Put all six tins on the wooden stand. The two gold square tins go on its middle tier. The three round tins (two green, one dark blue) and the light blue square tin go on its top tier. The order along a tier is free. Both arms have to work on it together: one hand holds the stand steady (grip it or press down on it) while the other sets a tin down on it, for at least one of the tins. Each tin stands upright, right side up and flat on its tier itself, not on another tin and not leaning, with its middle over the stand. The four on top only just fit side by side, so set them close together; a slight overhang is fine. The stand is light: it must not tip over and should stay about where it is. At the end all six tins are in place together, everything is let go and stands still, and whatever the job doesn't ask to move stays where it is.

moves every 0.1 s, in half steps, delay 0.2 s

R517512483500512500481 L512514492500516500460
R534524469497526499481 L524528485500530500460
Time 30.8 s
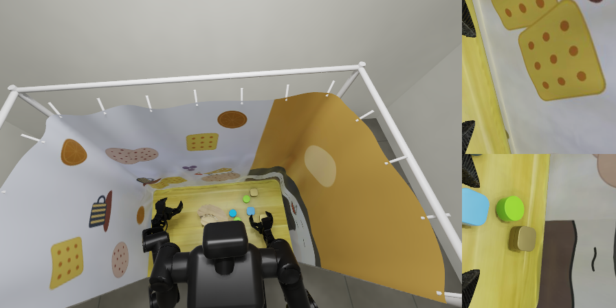C564 R546845306483559579598500521094e574755187 L406820324516559579598499481095e424770195

R544540450494524500484e505488490 L524542477498534501460e426472490
R544538450496518501493e527486497 L525542476498536501460e425472497
R532528463497506499500 L512532479498522501475
R526532465 L516530479497522499485
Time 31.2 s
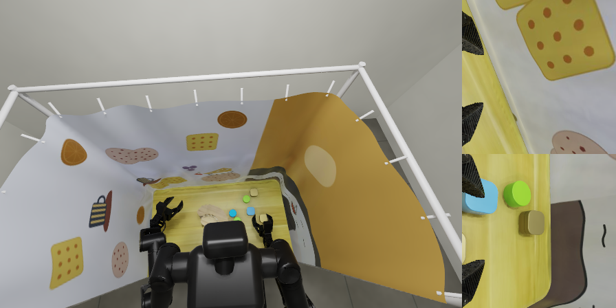C564 R553849301494559580600501507076e572754185 L410824322532558575592500461056e416767194

R538538463 L526534478499532498494
R532532470e530496513 L514526486500522500500
R514512486e534496513 L512526487500522500500
R498500501 L524528483500532500500
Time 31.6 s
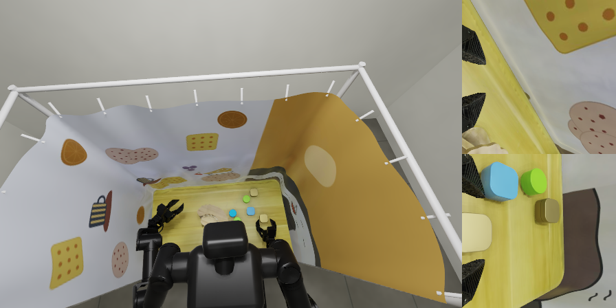C564 R559855294496560580600501505076e575753185 L414830318545558568584499445037e408765196

L522538479499536503500
L525538481501536502500
L524540479500536500500
Re516500509 L524540479500536500500
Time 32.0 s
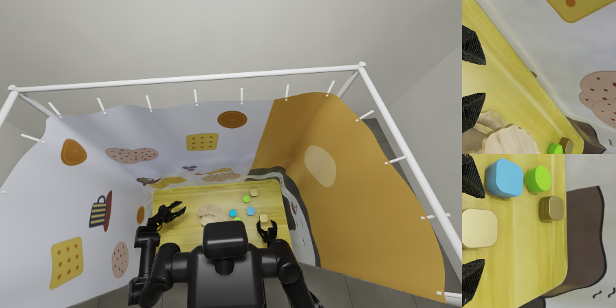C564 R560856293496560580600501505076e579752187 L419836314559558556569499428037e403764201

Re516500509 L524538483500536500500
L526536484500536500500
L527536486500536500500
L527536486500536500500
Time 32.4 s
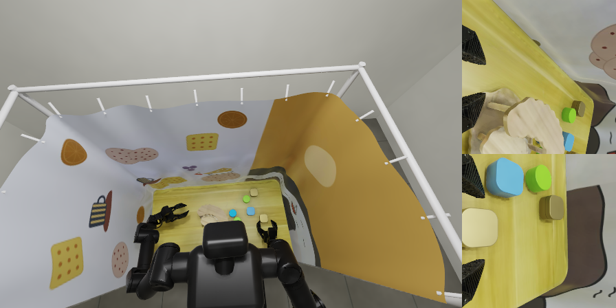C564 R560856293496560580600501505076e581752188 L424844309572558539548499412037e398766212

L514520497501522502500
L513516502503518501500
L519520493502522499500
L521522495500522500500
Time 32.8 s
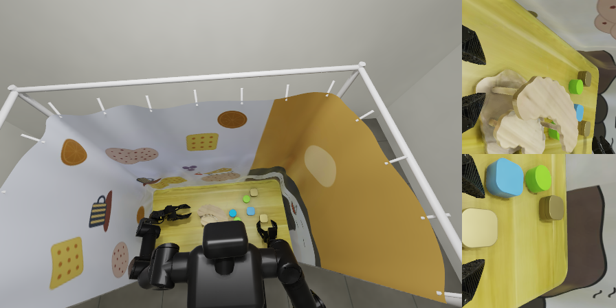C564 R560856293496560580600501505076e581752188 L429850306578558524529499404037e398768223

L513510502500512500500
Re510500505 L511506502500510500500
Re511500507 L512510498500512500500
L515510501500512500500
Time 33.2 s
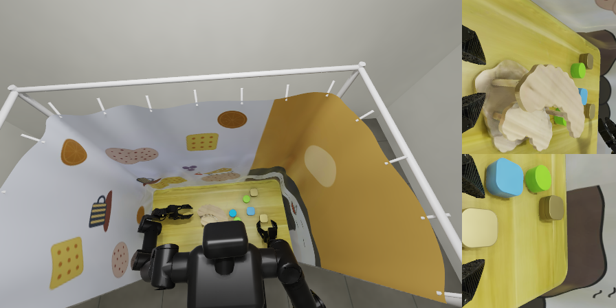C564 R560856293496560580600501505076e581752188 L432853305580558514518500402037e399769231

L513510502500512500500
L513508502502512499500
L513508502502512499500
L511506502500508500500
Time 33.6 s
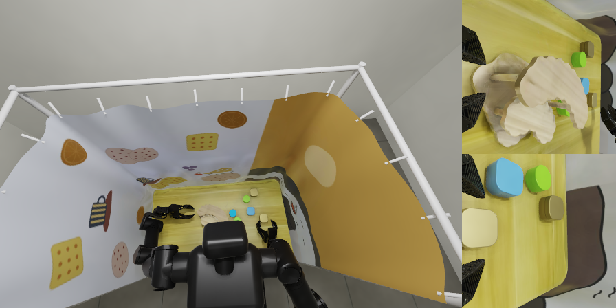C564 R560856293496560580600501505076e583752188 L434855305581558507509500400037e400769237

L506502504
hold
hold
hold
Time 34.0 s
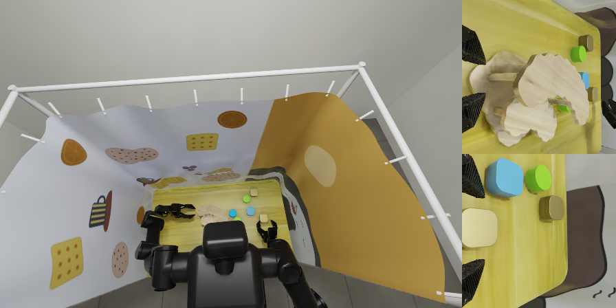C564 R560856293496560580600501505076e582752189 L435856305582558504505500400037e401770242

hold
R498520507 L517506500500502500493
R498538513 L531512504500500500493
R496546518 L544514505499500498492
R495544521 L548516504499500498495
R496538518 L543514502
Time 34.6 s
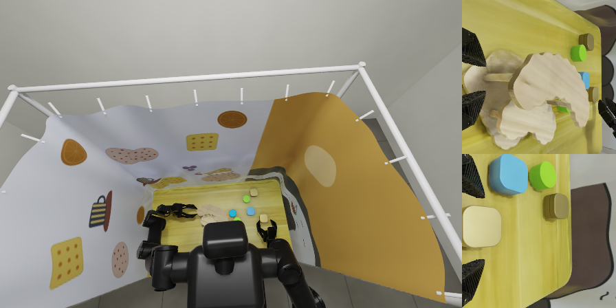C564 R560861295496560580600500505076e581755191 L439857305582558504504500400031e403770242

R495530515 L535510502
R495518510 L523508500
R496512506e508508516 L516508498
R497504503500500500460e510504511 L508504497500500500472
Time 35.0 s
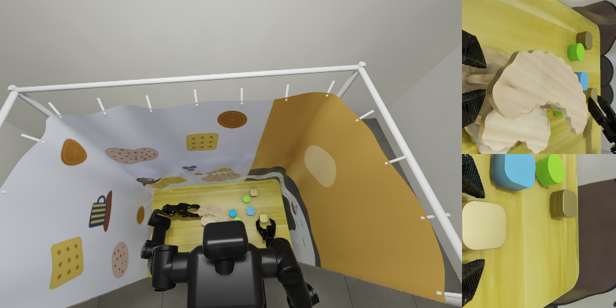C564 R560868297496560580600500505076e578761196 L447860306582557504504500400028e406772242

R499502503499500498460 L504502499500500500472
R498500501500500500460 L500500500500500500480
R496500501500498500460 L499502498500500500489
R496500501500498500460 L499502498500500500489
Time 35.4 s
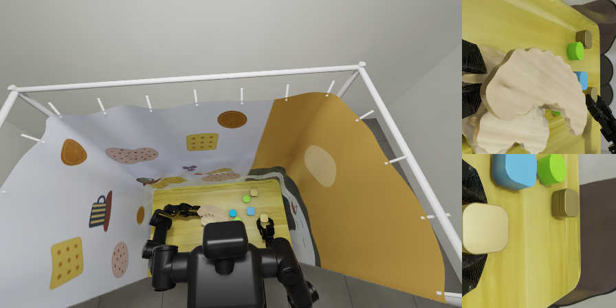C564 R560869298497560580600500504058e579762197 L448860306582557503504500400011e407772242

R498500501500500500460 L499502498500500500489
R497484499
R497470499
R499474498
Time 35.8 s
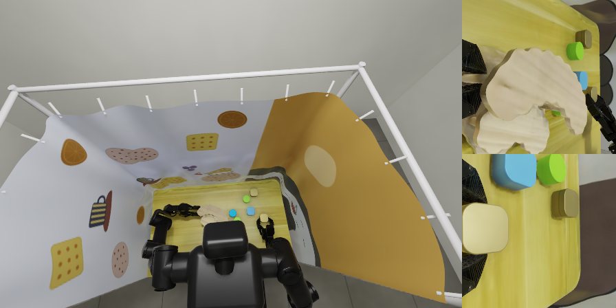C564 R560869298497560580600500504058e579761197 L448860306582557504504500400012e407772242

R501480497
R501480497
R501480497
R502484495
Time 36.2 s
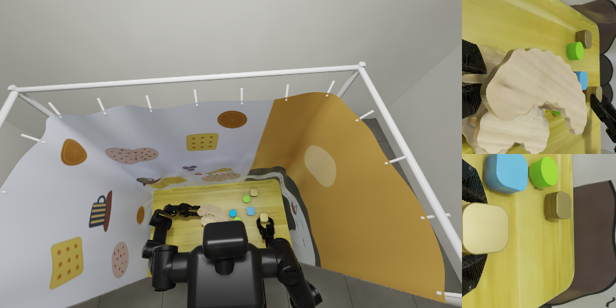C564 R559864298496560580600500504058e581759195 L448860306582557504504500400012e407772242

R502484495
R501484497
R501486497
R501488497
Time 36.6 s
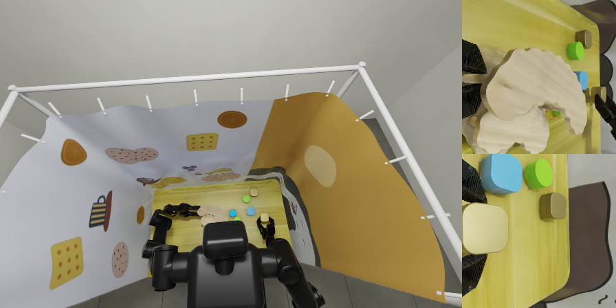C564 R560861298496560580600500504058e583757194 L448860306582557504504500400012e407772242

R501494497
hold
hold
hold
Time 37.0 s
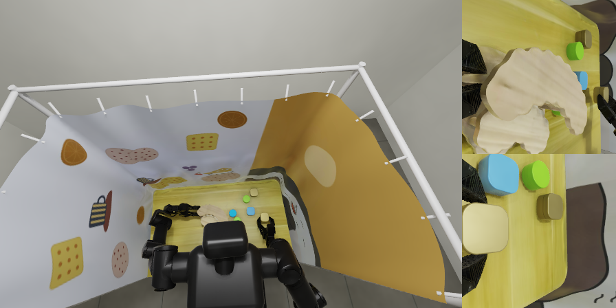C564 R559859298496560580600500504058e583756193 L448860306582557504504500400012e407772242

R476492494
R452484490
R428482483
R425482480
R426484477
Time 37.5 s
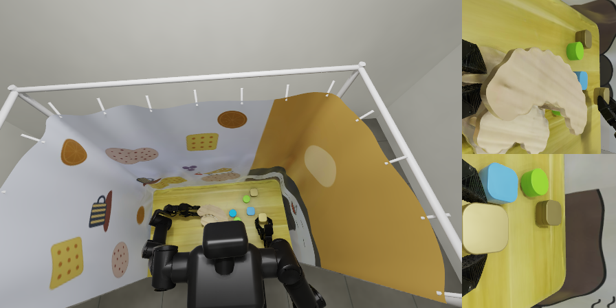C564 R552856297497560580600499504058e581755191 L448860306582557504504500400012e407772242

R428484477
R427486473
R427486473
R451492481e499502503
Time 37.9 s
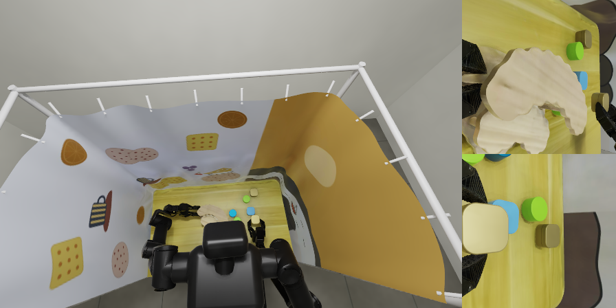C564 R540854293497560580600499504058e577755189 L448860306582557504504500400012e407772242

R451494481e502504506
R440490481
R425488474
R451492481
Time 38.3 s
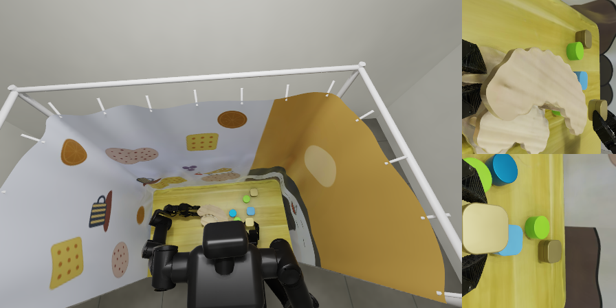C564 R530852289497560580600499504058e575756188 L448860306582557504504500400012e407772242

R451496481501494502490e503506509
R442496474500488500490e511508513
R427492473500484500490
R452492485500490500490
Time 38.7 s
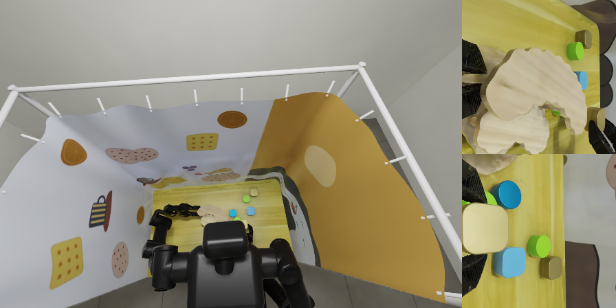C564 R519850284495560580600500506058e572757188 L448860306582557504504500400012e407772242

R452494485501488502490
R440492481503482501490
R454496484500486500490e518512521 Le498500494
R483498495e527514529 Le498500494
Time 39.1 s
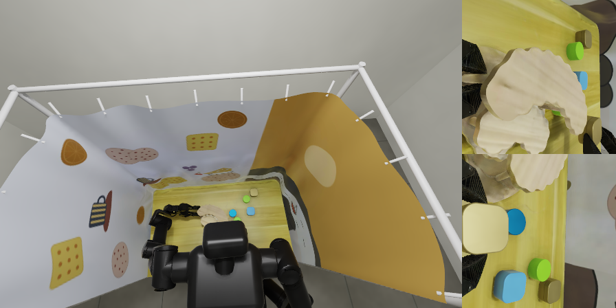C564 R508849280488560579599500516058e572758189 L448860306582557504504500400012e407772242

R467494497503488501490
R464494494503488501490
R481498494e509508514 Le500500494
R496498501e516510522 Le500500494
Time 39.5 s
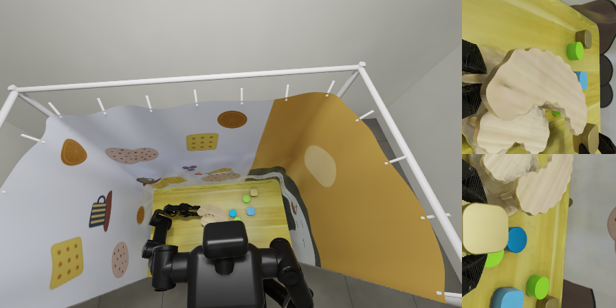C564 R502849277482560578597500522058e575759193 L448860306582557504504500400012e407772242

R468496494500490500490
R468496494500490500490e507510519 Le500500494
R481494500e510510522 Le500500494
R498498505e515510524 Le500500494
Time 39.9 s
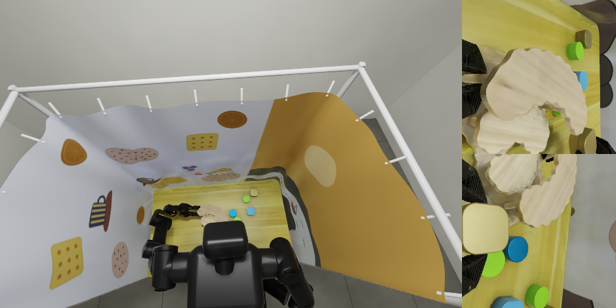C564 R498849275479561577596500527058e577761196 L448860306582557504504500400012e407772242

R466494495503490501490
R468496494503490501490e503510520 Le500500494
R482498498e508510523 Le500500494
R468496494502490499490
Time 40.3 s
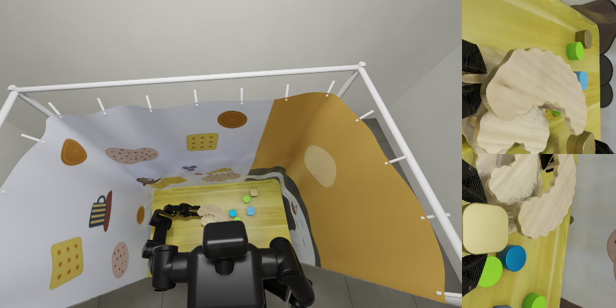C564 R494848275476560576595500530058e579763199 L448860306582557504504500400012e407772242

R468496494500490500490e501510521 Le500500494
R480496497
R496496506e506506517 Le500500494
R496498501e510508522 Le500500494
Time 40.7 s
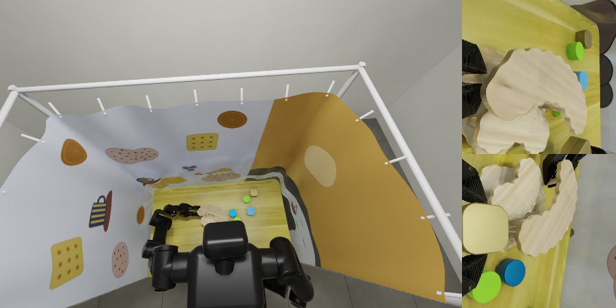C564 R489848273472561574594500535058e579765203 L448860306582557504504500400012e407772242

R467496497503488501490
R468496499503488501490e497512522 Le500500494
R484496502e502510523 Le500500494
R468498499502490499490
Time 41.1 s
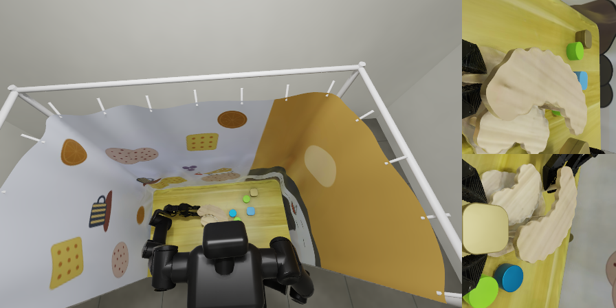C564 R486848272469560574592500538058e580766207 L448860306582557504504500400012e407772242

R467498497502490499490e494512524 Le500500494
R450494497501488502490
R463496498500490500490
R448494504501486502490
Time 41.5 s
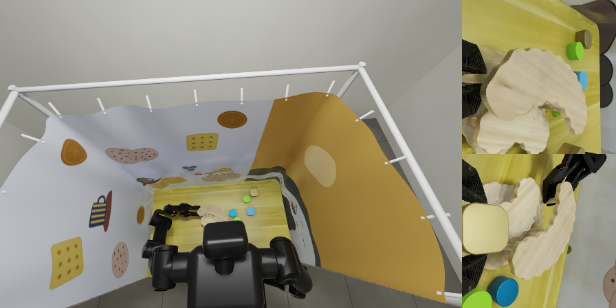C564 R481848271465560572590500543058e579768211 L448860306582557504504500400012e407772242

R432494505501480502490
R419492510503478501490
R448492510503488501490
R453492523503486501490
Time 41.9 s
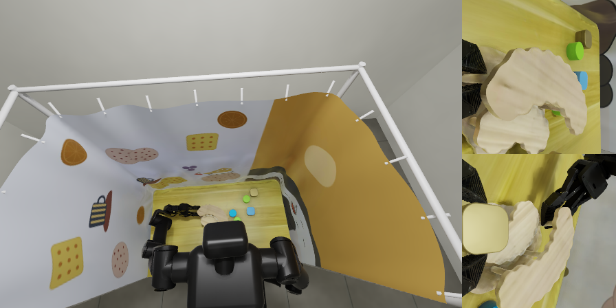C564 R470848271458561567585500553058e576771214 L448860306582557504504500400012e407772242

R444498533500480500490
R433492549503478501490
R458490536503488503490
R469494543503484501490
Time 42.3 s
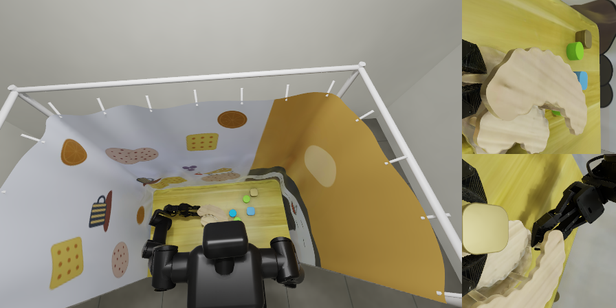C564 R460847274450561561577500564058e571774220 L448860306582557504504500400012e407772242

R463500551500474500490
R473492556504482501490
R486502545504494501490
R489524527
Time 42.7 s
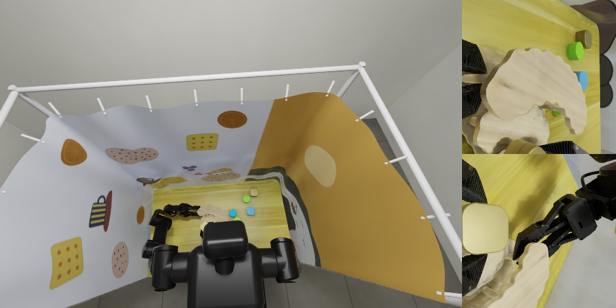C564 R453847282441561554568500573058e569776229 L448860306582557504504500400012e407772242

R492526526
R493522522
R495516510
R496510506e497502516
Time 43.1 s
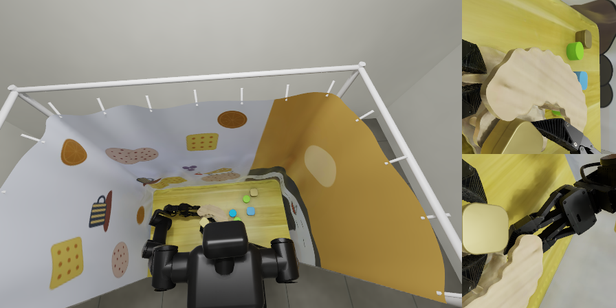C564 R451851287441560553567500575058e567777233 L448860306582557504504500400012e407772242

R497504503501500502514e499500515
R497500503500500500509
R501500502500500500508
hold
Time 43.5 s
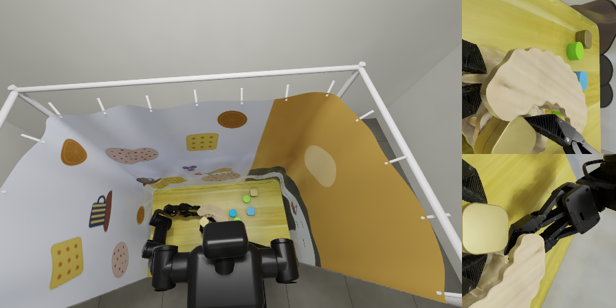C564 R451853288440560553567500574061e566777235 L448860306582557504504500400012e407772242

hold
hold
hold
R505488496
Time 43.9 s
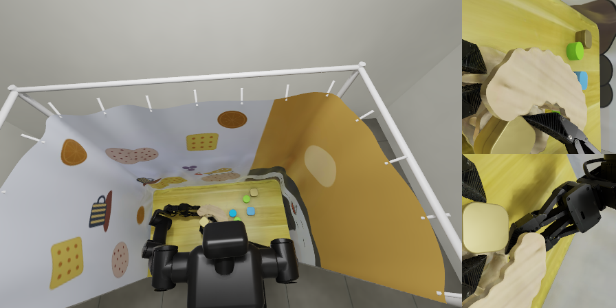C564 R451853288441560553567500574066e566777235 L448860306582557504504500400012e407772242

R509476490
R517460483
R523450475
R517468481
R507492489
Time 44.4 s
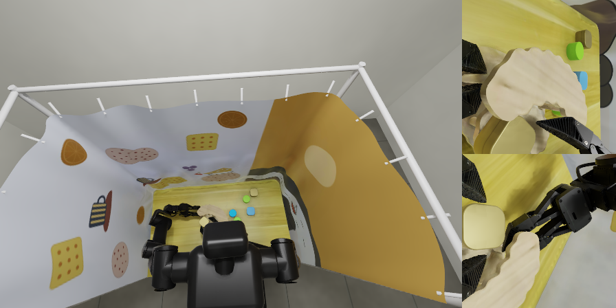C564 R453847287440560554567500574066e569776234 L448860306582557504504500400012e407772242

R502504495
R501502496
R501502496
R501502496
R501502496
R501502496
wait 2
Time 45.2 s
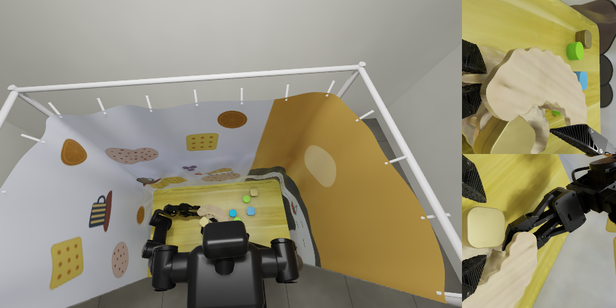C564 R454844285440560553567500574066e573776234 L448860306582557504504500400012e407772242

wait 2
R518486504498486494500
R537470508496472489500
R544468527501476491509
R536480530502484495509
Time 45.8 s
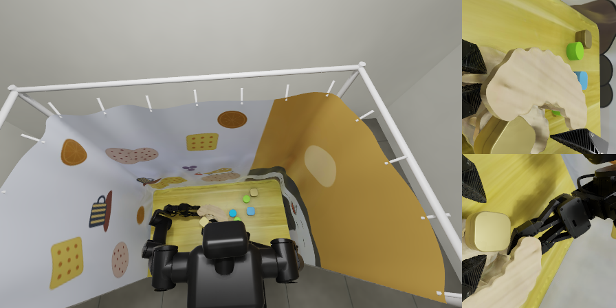C564 R456843283438563547561501579066e575775235 L448860306582557504504500400012e407772242

R529494515501488496508
R522494515501492497500
R517494513501494497500
R517496511501494497500
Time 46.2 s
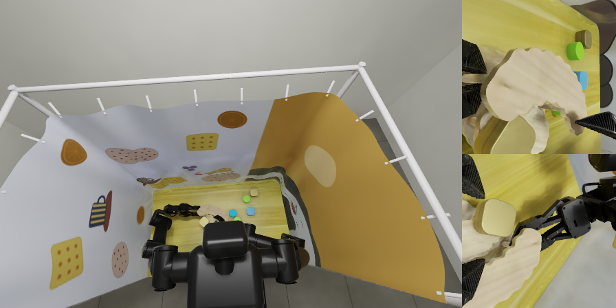C564 R463840286436566540552499586075e583771242 L448860306582557504504500400012e407772242

R515494512501494497500
R517496511501494497500
R513496512
R510498509
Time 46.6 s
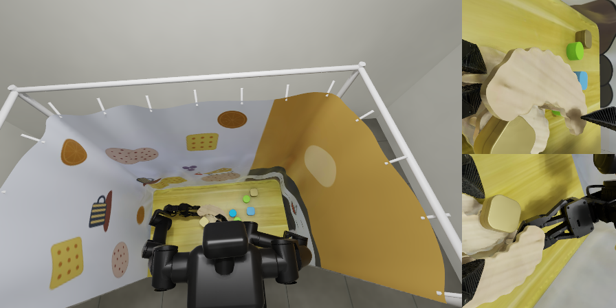C564 R466840287435567537548498588075e586770245 L448860306582557504504500400012e407772242

R502498506
R499496504
R499498504
R499498504
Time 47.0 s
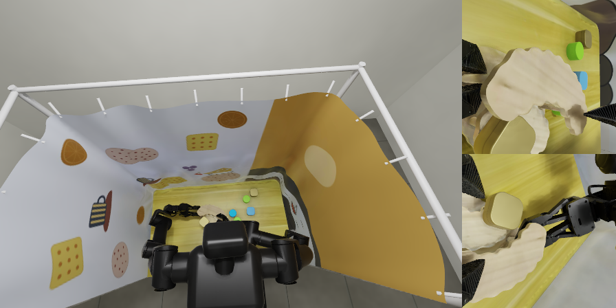C564 R467839288435567536547497588075e587769246 L448860306582557504504500400012e407772242

R499498504
R499498504
R499498504
R502498506
R502498506
R499498504
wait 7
R499500504e501500502
R497496516501498504500e498500501
R494490536503498508500e497502499
R497486556505500509500e496504495
R496482567508500510500e493506492
R500480577510500511500e492506488
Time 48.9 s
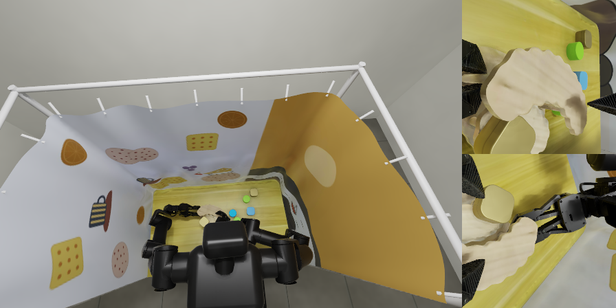C564 R466837293432564536545498589075e587769246 L448860306582557504504500400012e407772242

R506478583510498511500e491506486
R518480585512496511500e490506484
R531480587513494508500e491506482
R545490578512492504500e491506480
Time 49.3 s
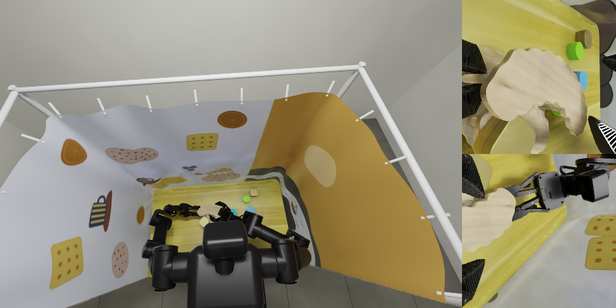C564 R465831309426555539543495590075e585770244 L448860306582557504504500400012e407772242

R557496571513490500500e491506480
R574510559511488496500e492506477
R586522546507488491500e492504477
R599538528504486486500e493504475
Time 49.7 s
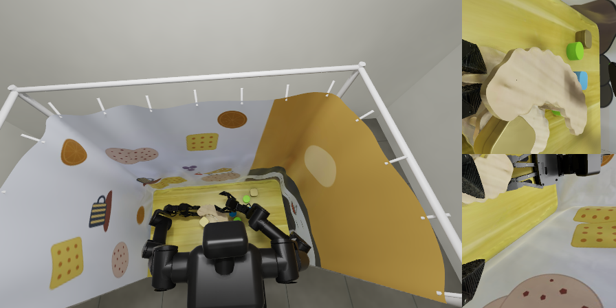C564 R474828324421549537535487593075e583771241 L448860306582557504504500400012e407772242

R608546511500484483500e493504475
R617558495496486478500e494502472
R622564478492486477500e494502472
R623566463488486477500e495502474
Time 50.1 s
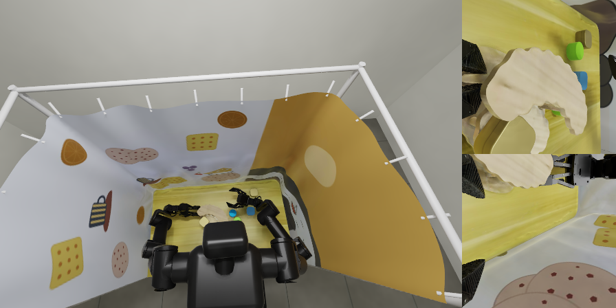C564 R493835328422556528521481596075e582772237 L448860306582557504504500400012e407772242

R623566452485488476500e497500473
R615560442484488478500e498500475
R605554437483490481500e496500478
R593548439483492483500e497500480
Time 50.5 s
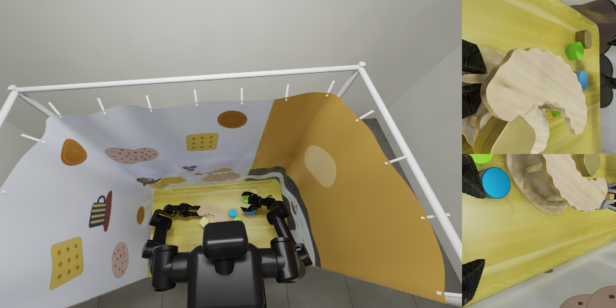C564 R518847320430571514506487599075e581772232 L448860306582557504504500400012e407772242

R574538446485494486500e497500484
R555528457488496489500e498500488
R533516473492498494500e499500492
R514508486e501500496
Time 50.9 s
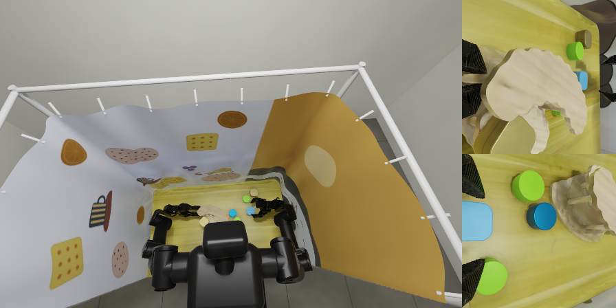C564 R535855309438579501499498600075e581772229 L448860306582557504504500400012e407772242

R504504494
R501504496
R501504496
R501504496
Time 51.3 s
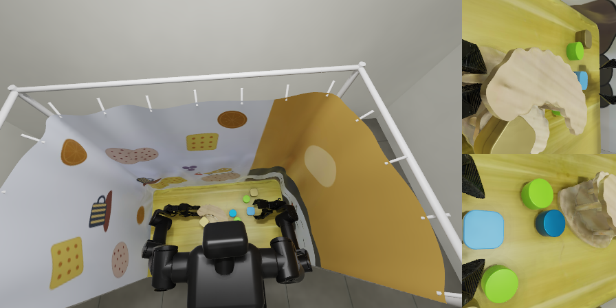C564 R537856307440580499499500600075e580772229 L448860306582557504504500400012e407772242

R501502496
R501502496
R501502496
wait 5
R495520504
R492538507
R486546507
R484544508
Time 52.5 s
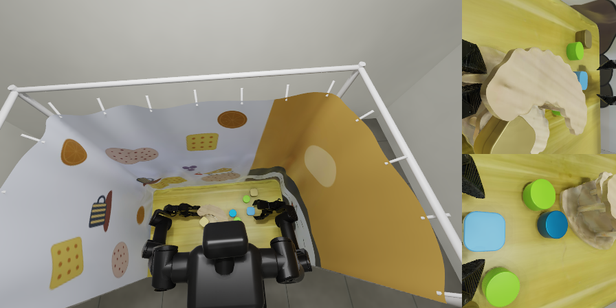C564 R537859307440580499498500600075e580773229 L448860306582557504504500400012e407772242

R485536505
R489530506
R494518506
R495512504e508498512
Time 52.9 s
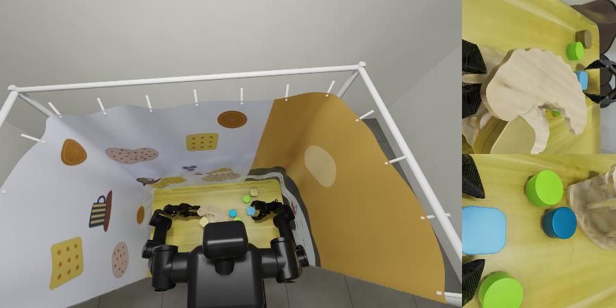C564 R535868307440580499498501600075e578774234 L448860306582557504504500400012e407772242

R498504505502500499460e511496507
R503502501502500499460
R501498504500500500460
R502500499500500500460
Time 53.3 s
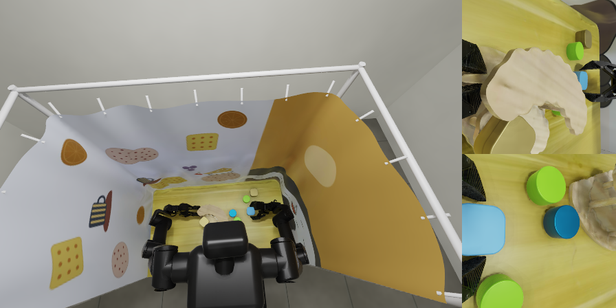C564 R533870308440580499498500600064e578774236 L448860306582557504504500400012e407772242

R501500502500500500460
R501500502500500500460
R501484502
R501468502
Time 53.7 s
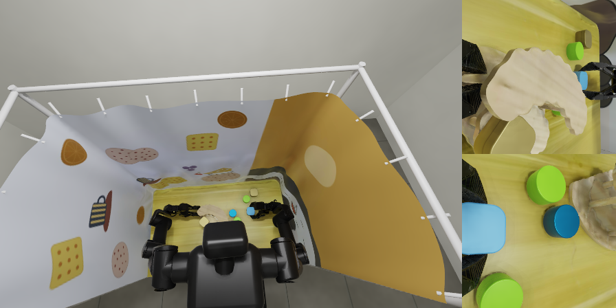C564 R534870308440580499498500600058e579774235 L448860306582557504504500400012e407772242

R501450504
R502440499
R502460499
R502488499
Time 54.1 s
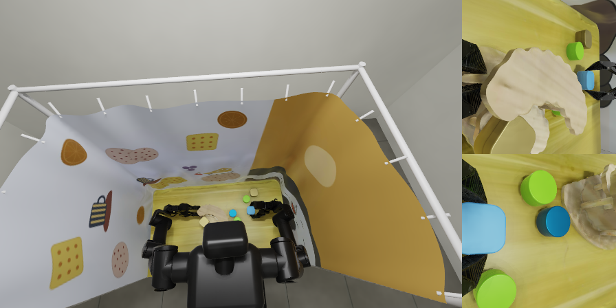C564 R533861308440580499498500600058e580773232 L448860306582557504504500400012e407772242

hold
hold
hold
R483480500
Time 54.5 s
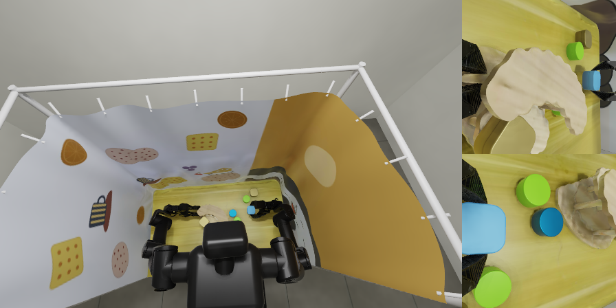C564 R533859308440580499498500600058e580773230 L448860306582557504504500400012e407772242

R463462498
R434442498
R418436495
R414442497
R423456498e489504498
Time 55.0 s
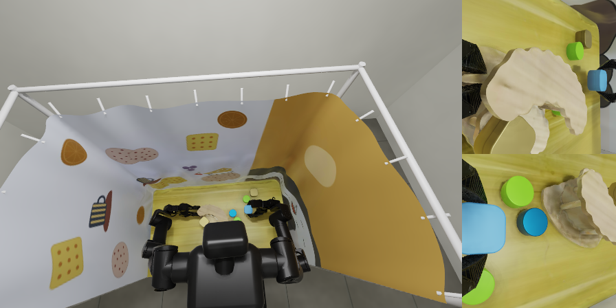C564 R526851308441580499499501600058e578773228 L448860306582557504504500400012e407772242

R428462496e498502505
R453472500
R453476504
R442476504
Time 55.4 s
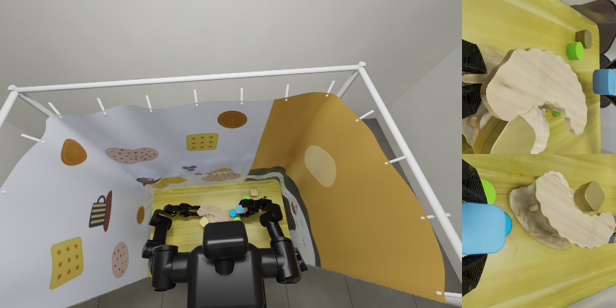C564 R512843307440580498499501600058e574775227 L448860306582557504504500400012e407772242

R422466500e483506519
R446474502e503502520
R448480504
R440482504502496499490
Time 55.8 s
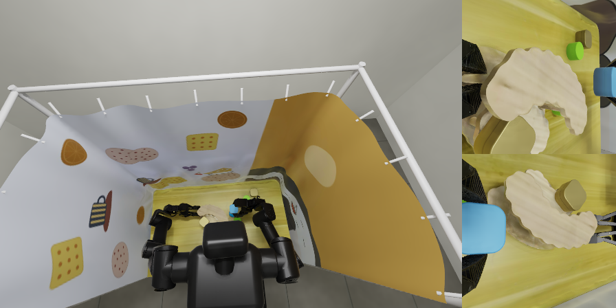C564 R500839306440580498499501600058e570776229 L448860306582557504504500400012e407772242

R420474503503494501490
R446480504e496502531
R446482502501496502490e500502536
R442486504502494499490
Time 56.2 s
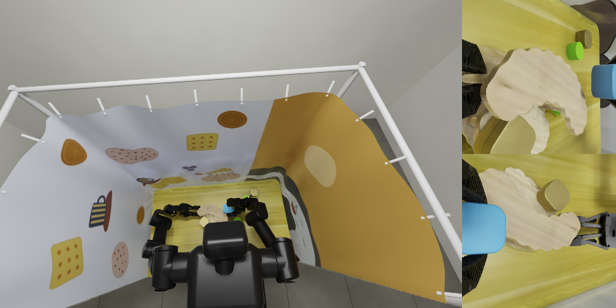C564 R489836306440580498497501600058e566777233 L448860306582557504504500400012e407772242

R423484504503494501490
R446488502
R446490502501496502490e489500540
R437492501500494500490e486498552
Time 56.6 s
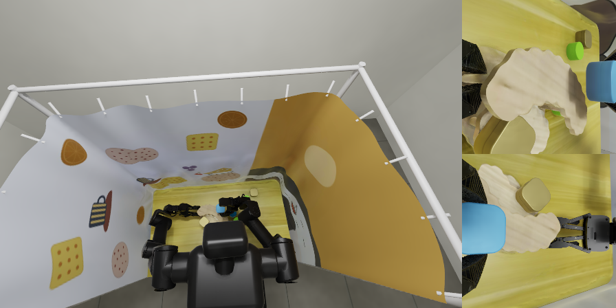C564 R478833306440580496494500600058e563778239 L448860306582557504504500400012e407772242

R427490503504492499490
R448490504
R445494500501496502490
R437500501500494500490e474494547
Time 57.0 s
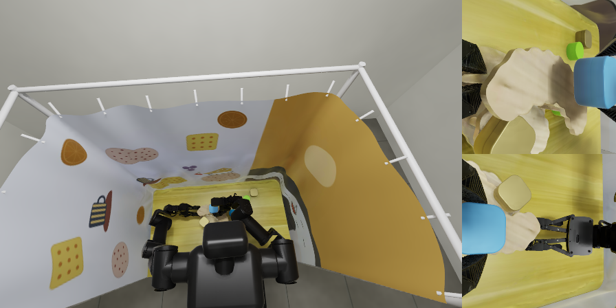C564 R466832306440580494491500600058e558778246 L448860306582557504504500400012e407772242

R421496498502494499490e467492556
R453494504504496499490
R455500493503494501490
R450512484500492500490
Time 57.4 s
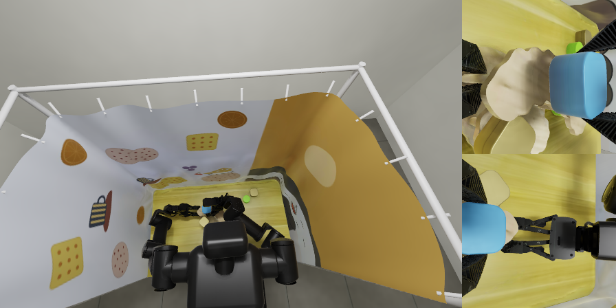C564 R454832305440580492488501599058e553777253 L448860306582557504504500400012e407772242

R450520484500494500490e481492530
R462524494e492492531
R485528505
R490526501
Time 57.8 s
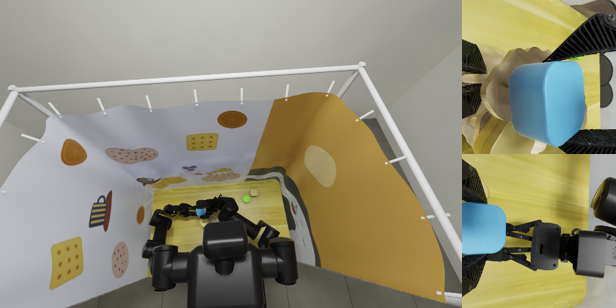C564 R445835302440579490485501599058e548776256 L448860306582557504504500400012e407772242

R492516501
R496512499e510494522
R496506501501500502514e512494521
R505502509504498499509
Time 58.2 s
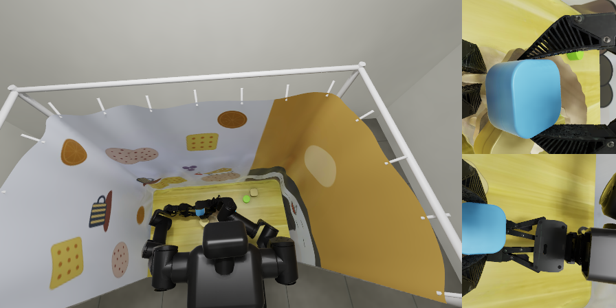C564 R443840302440580490484501599058e547776258 L448860306582557504504500400012e407772242

R502500506502500499508
hold
hold
hold
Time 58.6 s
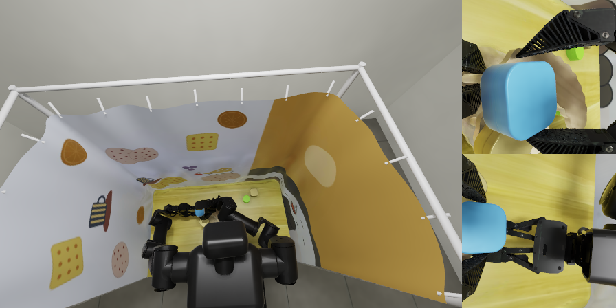C564 R443840302440580490484500599066e549775260 L448860306582557504504500400012e407772242

hold
R503486501
R507474502
R511458502
R517450505e526490527
R508464504e519492525
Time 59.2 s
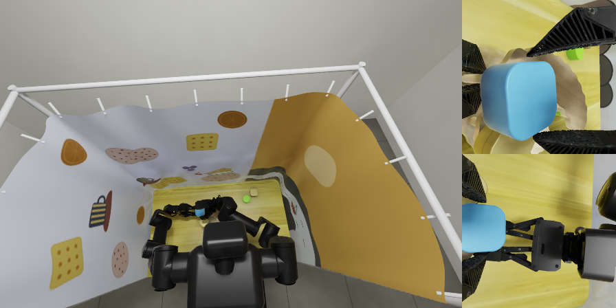C564 R444837302441580490485500599066e550775261 L448860306582557504504500400012e407772242

R505486507
hold
hold
hold
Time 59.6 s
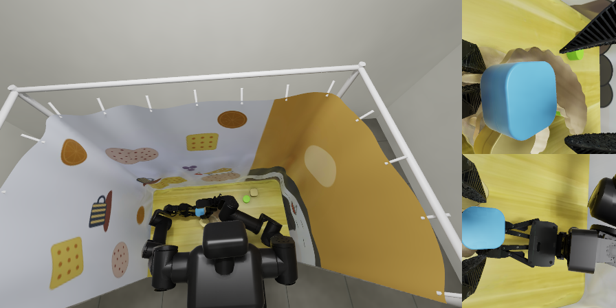C564 R446832302440580491484500599066e553774263 L448860306582557504504500400012e407772242

hold
R526502495501512502500
R550502491501526504500
R569510478498528505506
R573512472498522505506
R576514475499522503505e568502433
R576514475499520503500
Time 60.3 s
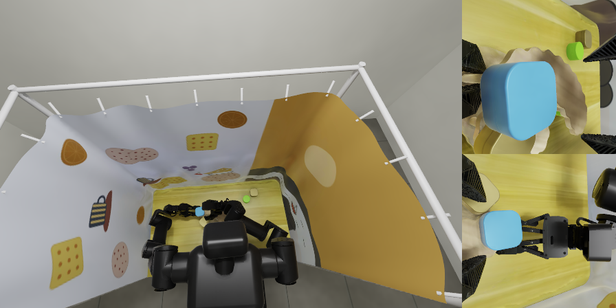C564 R455831302437578501499498600069e561776253 L448860306582557504504500400012e407772242

R575516473497520503500
R576518475497520503500
R551514477496514501500
R552516479498514501500
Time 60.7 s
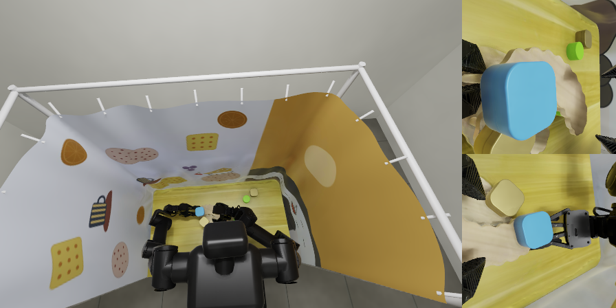C564 R469833299436576511514498599072e573775240 L448860306582557504504500400012e407772242

R561516480499516504500
R575524473499520503500
R556520478498514501500
R551522476496514501500
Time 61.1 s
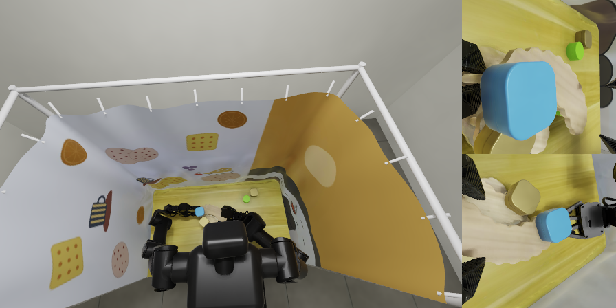C564 R481835296436574519525497597072e580772228 L448860306582557504504500400012e407772242

R560526483499518503500
R572534476499520503500
R554528479496514501500
R551536477496514499500
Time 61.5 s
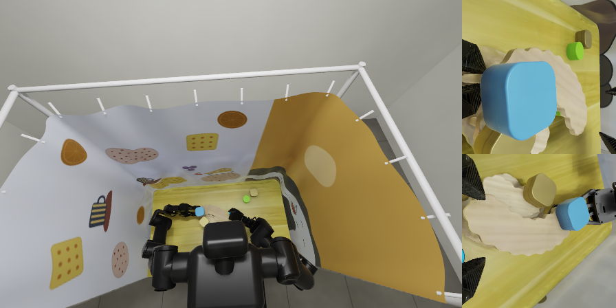C564 R491839294437573527536497593072e586767217 L448860306582557504504500400012e407772242

R552538486499516503500
R560548479498518501500
R549538483498514501500e497482461
R534534483496512501500e489490470
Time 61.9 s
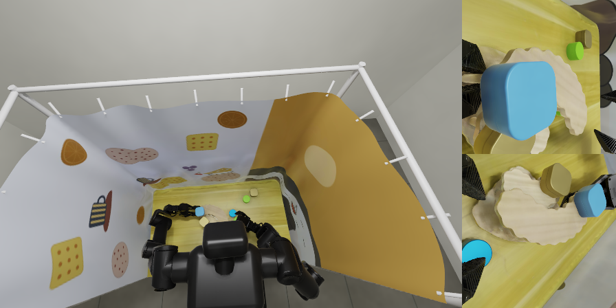C564 R501845292439572533546498589072e588763209 L448860306582557504504500400012e407772242

R526532491498512501500
R521530493498510501500
R514524493499508503500
R513518495499508503500
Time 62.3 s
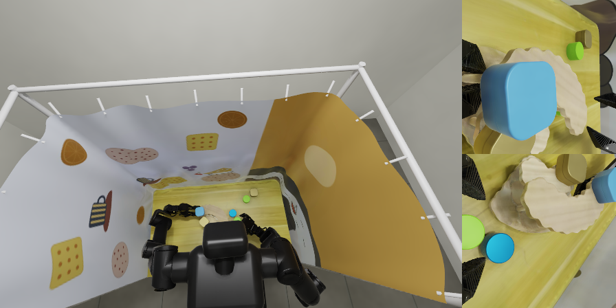C564 R508852290441571538554499584072e587760203 L448860306582557504504500400012e407772242

R513518493498506501500
R511514496500506500500
R509514497
R509514495498506501500
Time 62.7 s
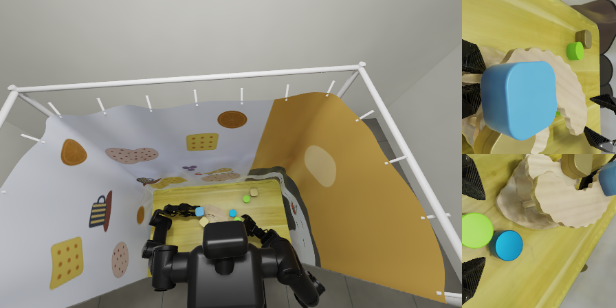C564 R510854290442571541557499582072e586760202 L448860306582557504504500400012e407772242

R509512497
R505506496
R503504497
hold
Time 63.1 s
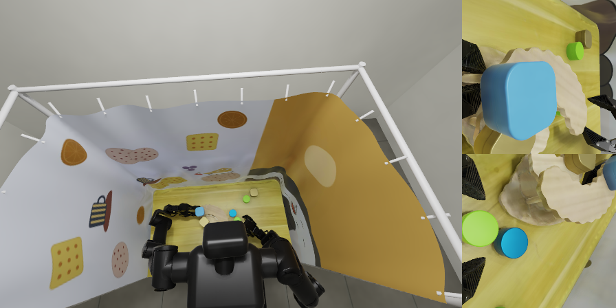C564 R512856289443571542559500580072e585761202 L448860306582557504504500400012e407772242

hold
R496520501
R491540505
R487548511
R486546515
R488538513
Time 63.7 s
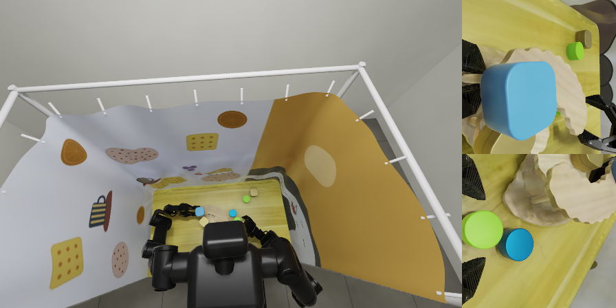C564 R511861289443571542560500580072e584762203 L448860306582557504504500400012e407772242

R491530512
R493518509
R496512506
R497504503500500500460
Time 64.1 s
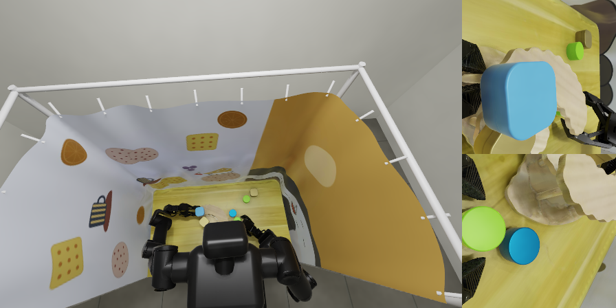C564 R509868291443571542560500580072e580766207 L448860306582557504504500400012e407772242

R498502501500500500460
R499500503500500500460
R499500503500500500460
R498500501500500500460
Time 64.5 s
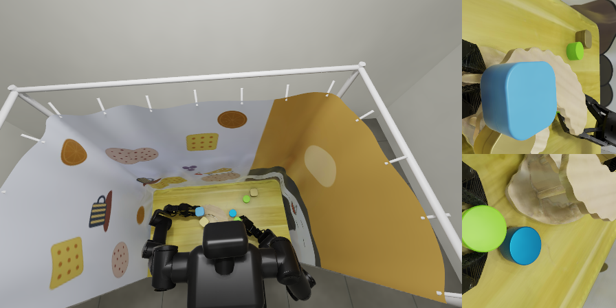C564 R509870291443571542560500580054e580767207 L448860306582557504504500400012e407772242

R498500501500500500460
R498484501
R498468501
R498448501
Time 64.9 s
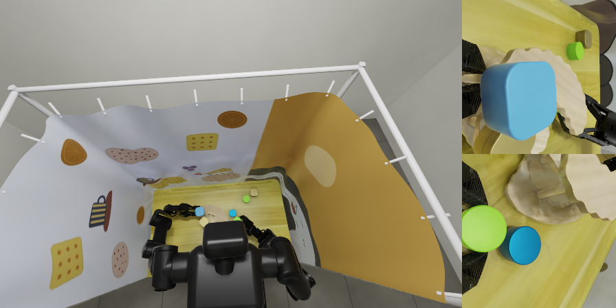C564 R509869292444571542560500580055e580767207 L448860306582557504504500400012e407772242

R501440497
R499460498
R501486496
R502500493
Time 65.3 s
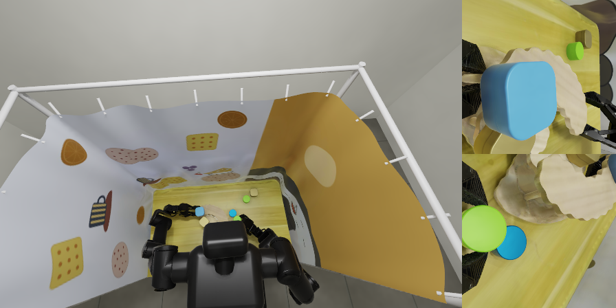C564 R509860292444571543560500580055e582764204 L448860306582557504504500400012e407772242

hold
hold
hold
hold
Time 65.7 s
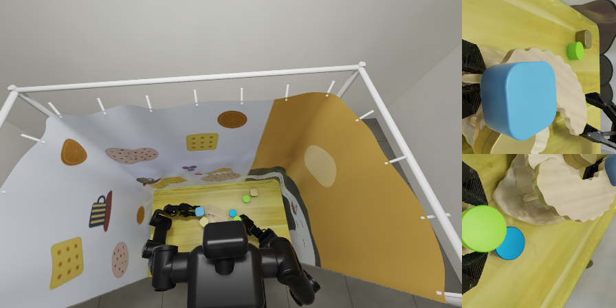C564 R509859292444571542560500580055e583763204 L448860306582557504504500400012e407772242

R503474501501496502490
R507448502500492500490
R499424509502492499490
R484410514502492499490
R457414524503490501490
R438424535503490501490
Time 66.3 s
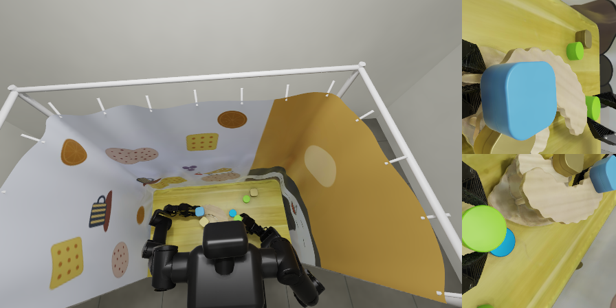C564 R509848292442571539556501583055e586761204 L448860306582557504504500400012e407772242

R427446539503492501490
R423460540503492503490
R433472532503494503490
R434478536504494501490
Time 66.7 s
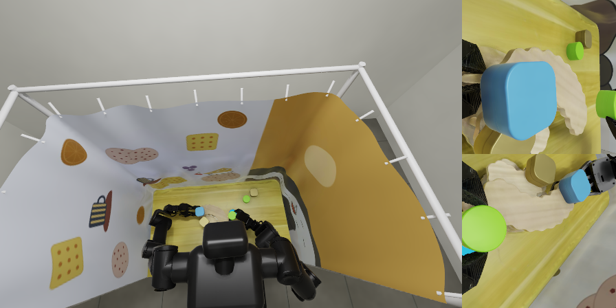C564 R498836297440572535551501586055e584765209 L448860306582557504504500400012e407772242

R431486533503494501490
R431486533503494501490
R432492530503494501490
R429494532
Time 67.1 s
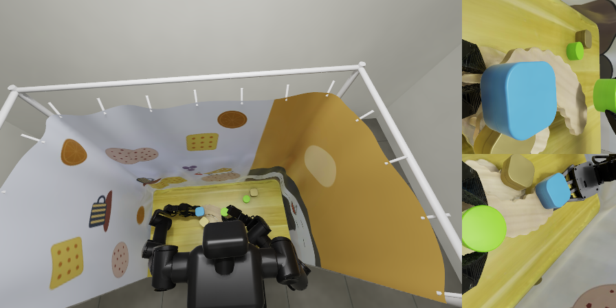C564 R485833302438571533548500588055e577772218 L448860306582557504504500400012e407772242

R434496530
R432496529
R428498530
R448496521
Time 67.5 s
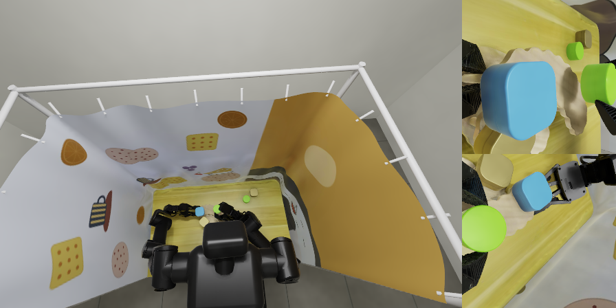C564 R473833307437571532546500589055e568776226 L448860306582557504504500400012e407772242

R467508510e489504529
R479528501e500502523
R484532497
R489526500
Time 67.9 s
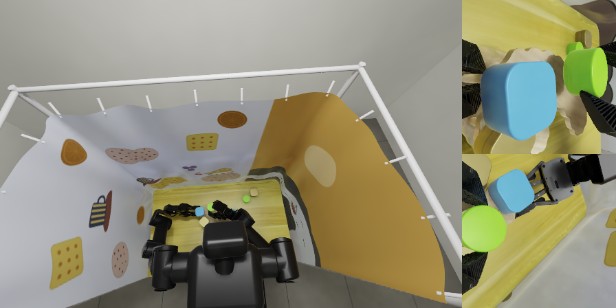C564 R463835310437570533546500589055e561778231 L448860306582557504504500400012e407772242

R492518501
R496512501e509500518
R497504503500498500514e509500518
R502502506501498497509
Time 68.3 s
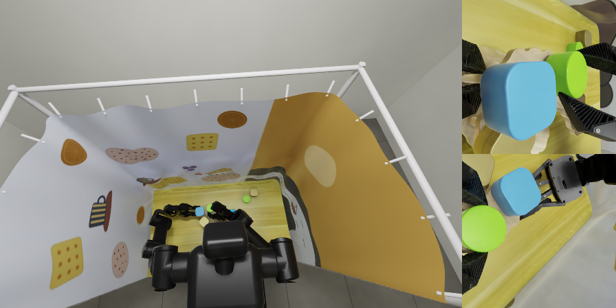C564 R461840309437570532546500589055e561778232 L448860306582557504504500400012e407772242

R501500504502500499508
hold
hold
hold
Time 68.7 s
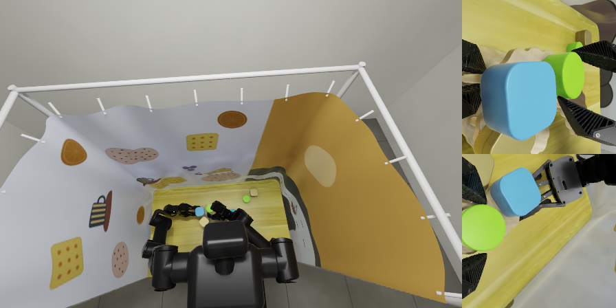C564 R461840309437570532545500589062e562778234 L448860306582557504504500400012e407772242

hold
R504490501
R508478497
R509458497
R513446493e521496512
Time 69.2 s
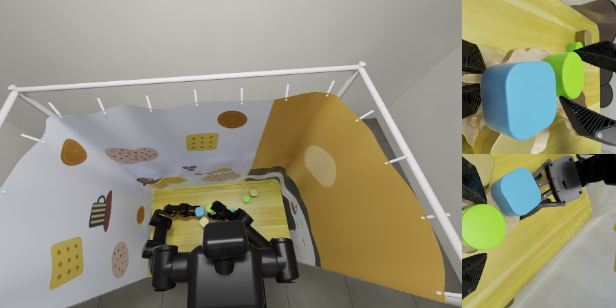C564 R462839309437571532545500589063e563778234 L448860306582557504504500400012e407772242

R506462498e517498513
R501484502
hold
hold
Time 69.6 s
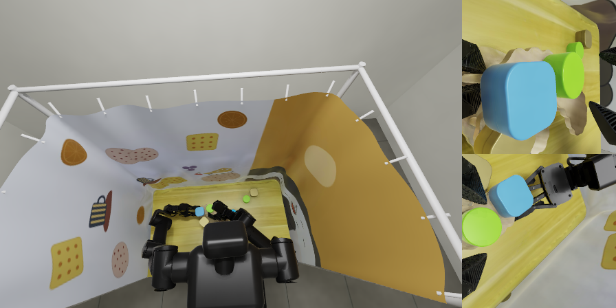C564 R464832308437570532546500589063e566777235 L448860306582557504504500400012e407772242

hold
R500500506e499500504
R508500523501498502500e503500508
R522500545503496503500e506498511
R539502569509496501500e510498516
R556506580510494499500e513498519
R571506585510492499500e516496520
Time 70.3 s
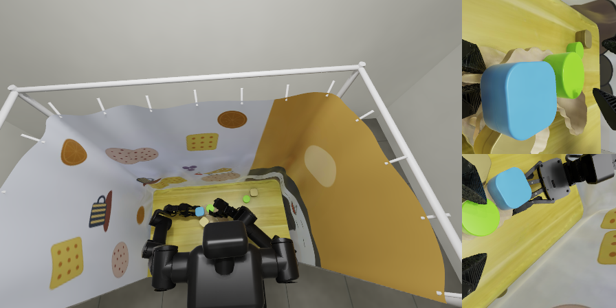C564 R466831313435569532543499590063e567777236 L448860306582557504504500400012e407772242

R587506590509488497500e519496523
R604510584508484493500e519494525
R619514577509484488500e519494525
R632518561505482483500e521492524
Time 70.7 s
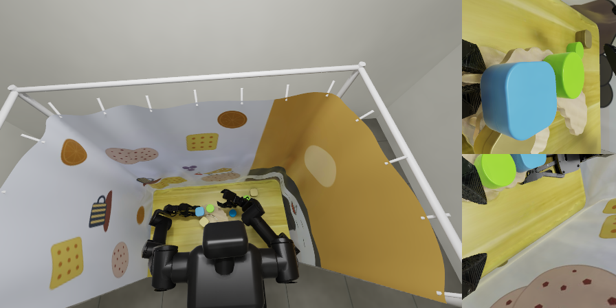C564 R479832329432567530534493594063e570776240 L448860306582557504504500400012e407772242

R641520543500480481500e521492524
R649520532496478478500e523490524
R651522514494480477500e523490522
R649520500492482477500e521490518
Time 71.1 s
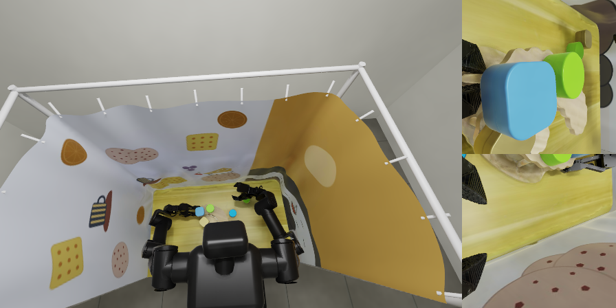C564 R505835338436574520517488598063e574775244 L448860306582557504504500400012e407772242

R640518486488484479500e518492515
R625514481486486479500e515492514
R603510480488488483500e513492512
R577506483490492489500e510494509
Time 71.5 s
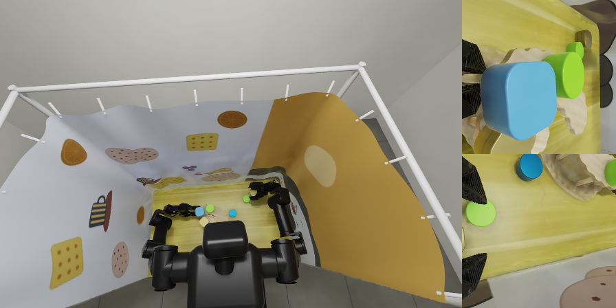C564 R533839336447584506501494600063e578773247 L448860306582557504504500400012e407772242

R547504490494498494500e506496504
R520500497e503498501
R506500500
hold
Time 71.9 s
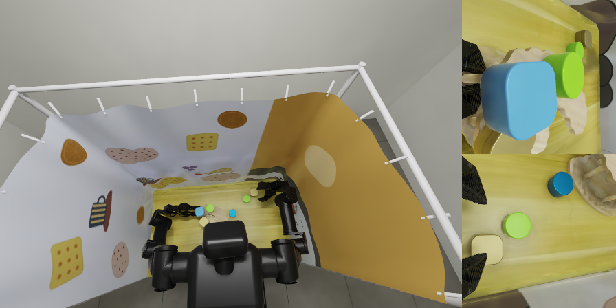C564 R547841333453588498496500600063e580772249 L448860306582557504504500400012e407772242

hold
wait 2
R499526515500498500513
R499550532500498500513
R497550533500500500511
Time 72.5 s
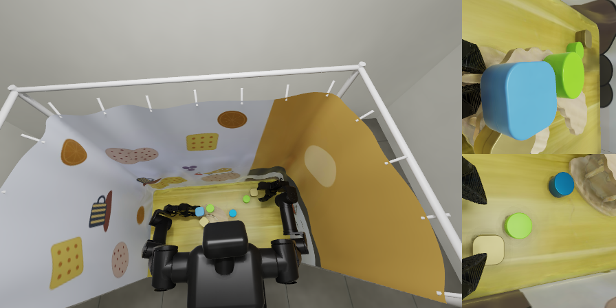C564 R547842334453588498496500600064e579772250 L448860306582557504504500400012e407772242

R494548536
R493556539
R494548536
R487546522
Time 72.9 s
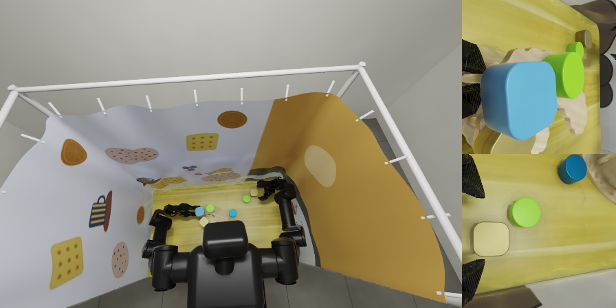C564 R547853340453588498496500600076e578770259 L448860306582557504504500400012e407772242

R477554508
R473558497
R477550500
R484532502
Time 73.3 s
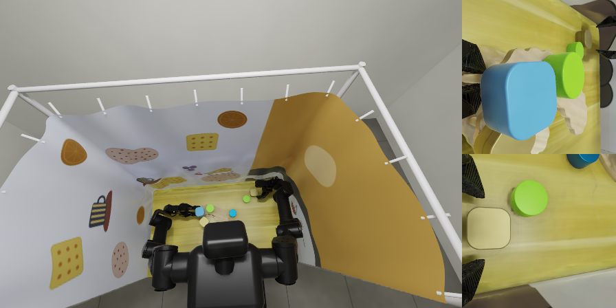C564 R545864343453588498496500600076e574768268 L448860306582557504504500400012e407772242

R488518502
R492508503500500500460
R494502502500500500460
R496500501500500500460
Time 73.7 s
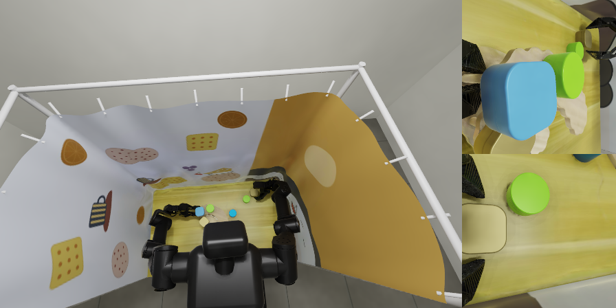C564 R542870343453588498496500600073e571767273 L448860306582557504504500400012e407772242

R496502501500500500460
R496500501500500500460
R496500499500500500460
R497486499
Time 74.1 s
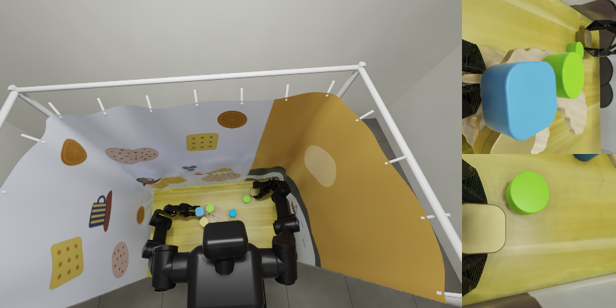C564 R542870343453588498496500600058e571766273 L448860306582557504504500400012e407772242

R497470497
R497452499e530512460
R499444496e534510458
R504468492
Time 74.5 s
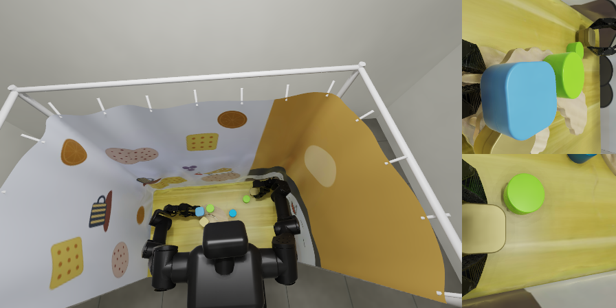C564 R542865344453588498496500600058e572768270 L448860306582557504504500400012e407772242

R500492494
R500502494
R499502496
hold
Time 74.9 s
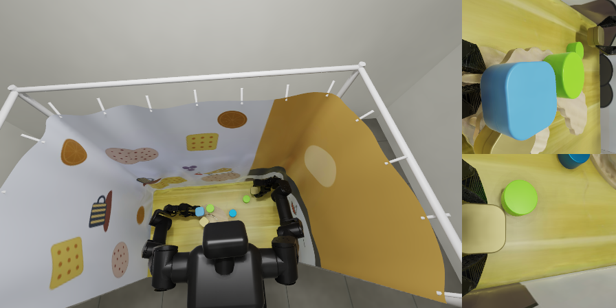C564 R542859344453588498496500600058e576768266 L448860306582557504504500400012e407772242

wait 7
R484482485500492500490
R470466470500484500490
R451454452502478499490
R441448436500478500490
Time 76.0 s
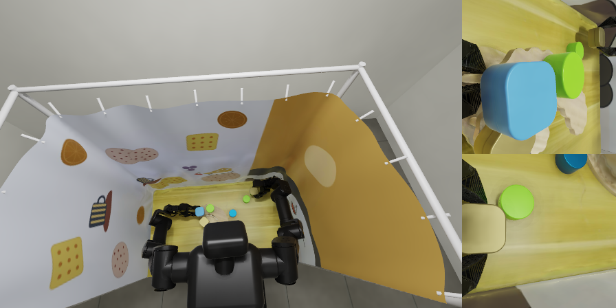C564 R540857342453588496492500600058e576769264 L448860306582557504504500400012e407772242

R440456434500482500490
R451468441500486500490
R453472445500486500490
R468482463500490500490
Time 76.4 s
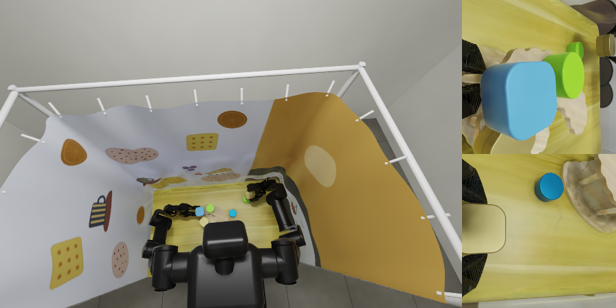C564 R529847331454588490479500598058e577772255 L448860306582557504504500400012e407772242

R465482461500490500490e514498485
R460480453499488498490e517498481
R453476447502484499490
R470484462500490500490
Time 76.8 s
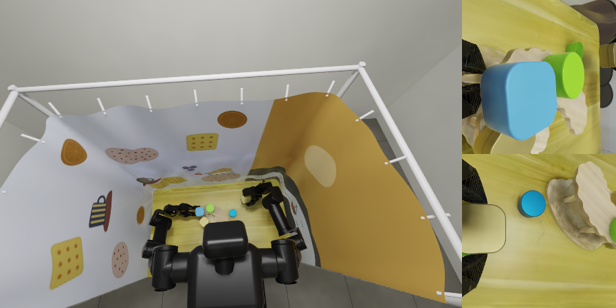C564 R522843322455588487473500596058e578773250 L448860306582557504504500400012e407772242

R469488460500492500490
R460484453500488500490
R447480440498486501490e509498488
R465486461500490500490e515494499
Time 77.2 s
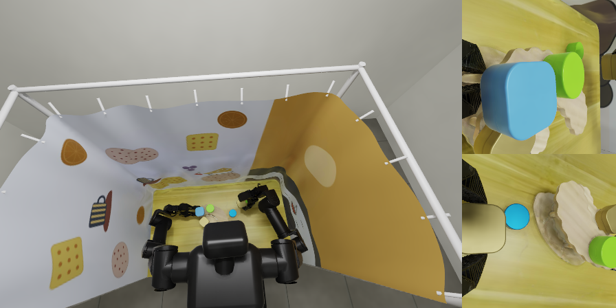C564 R515839314456588484465500594058e578773246 L448860306582557504504500400012e407772242

R468490463502488499490
R461488456502488499490
R448484442500486500490
R464490460498490501490e504498501
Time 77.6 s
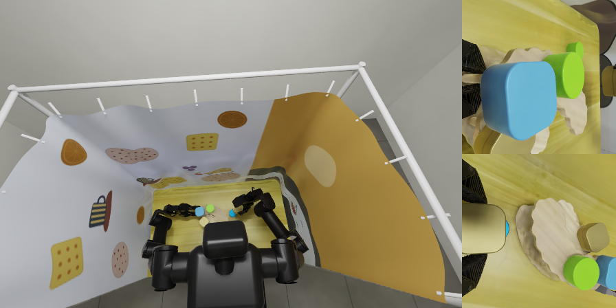C564 R507836305457588481458500591058e579773245 L448860306582557504504500400012e407772242

R463492460500490500490e506496506
R462492458502488499490
R447488447501486502490
R464492464500492500490
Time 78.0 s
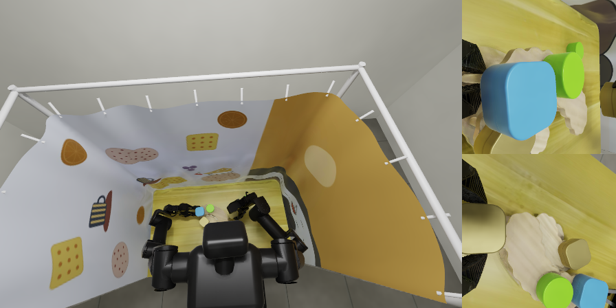C564 R499834296459588477452500588058e579773244 L448860306582557504504500400012e407772242

R461496461500490500490e496500508
R455498452500488500490e493502511
R447498447502486499490
R463498467502490499490
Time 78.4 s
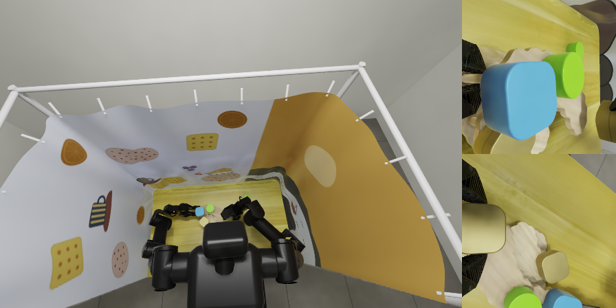C564 R491834287461588474446501584058e576774243 L448860306582557504504500400012e407772242

R460502465501490502490
R455510463501488502490e482504515
R442514451500486500490e475504519
R463510473502490499490
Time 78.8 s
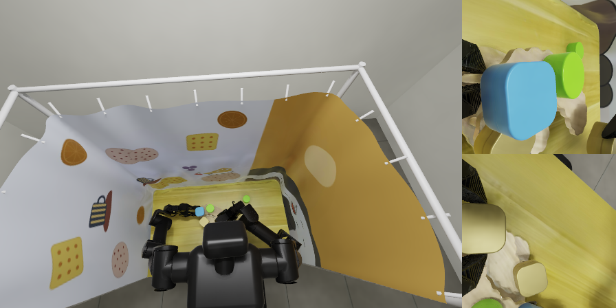C564 R482834279462588472440500580058e573775244 L448860306582557504504500400012e407772242

R465524485503492501490
R462546488502492499490
R471534489500492500490
R486536514e490498531
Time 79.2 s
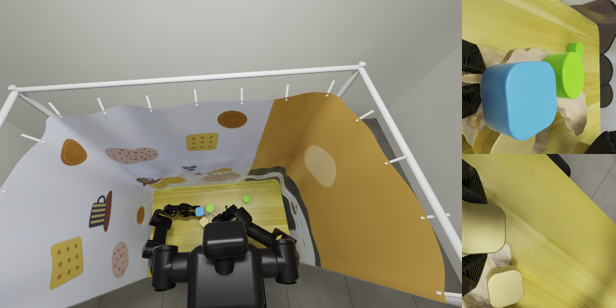C564 R474839273464588469435500576058e569776246 L448860306582557504504500400012e407772242

R495552534e493496539
R506550536
R506534528
R500522519
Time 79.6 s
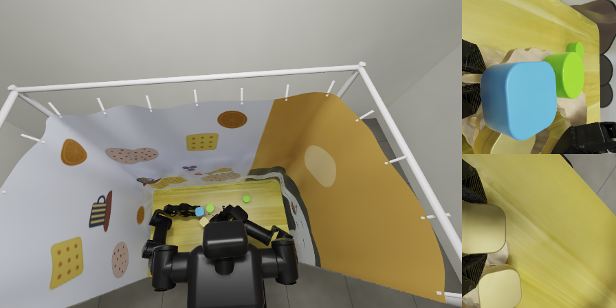C564 R471848275465588468433500574058e566776250 L448860306582557504504500400012e407772242

R502518516
R499512509
R498510507
R498504505500500500514e503496516
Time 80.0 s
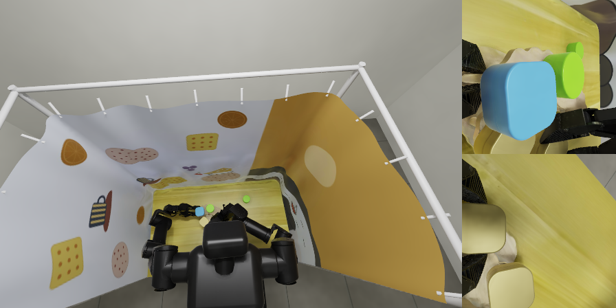C564 R472853277465588468433500574058e565776253 L448860306582557504504500400012e407772242

R499500504500500500509e505496515
R504502505502500499507
hold
hold
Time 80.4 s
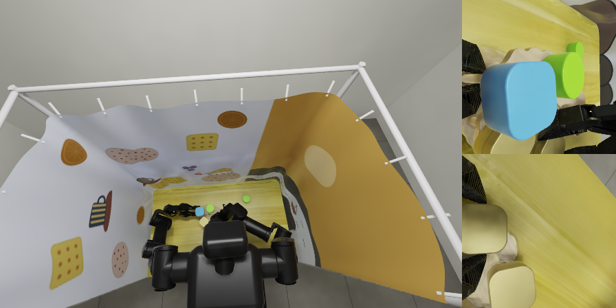C564 R471854278465588468433500574065e565775254 L448860306582557504504500400012e407772242

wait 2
R500488500
R500476500
R500458500
R501448502
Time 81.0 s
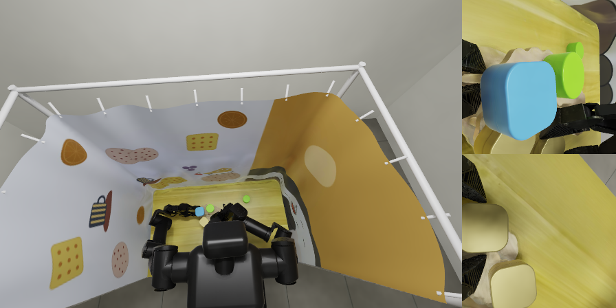C564 R471852278465588469433500574066e566775254 L448860306582557504504500400012e407772242

R517436517
R537430532
R545432543e540480530
R543436542e537478533
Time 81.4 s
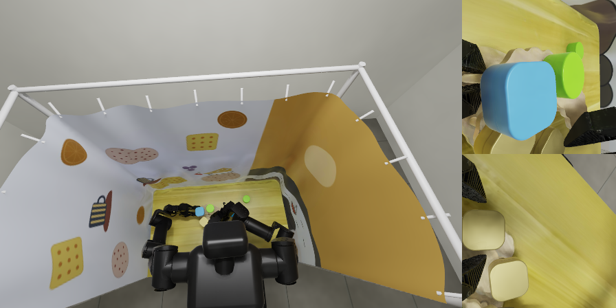C564 R474841279465588468433500574066e568774255 L448860306582557504504500400012e407772242

R527462529
R509486514
hold
hold
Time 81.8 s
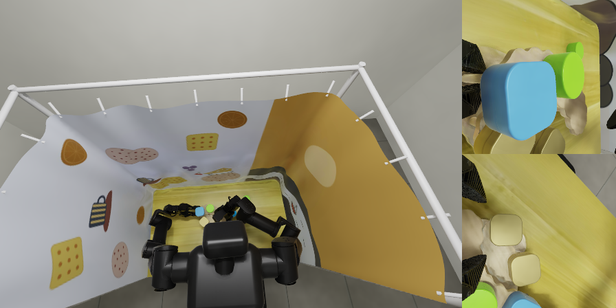C564 R480831285464588469433500574066e575772258 L448860306582557504504500400012e407772242

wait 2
R518508515500514500500
R538518529500530500500
R553534534499536498507
R553542530497534499506
R541534519497524499505
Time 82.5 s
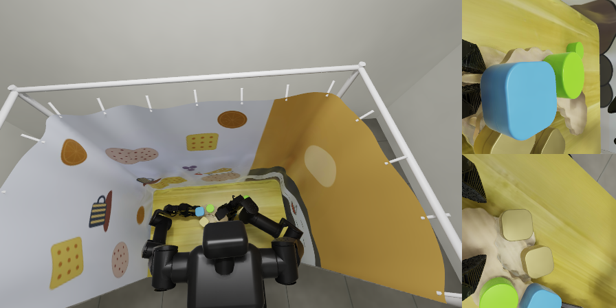C564 R484833290461588474444499583066e578771256 L448860306582557504504500400012e407772242

R540540518499524498500
R540546524500530500500
R538542516497524499500
R537542514497522499500
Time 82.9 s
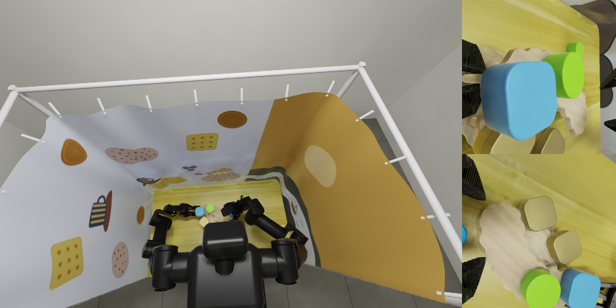C564 R492840296456588483461499592071e582771250 L448860306582557504504500400012e407772242

R533542520500524500500
R536544517497524499500
R521526505497514499500
R515522505499512498500
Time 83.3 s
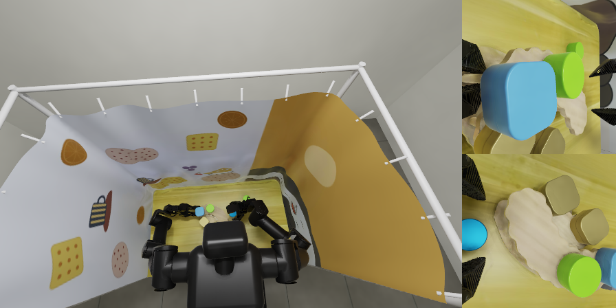C564 R499848300454588490477499597071e584771245 L448860306582557504504500400012e407772242

R512522509500512500500
R513524508498512501500
R511520507498510501500
R508516504500508500500
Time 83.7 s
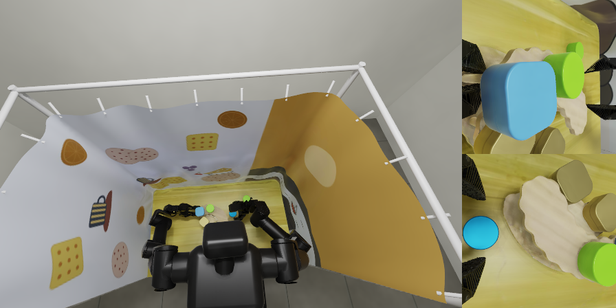C564 R502852302453588493485500599071e584771243 L448860306582557504504500400012e407772242

R507514502500508500500
R507514502500508500500
R510514503500508500500
R508514504498506501500
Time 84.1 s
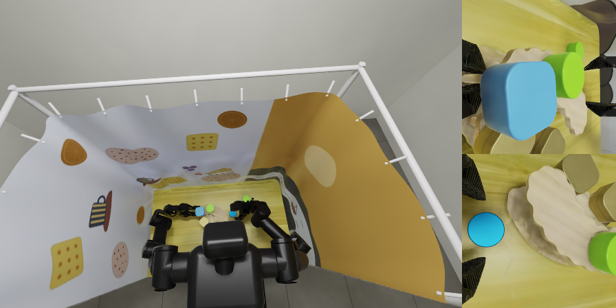C564 R504855304453588496491499600071e583772242 L448860306582557504504500400012e407772242

R504510501
R502504499
hold
hold
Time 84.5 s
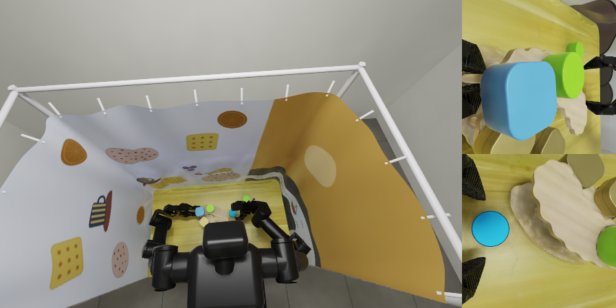C564 R505857304453588497494500600071e583772241 L448860306582557504504500400012e407772242

R492520501
R487538498
R483548495
R482548498
R483538500
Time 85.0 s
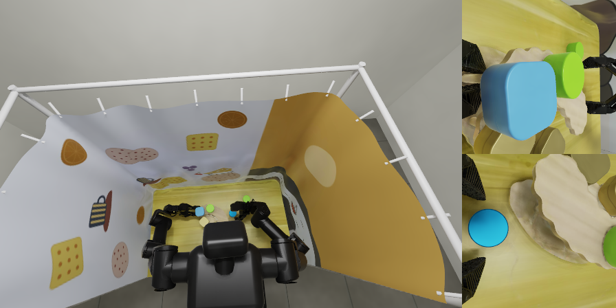C564 R504862304453588497494500600071e581773241 L448860306582557504504500400012e407772242

R487530500
R492520501
R494514500
R496506501502500499460
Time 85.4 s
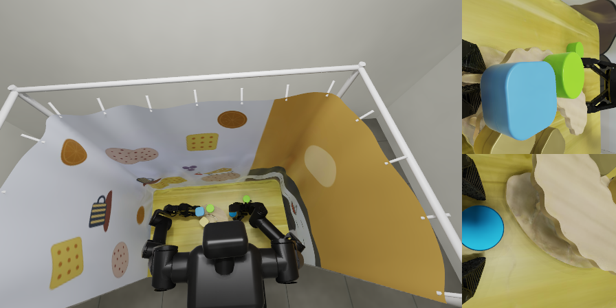C564 R501869304453588497494500600071e577774243 L448860306582557504504500400012e407772242

R498502501502500499460
R500500500500500500460
R499502498499500498460
R499502498499500498460
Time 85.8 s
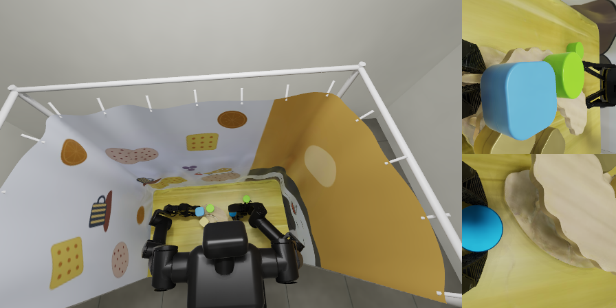C564 R500870304453588498494500600055e576774243 L448860306582557504504500400012e407772242

R499502498500500500460
R500486500
R502470499
R502450499
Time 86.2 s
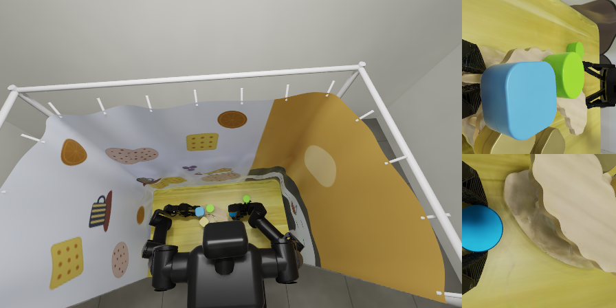C564 R500869304453588498495500600055e576774243 L448860306582557504504500400012e407772242

R502442499
R500462500
R502488499
R505504496
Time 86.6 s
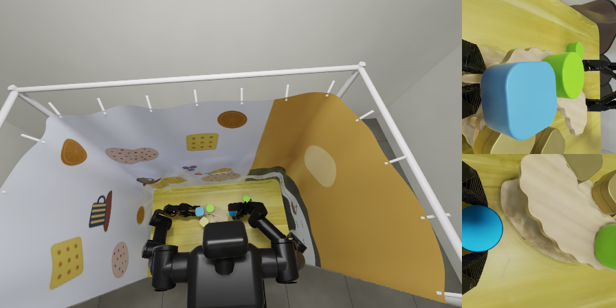C564 R500860304453588498495500600055e578773242 L448860306582557504504500400012e407772242

R504502499
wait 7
R507476502
R512450504
R506426511
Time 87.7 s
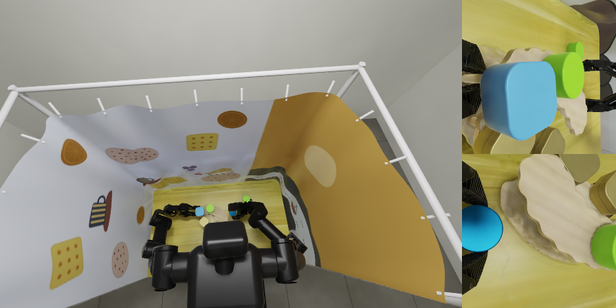C564 R501859304453588497495500600055e579773242 L448860306582557504504500400012e407772242

R498414511
R474414509
R453420510
R432440499
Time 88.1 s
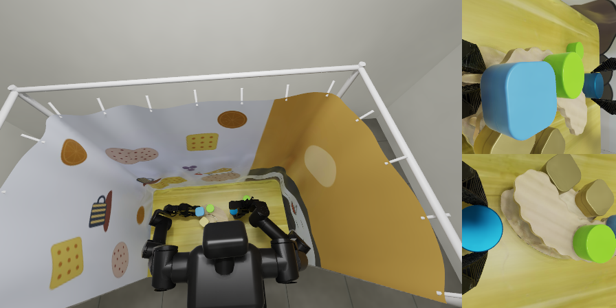C564 R502845305454589497495501600055e582772242 L448860306582557504504500400012e407772242

R422458496
R436472493
R435484491
R430494487
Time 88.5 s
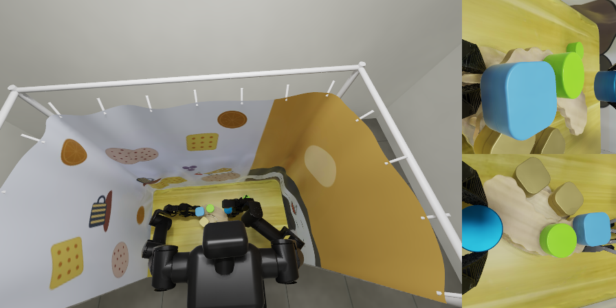C564 R491835304454589497495500600055e576774246 L448860306582557504504500400012e407772242

R447498487
R466510499
R478526510
R477528506
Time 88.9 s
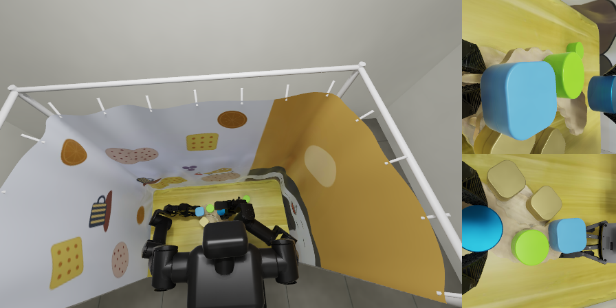C564 R480834302453588497495500600055e569776248 L448860306582557504504500400012e407772242

R482524504
R491516503
R494510502e504498511
R496504501500500500514e507496513
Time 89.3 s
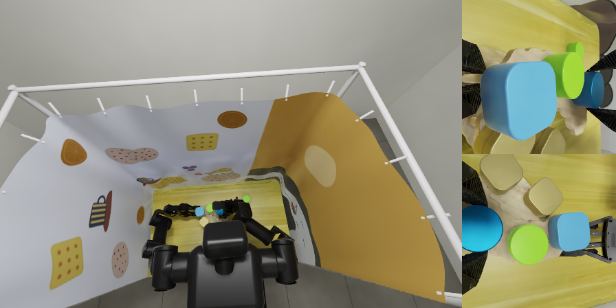C564 R478840303453588498495500600055e566776248 L448860306582557504504500400012e407772242

R499502504502498499510
R499500504500498500508
hold
hold
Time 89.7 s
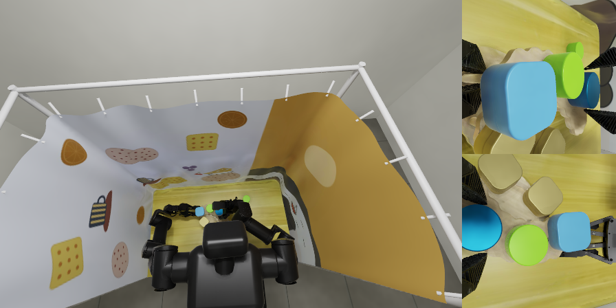C564 R477841303453588497494500600063e566776249 L448860306582557504504500400012e407772242

hold
hold
R503488501
R506476500
R510458503
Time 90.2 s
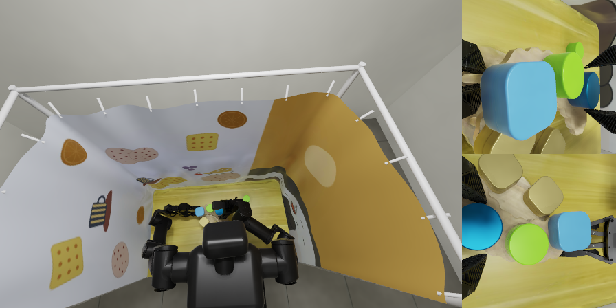C564 R477840303453588497494501600064e567776250 L448860306582557504504500400012e407772242

R514446504
R529434515
R545426524
R550428533
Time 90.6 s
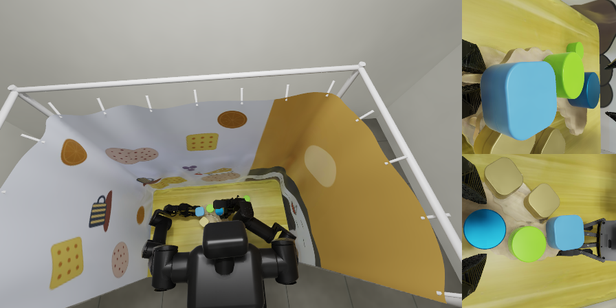C564 R480832303453588496494502600064e569775252 L448860306582557504504500400012e407772242

R547434532
R527462522
R510486511
hold
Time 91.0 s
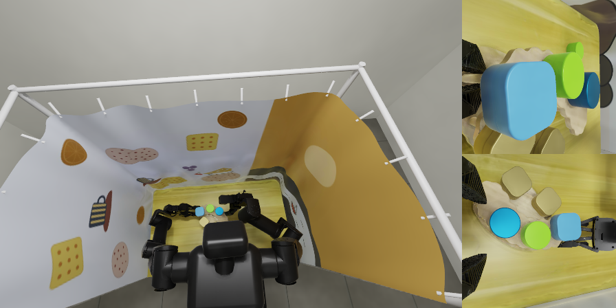C564 R489819307453588496494501600064e576772256 L448860306582557504504500400012e407772242

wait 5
R501506504500502500500e500502494
R510524518501504502500e502504487
R523548536501508504500e504506475
R540572547498512505500e504508464
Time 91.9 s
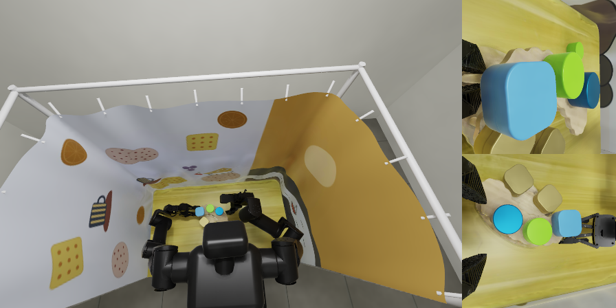C564 R490819309453588497494500600064e577772256 L448860306582557504504500400012e407772242

R556588550496518508500e504508456
R569598552496524514500e505508447
R582600545498530518500e507506442
R596598538498536520500e509502442
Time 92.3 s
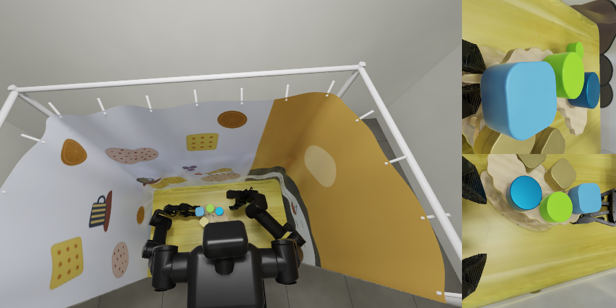C564 R497832319447585502503499600064e578773249 L448860306582557504504500400012e407772242

R606588530501540521500e509500442
R612576524502542518500e508498444
R609560514503540514500e506498451
R590544508504532511500e504498463
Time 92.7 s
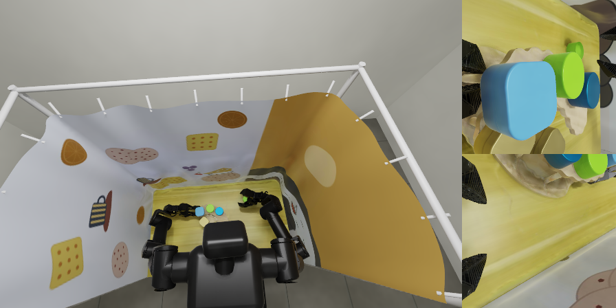C564 R518851329437574520530500595064e580773238 L448860306582557504504500400012e407772242

R558528501503522508500e502498476
R527514497499510503500e500500489
R504504499
hold
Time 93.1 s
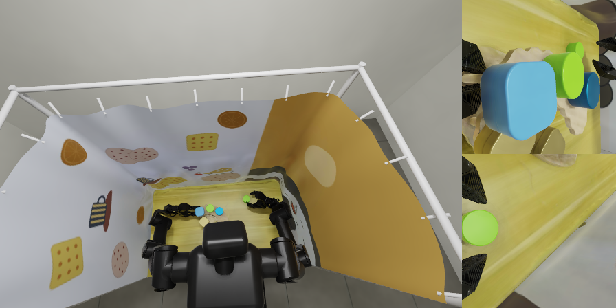C564 R530856330437571532545500589064e580773232 L448860306582557504504500400012e407772242

hold
hold
R495520504502500499509
R489538506500500500509
R485546505500500500507
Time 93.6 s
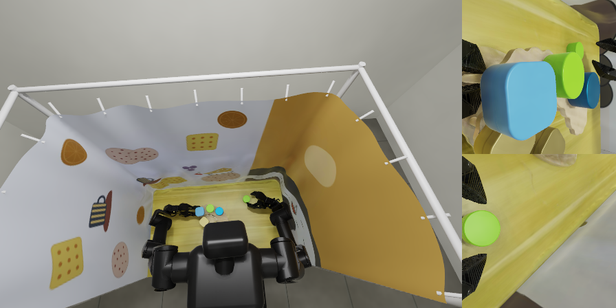C564 R530858330437570532545500589065e579773233 L448860306582557504504500400012e407772242

R482544510
R486538507
R487530507
R492518507
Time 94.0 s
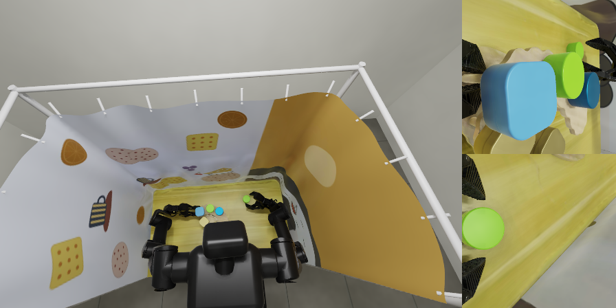C564 R528866331437571532545500589072e577774237 L448860306582557504504500400012e407772242

R494510506
R498504505500500500460e508496510
R499502503500500500460e511496507
R503500501499500498460
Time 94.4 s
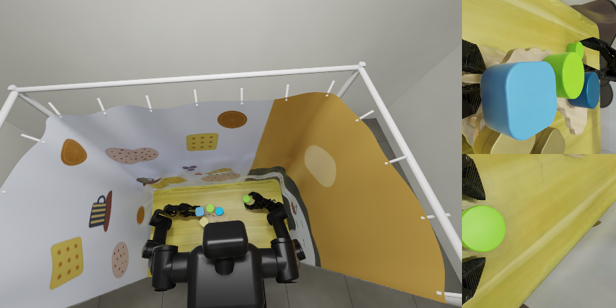C564 R526869332437570532545500589069e575775240 L448860306582557504504500400012e407772242

R503500501500500500460
R502500499500500500460
R502502499500500500460
R500484500
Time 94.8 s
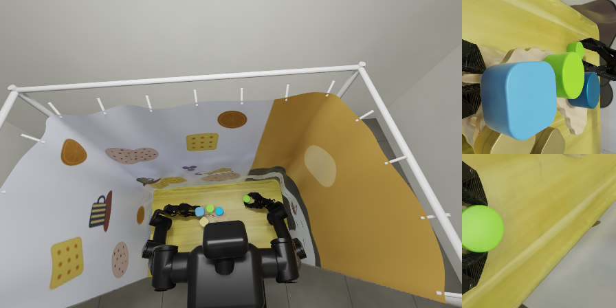C564 R526869332437570532545500589055e576774240 L448860306582557504504500400012e407772242

R500468500
R500448500
R501440497
R501462497
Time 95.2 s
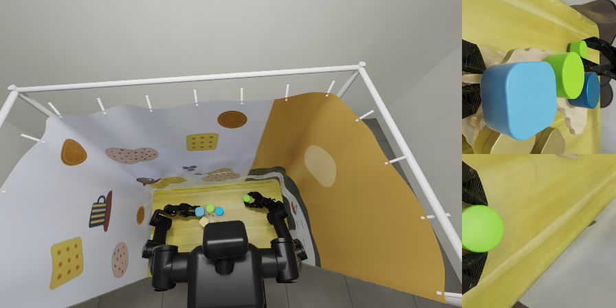C564 R526865332437571532545501589055e577774239 L448860306582557504504500400012e407772242

R501488497
R502502495
hold
hold
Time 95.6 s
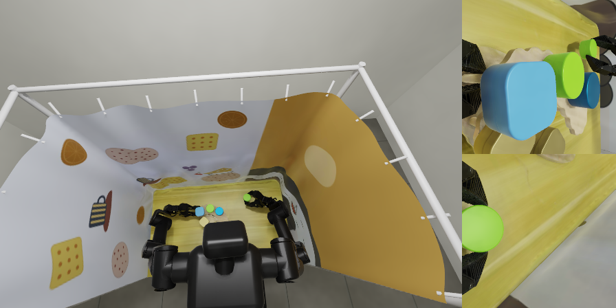C564 R526859332437571532545500589055e579773235 L448860306582557504504500400012e407772242

hold
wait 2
R483488483
R468478465
R459472451
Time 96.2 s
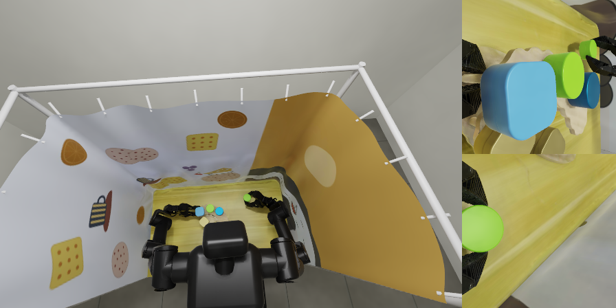C564 R526859331437571532545500589055e579773234 L448860306582557504504500400012e407772242

R455470446
R458470447
R458470447
R460468446
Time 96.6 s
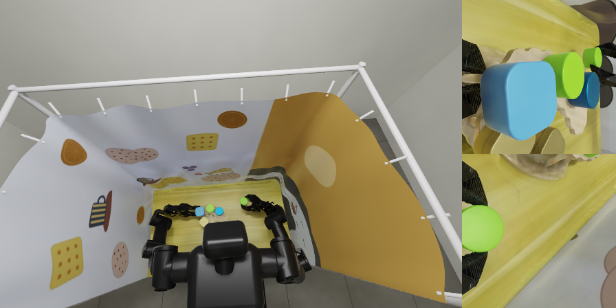C564 R519852323437571532545500589055e579772225 L448860306582557504504500400012e407772242

R460468446
R460468446
R457468445
R456468448e504484464
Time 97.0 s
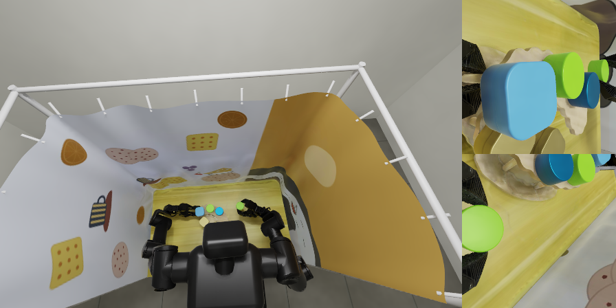C564 R512846313437571532545500589055e579771216 L448860306582557504504500400012e407772242

R456470448e506484468
R455470446
R454472448
R450476450
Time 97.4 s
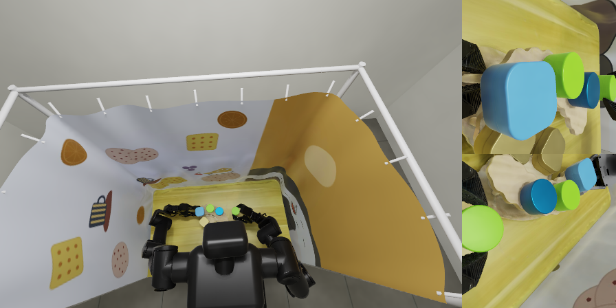C564 R503839303437571532545500589055e579768209 L448860306582557504504500400012e407772242

R447478451
R445480452
R442486455
R437490454e488500491
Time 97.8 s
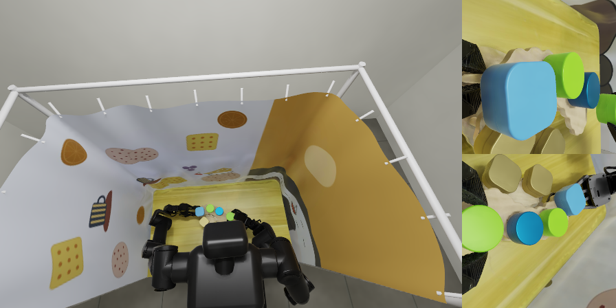C564 R494835294437571532545500589055e576766203 L448860306582557504504500400012e407772242

R455494469e498500501
R475510496
R490526520
R493530522
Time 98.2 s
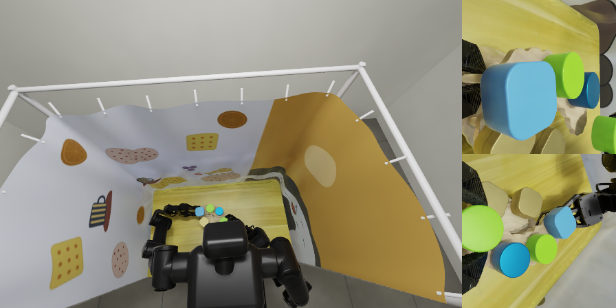C564 R485834287436571531545501589055e574766201 L448860306582557504504500400012e407772242

R494526519
R496518512e507508521
R498512507e513504519
R501508504501500497514
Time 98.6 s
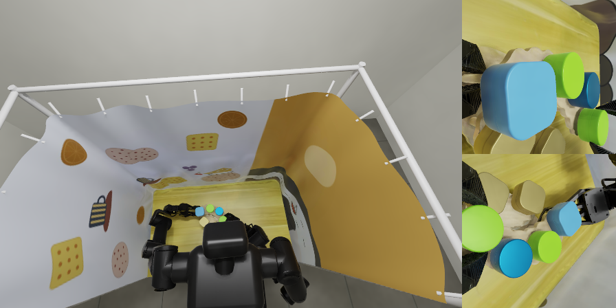C564 R483839289436570531545501589055e573768204 L448860306582557504504500400012e407772242

R501504504501500497509
R499500503502500499508
hold
hold
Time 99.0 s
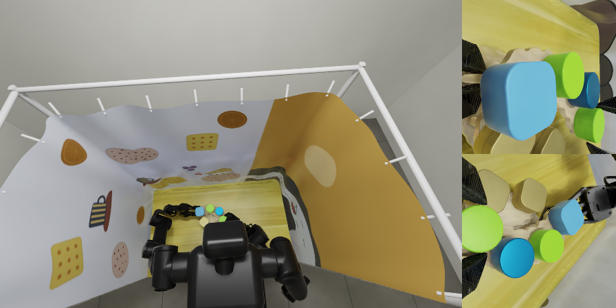C564 R483840290437571532545501589062e574768206 L448860306582557504504500400012e407772242

hold
hold
R504490499
R508478497
R511458494
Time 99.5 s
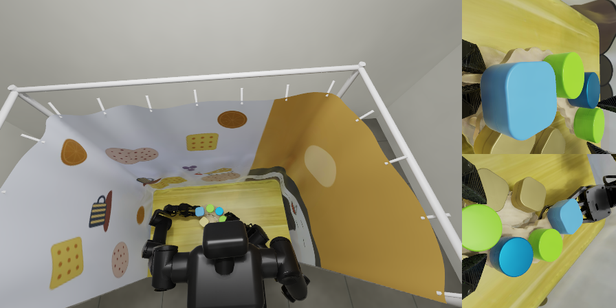C564 R483840290437571532545500589063e574768206 L448860306582557504504500400012e407772242

R514448493
R509466497
R504488499
R501500497
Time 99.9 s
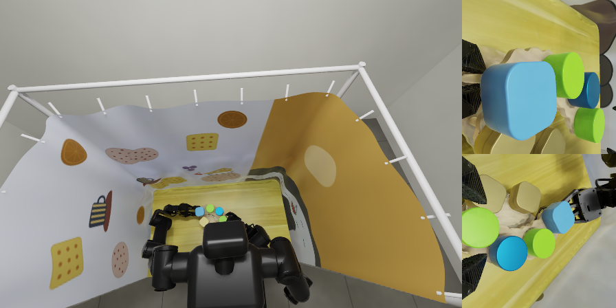C564 R485832289437571532545500589063e576767205 L448860306582557504504500400012e407772242

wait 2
R507486495 L499500498498500501517
R516474492 L499500498498500501517
R522474490 L489498498500500500515
R525480487 L476496498500500500507
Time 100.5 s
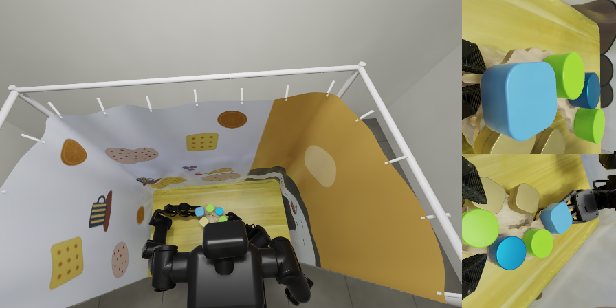C564 R486830288437571532545500589063e578766204 L448860306582557503504500400017e407772242

R516490490 L452488502
R506498494 L443480507
L454484508
L466482506
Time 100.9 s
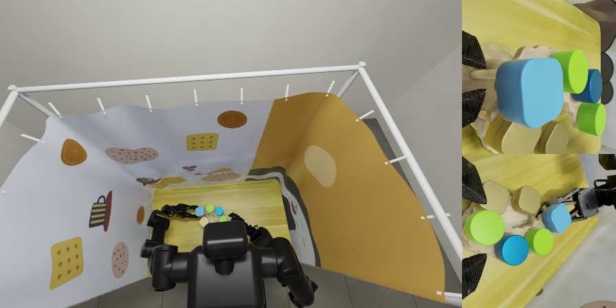C564 R490826287437571532545499589063e581763202 L443859305582557502503499400027e405771243

L472478504
L472480504
L481488500
L485486501
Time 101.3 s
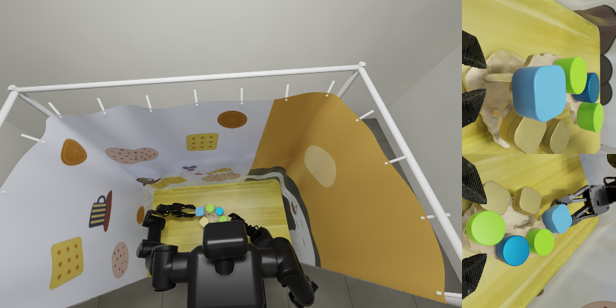C564 R490827287437571532545500589063e581763201 L437856305582557503504499400027e402770243

L490484501
L490484501
L491484499
L489484500
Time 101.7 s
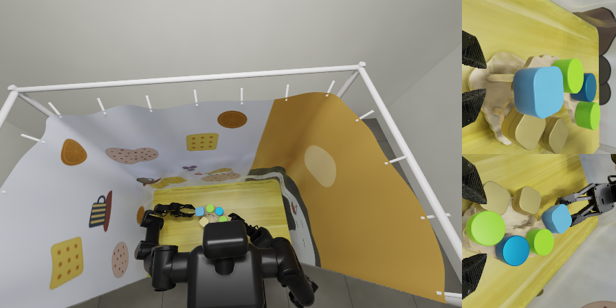C564 R490827287437571532545500589063e581763201 L435854305582557503504499400027e401769241

L489486500
L494492500
L496496501
L496496501
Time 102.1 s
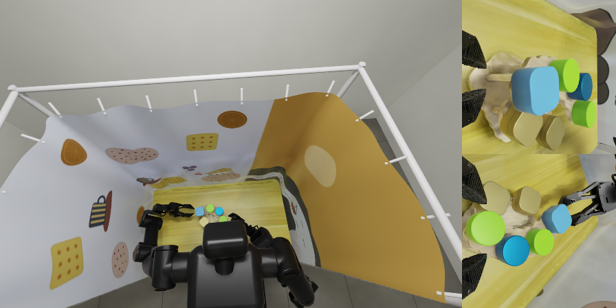C564 R490827287437571532545500589063e581763201 L433851305582557503504500400027e399769239

L496496501
L496496501
L496498501
L496498501
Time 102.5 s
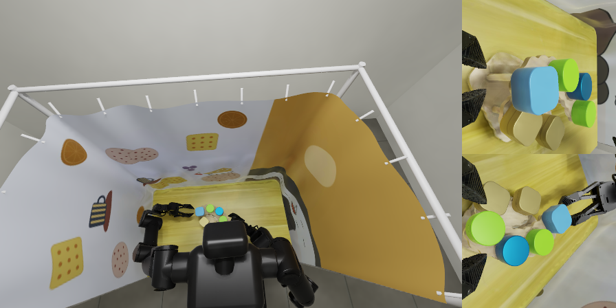C564 R490827287437571532545500589063e581763201 L433851305582557503504500400027e399769239

hold
hold
hold
hold
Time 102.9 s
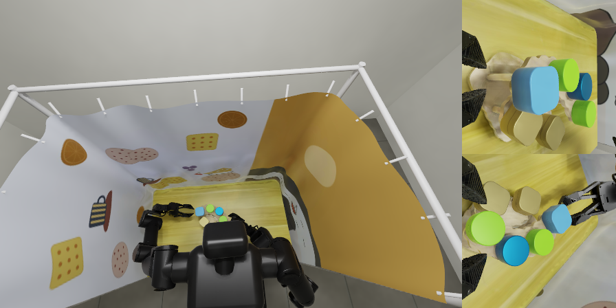C564 R490827287437571532545500589063e581763201 L433851305582557503504499400027e399769239

hold
hold
hold
hold
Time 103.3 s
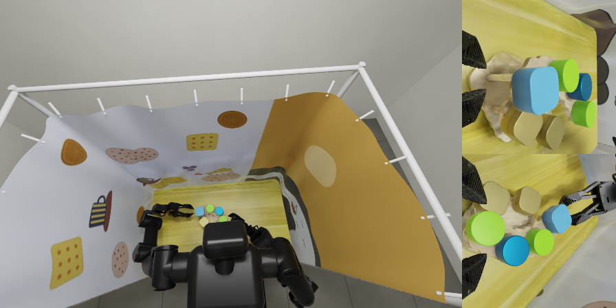C564 R490826287437571532545500589063e581763201 L433851305582557503504500400027e399769239

hold
hold
hold
hold
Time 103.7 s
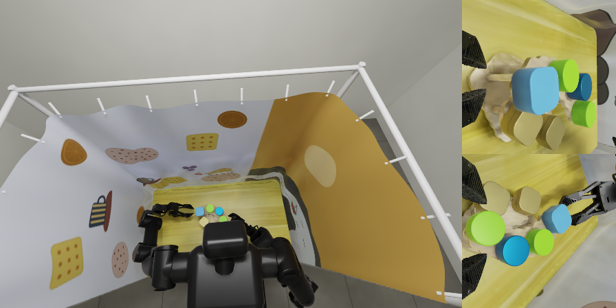C564 R490826287437571532545500589063e581763201 L433851305582557503504500400027e399769239

done
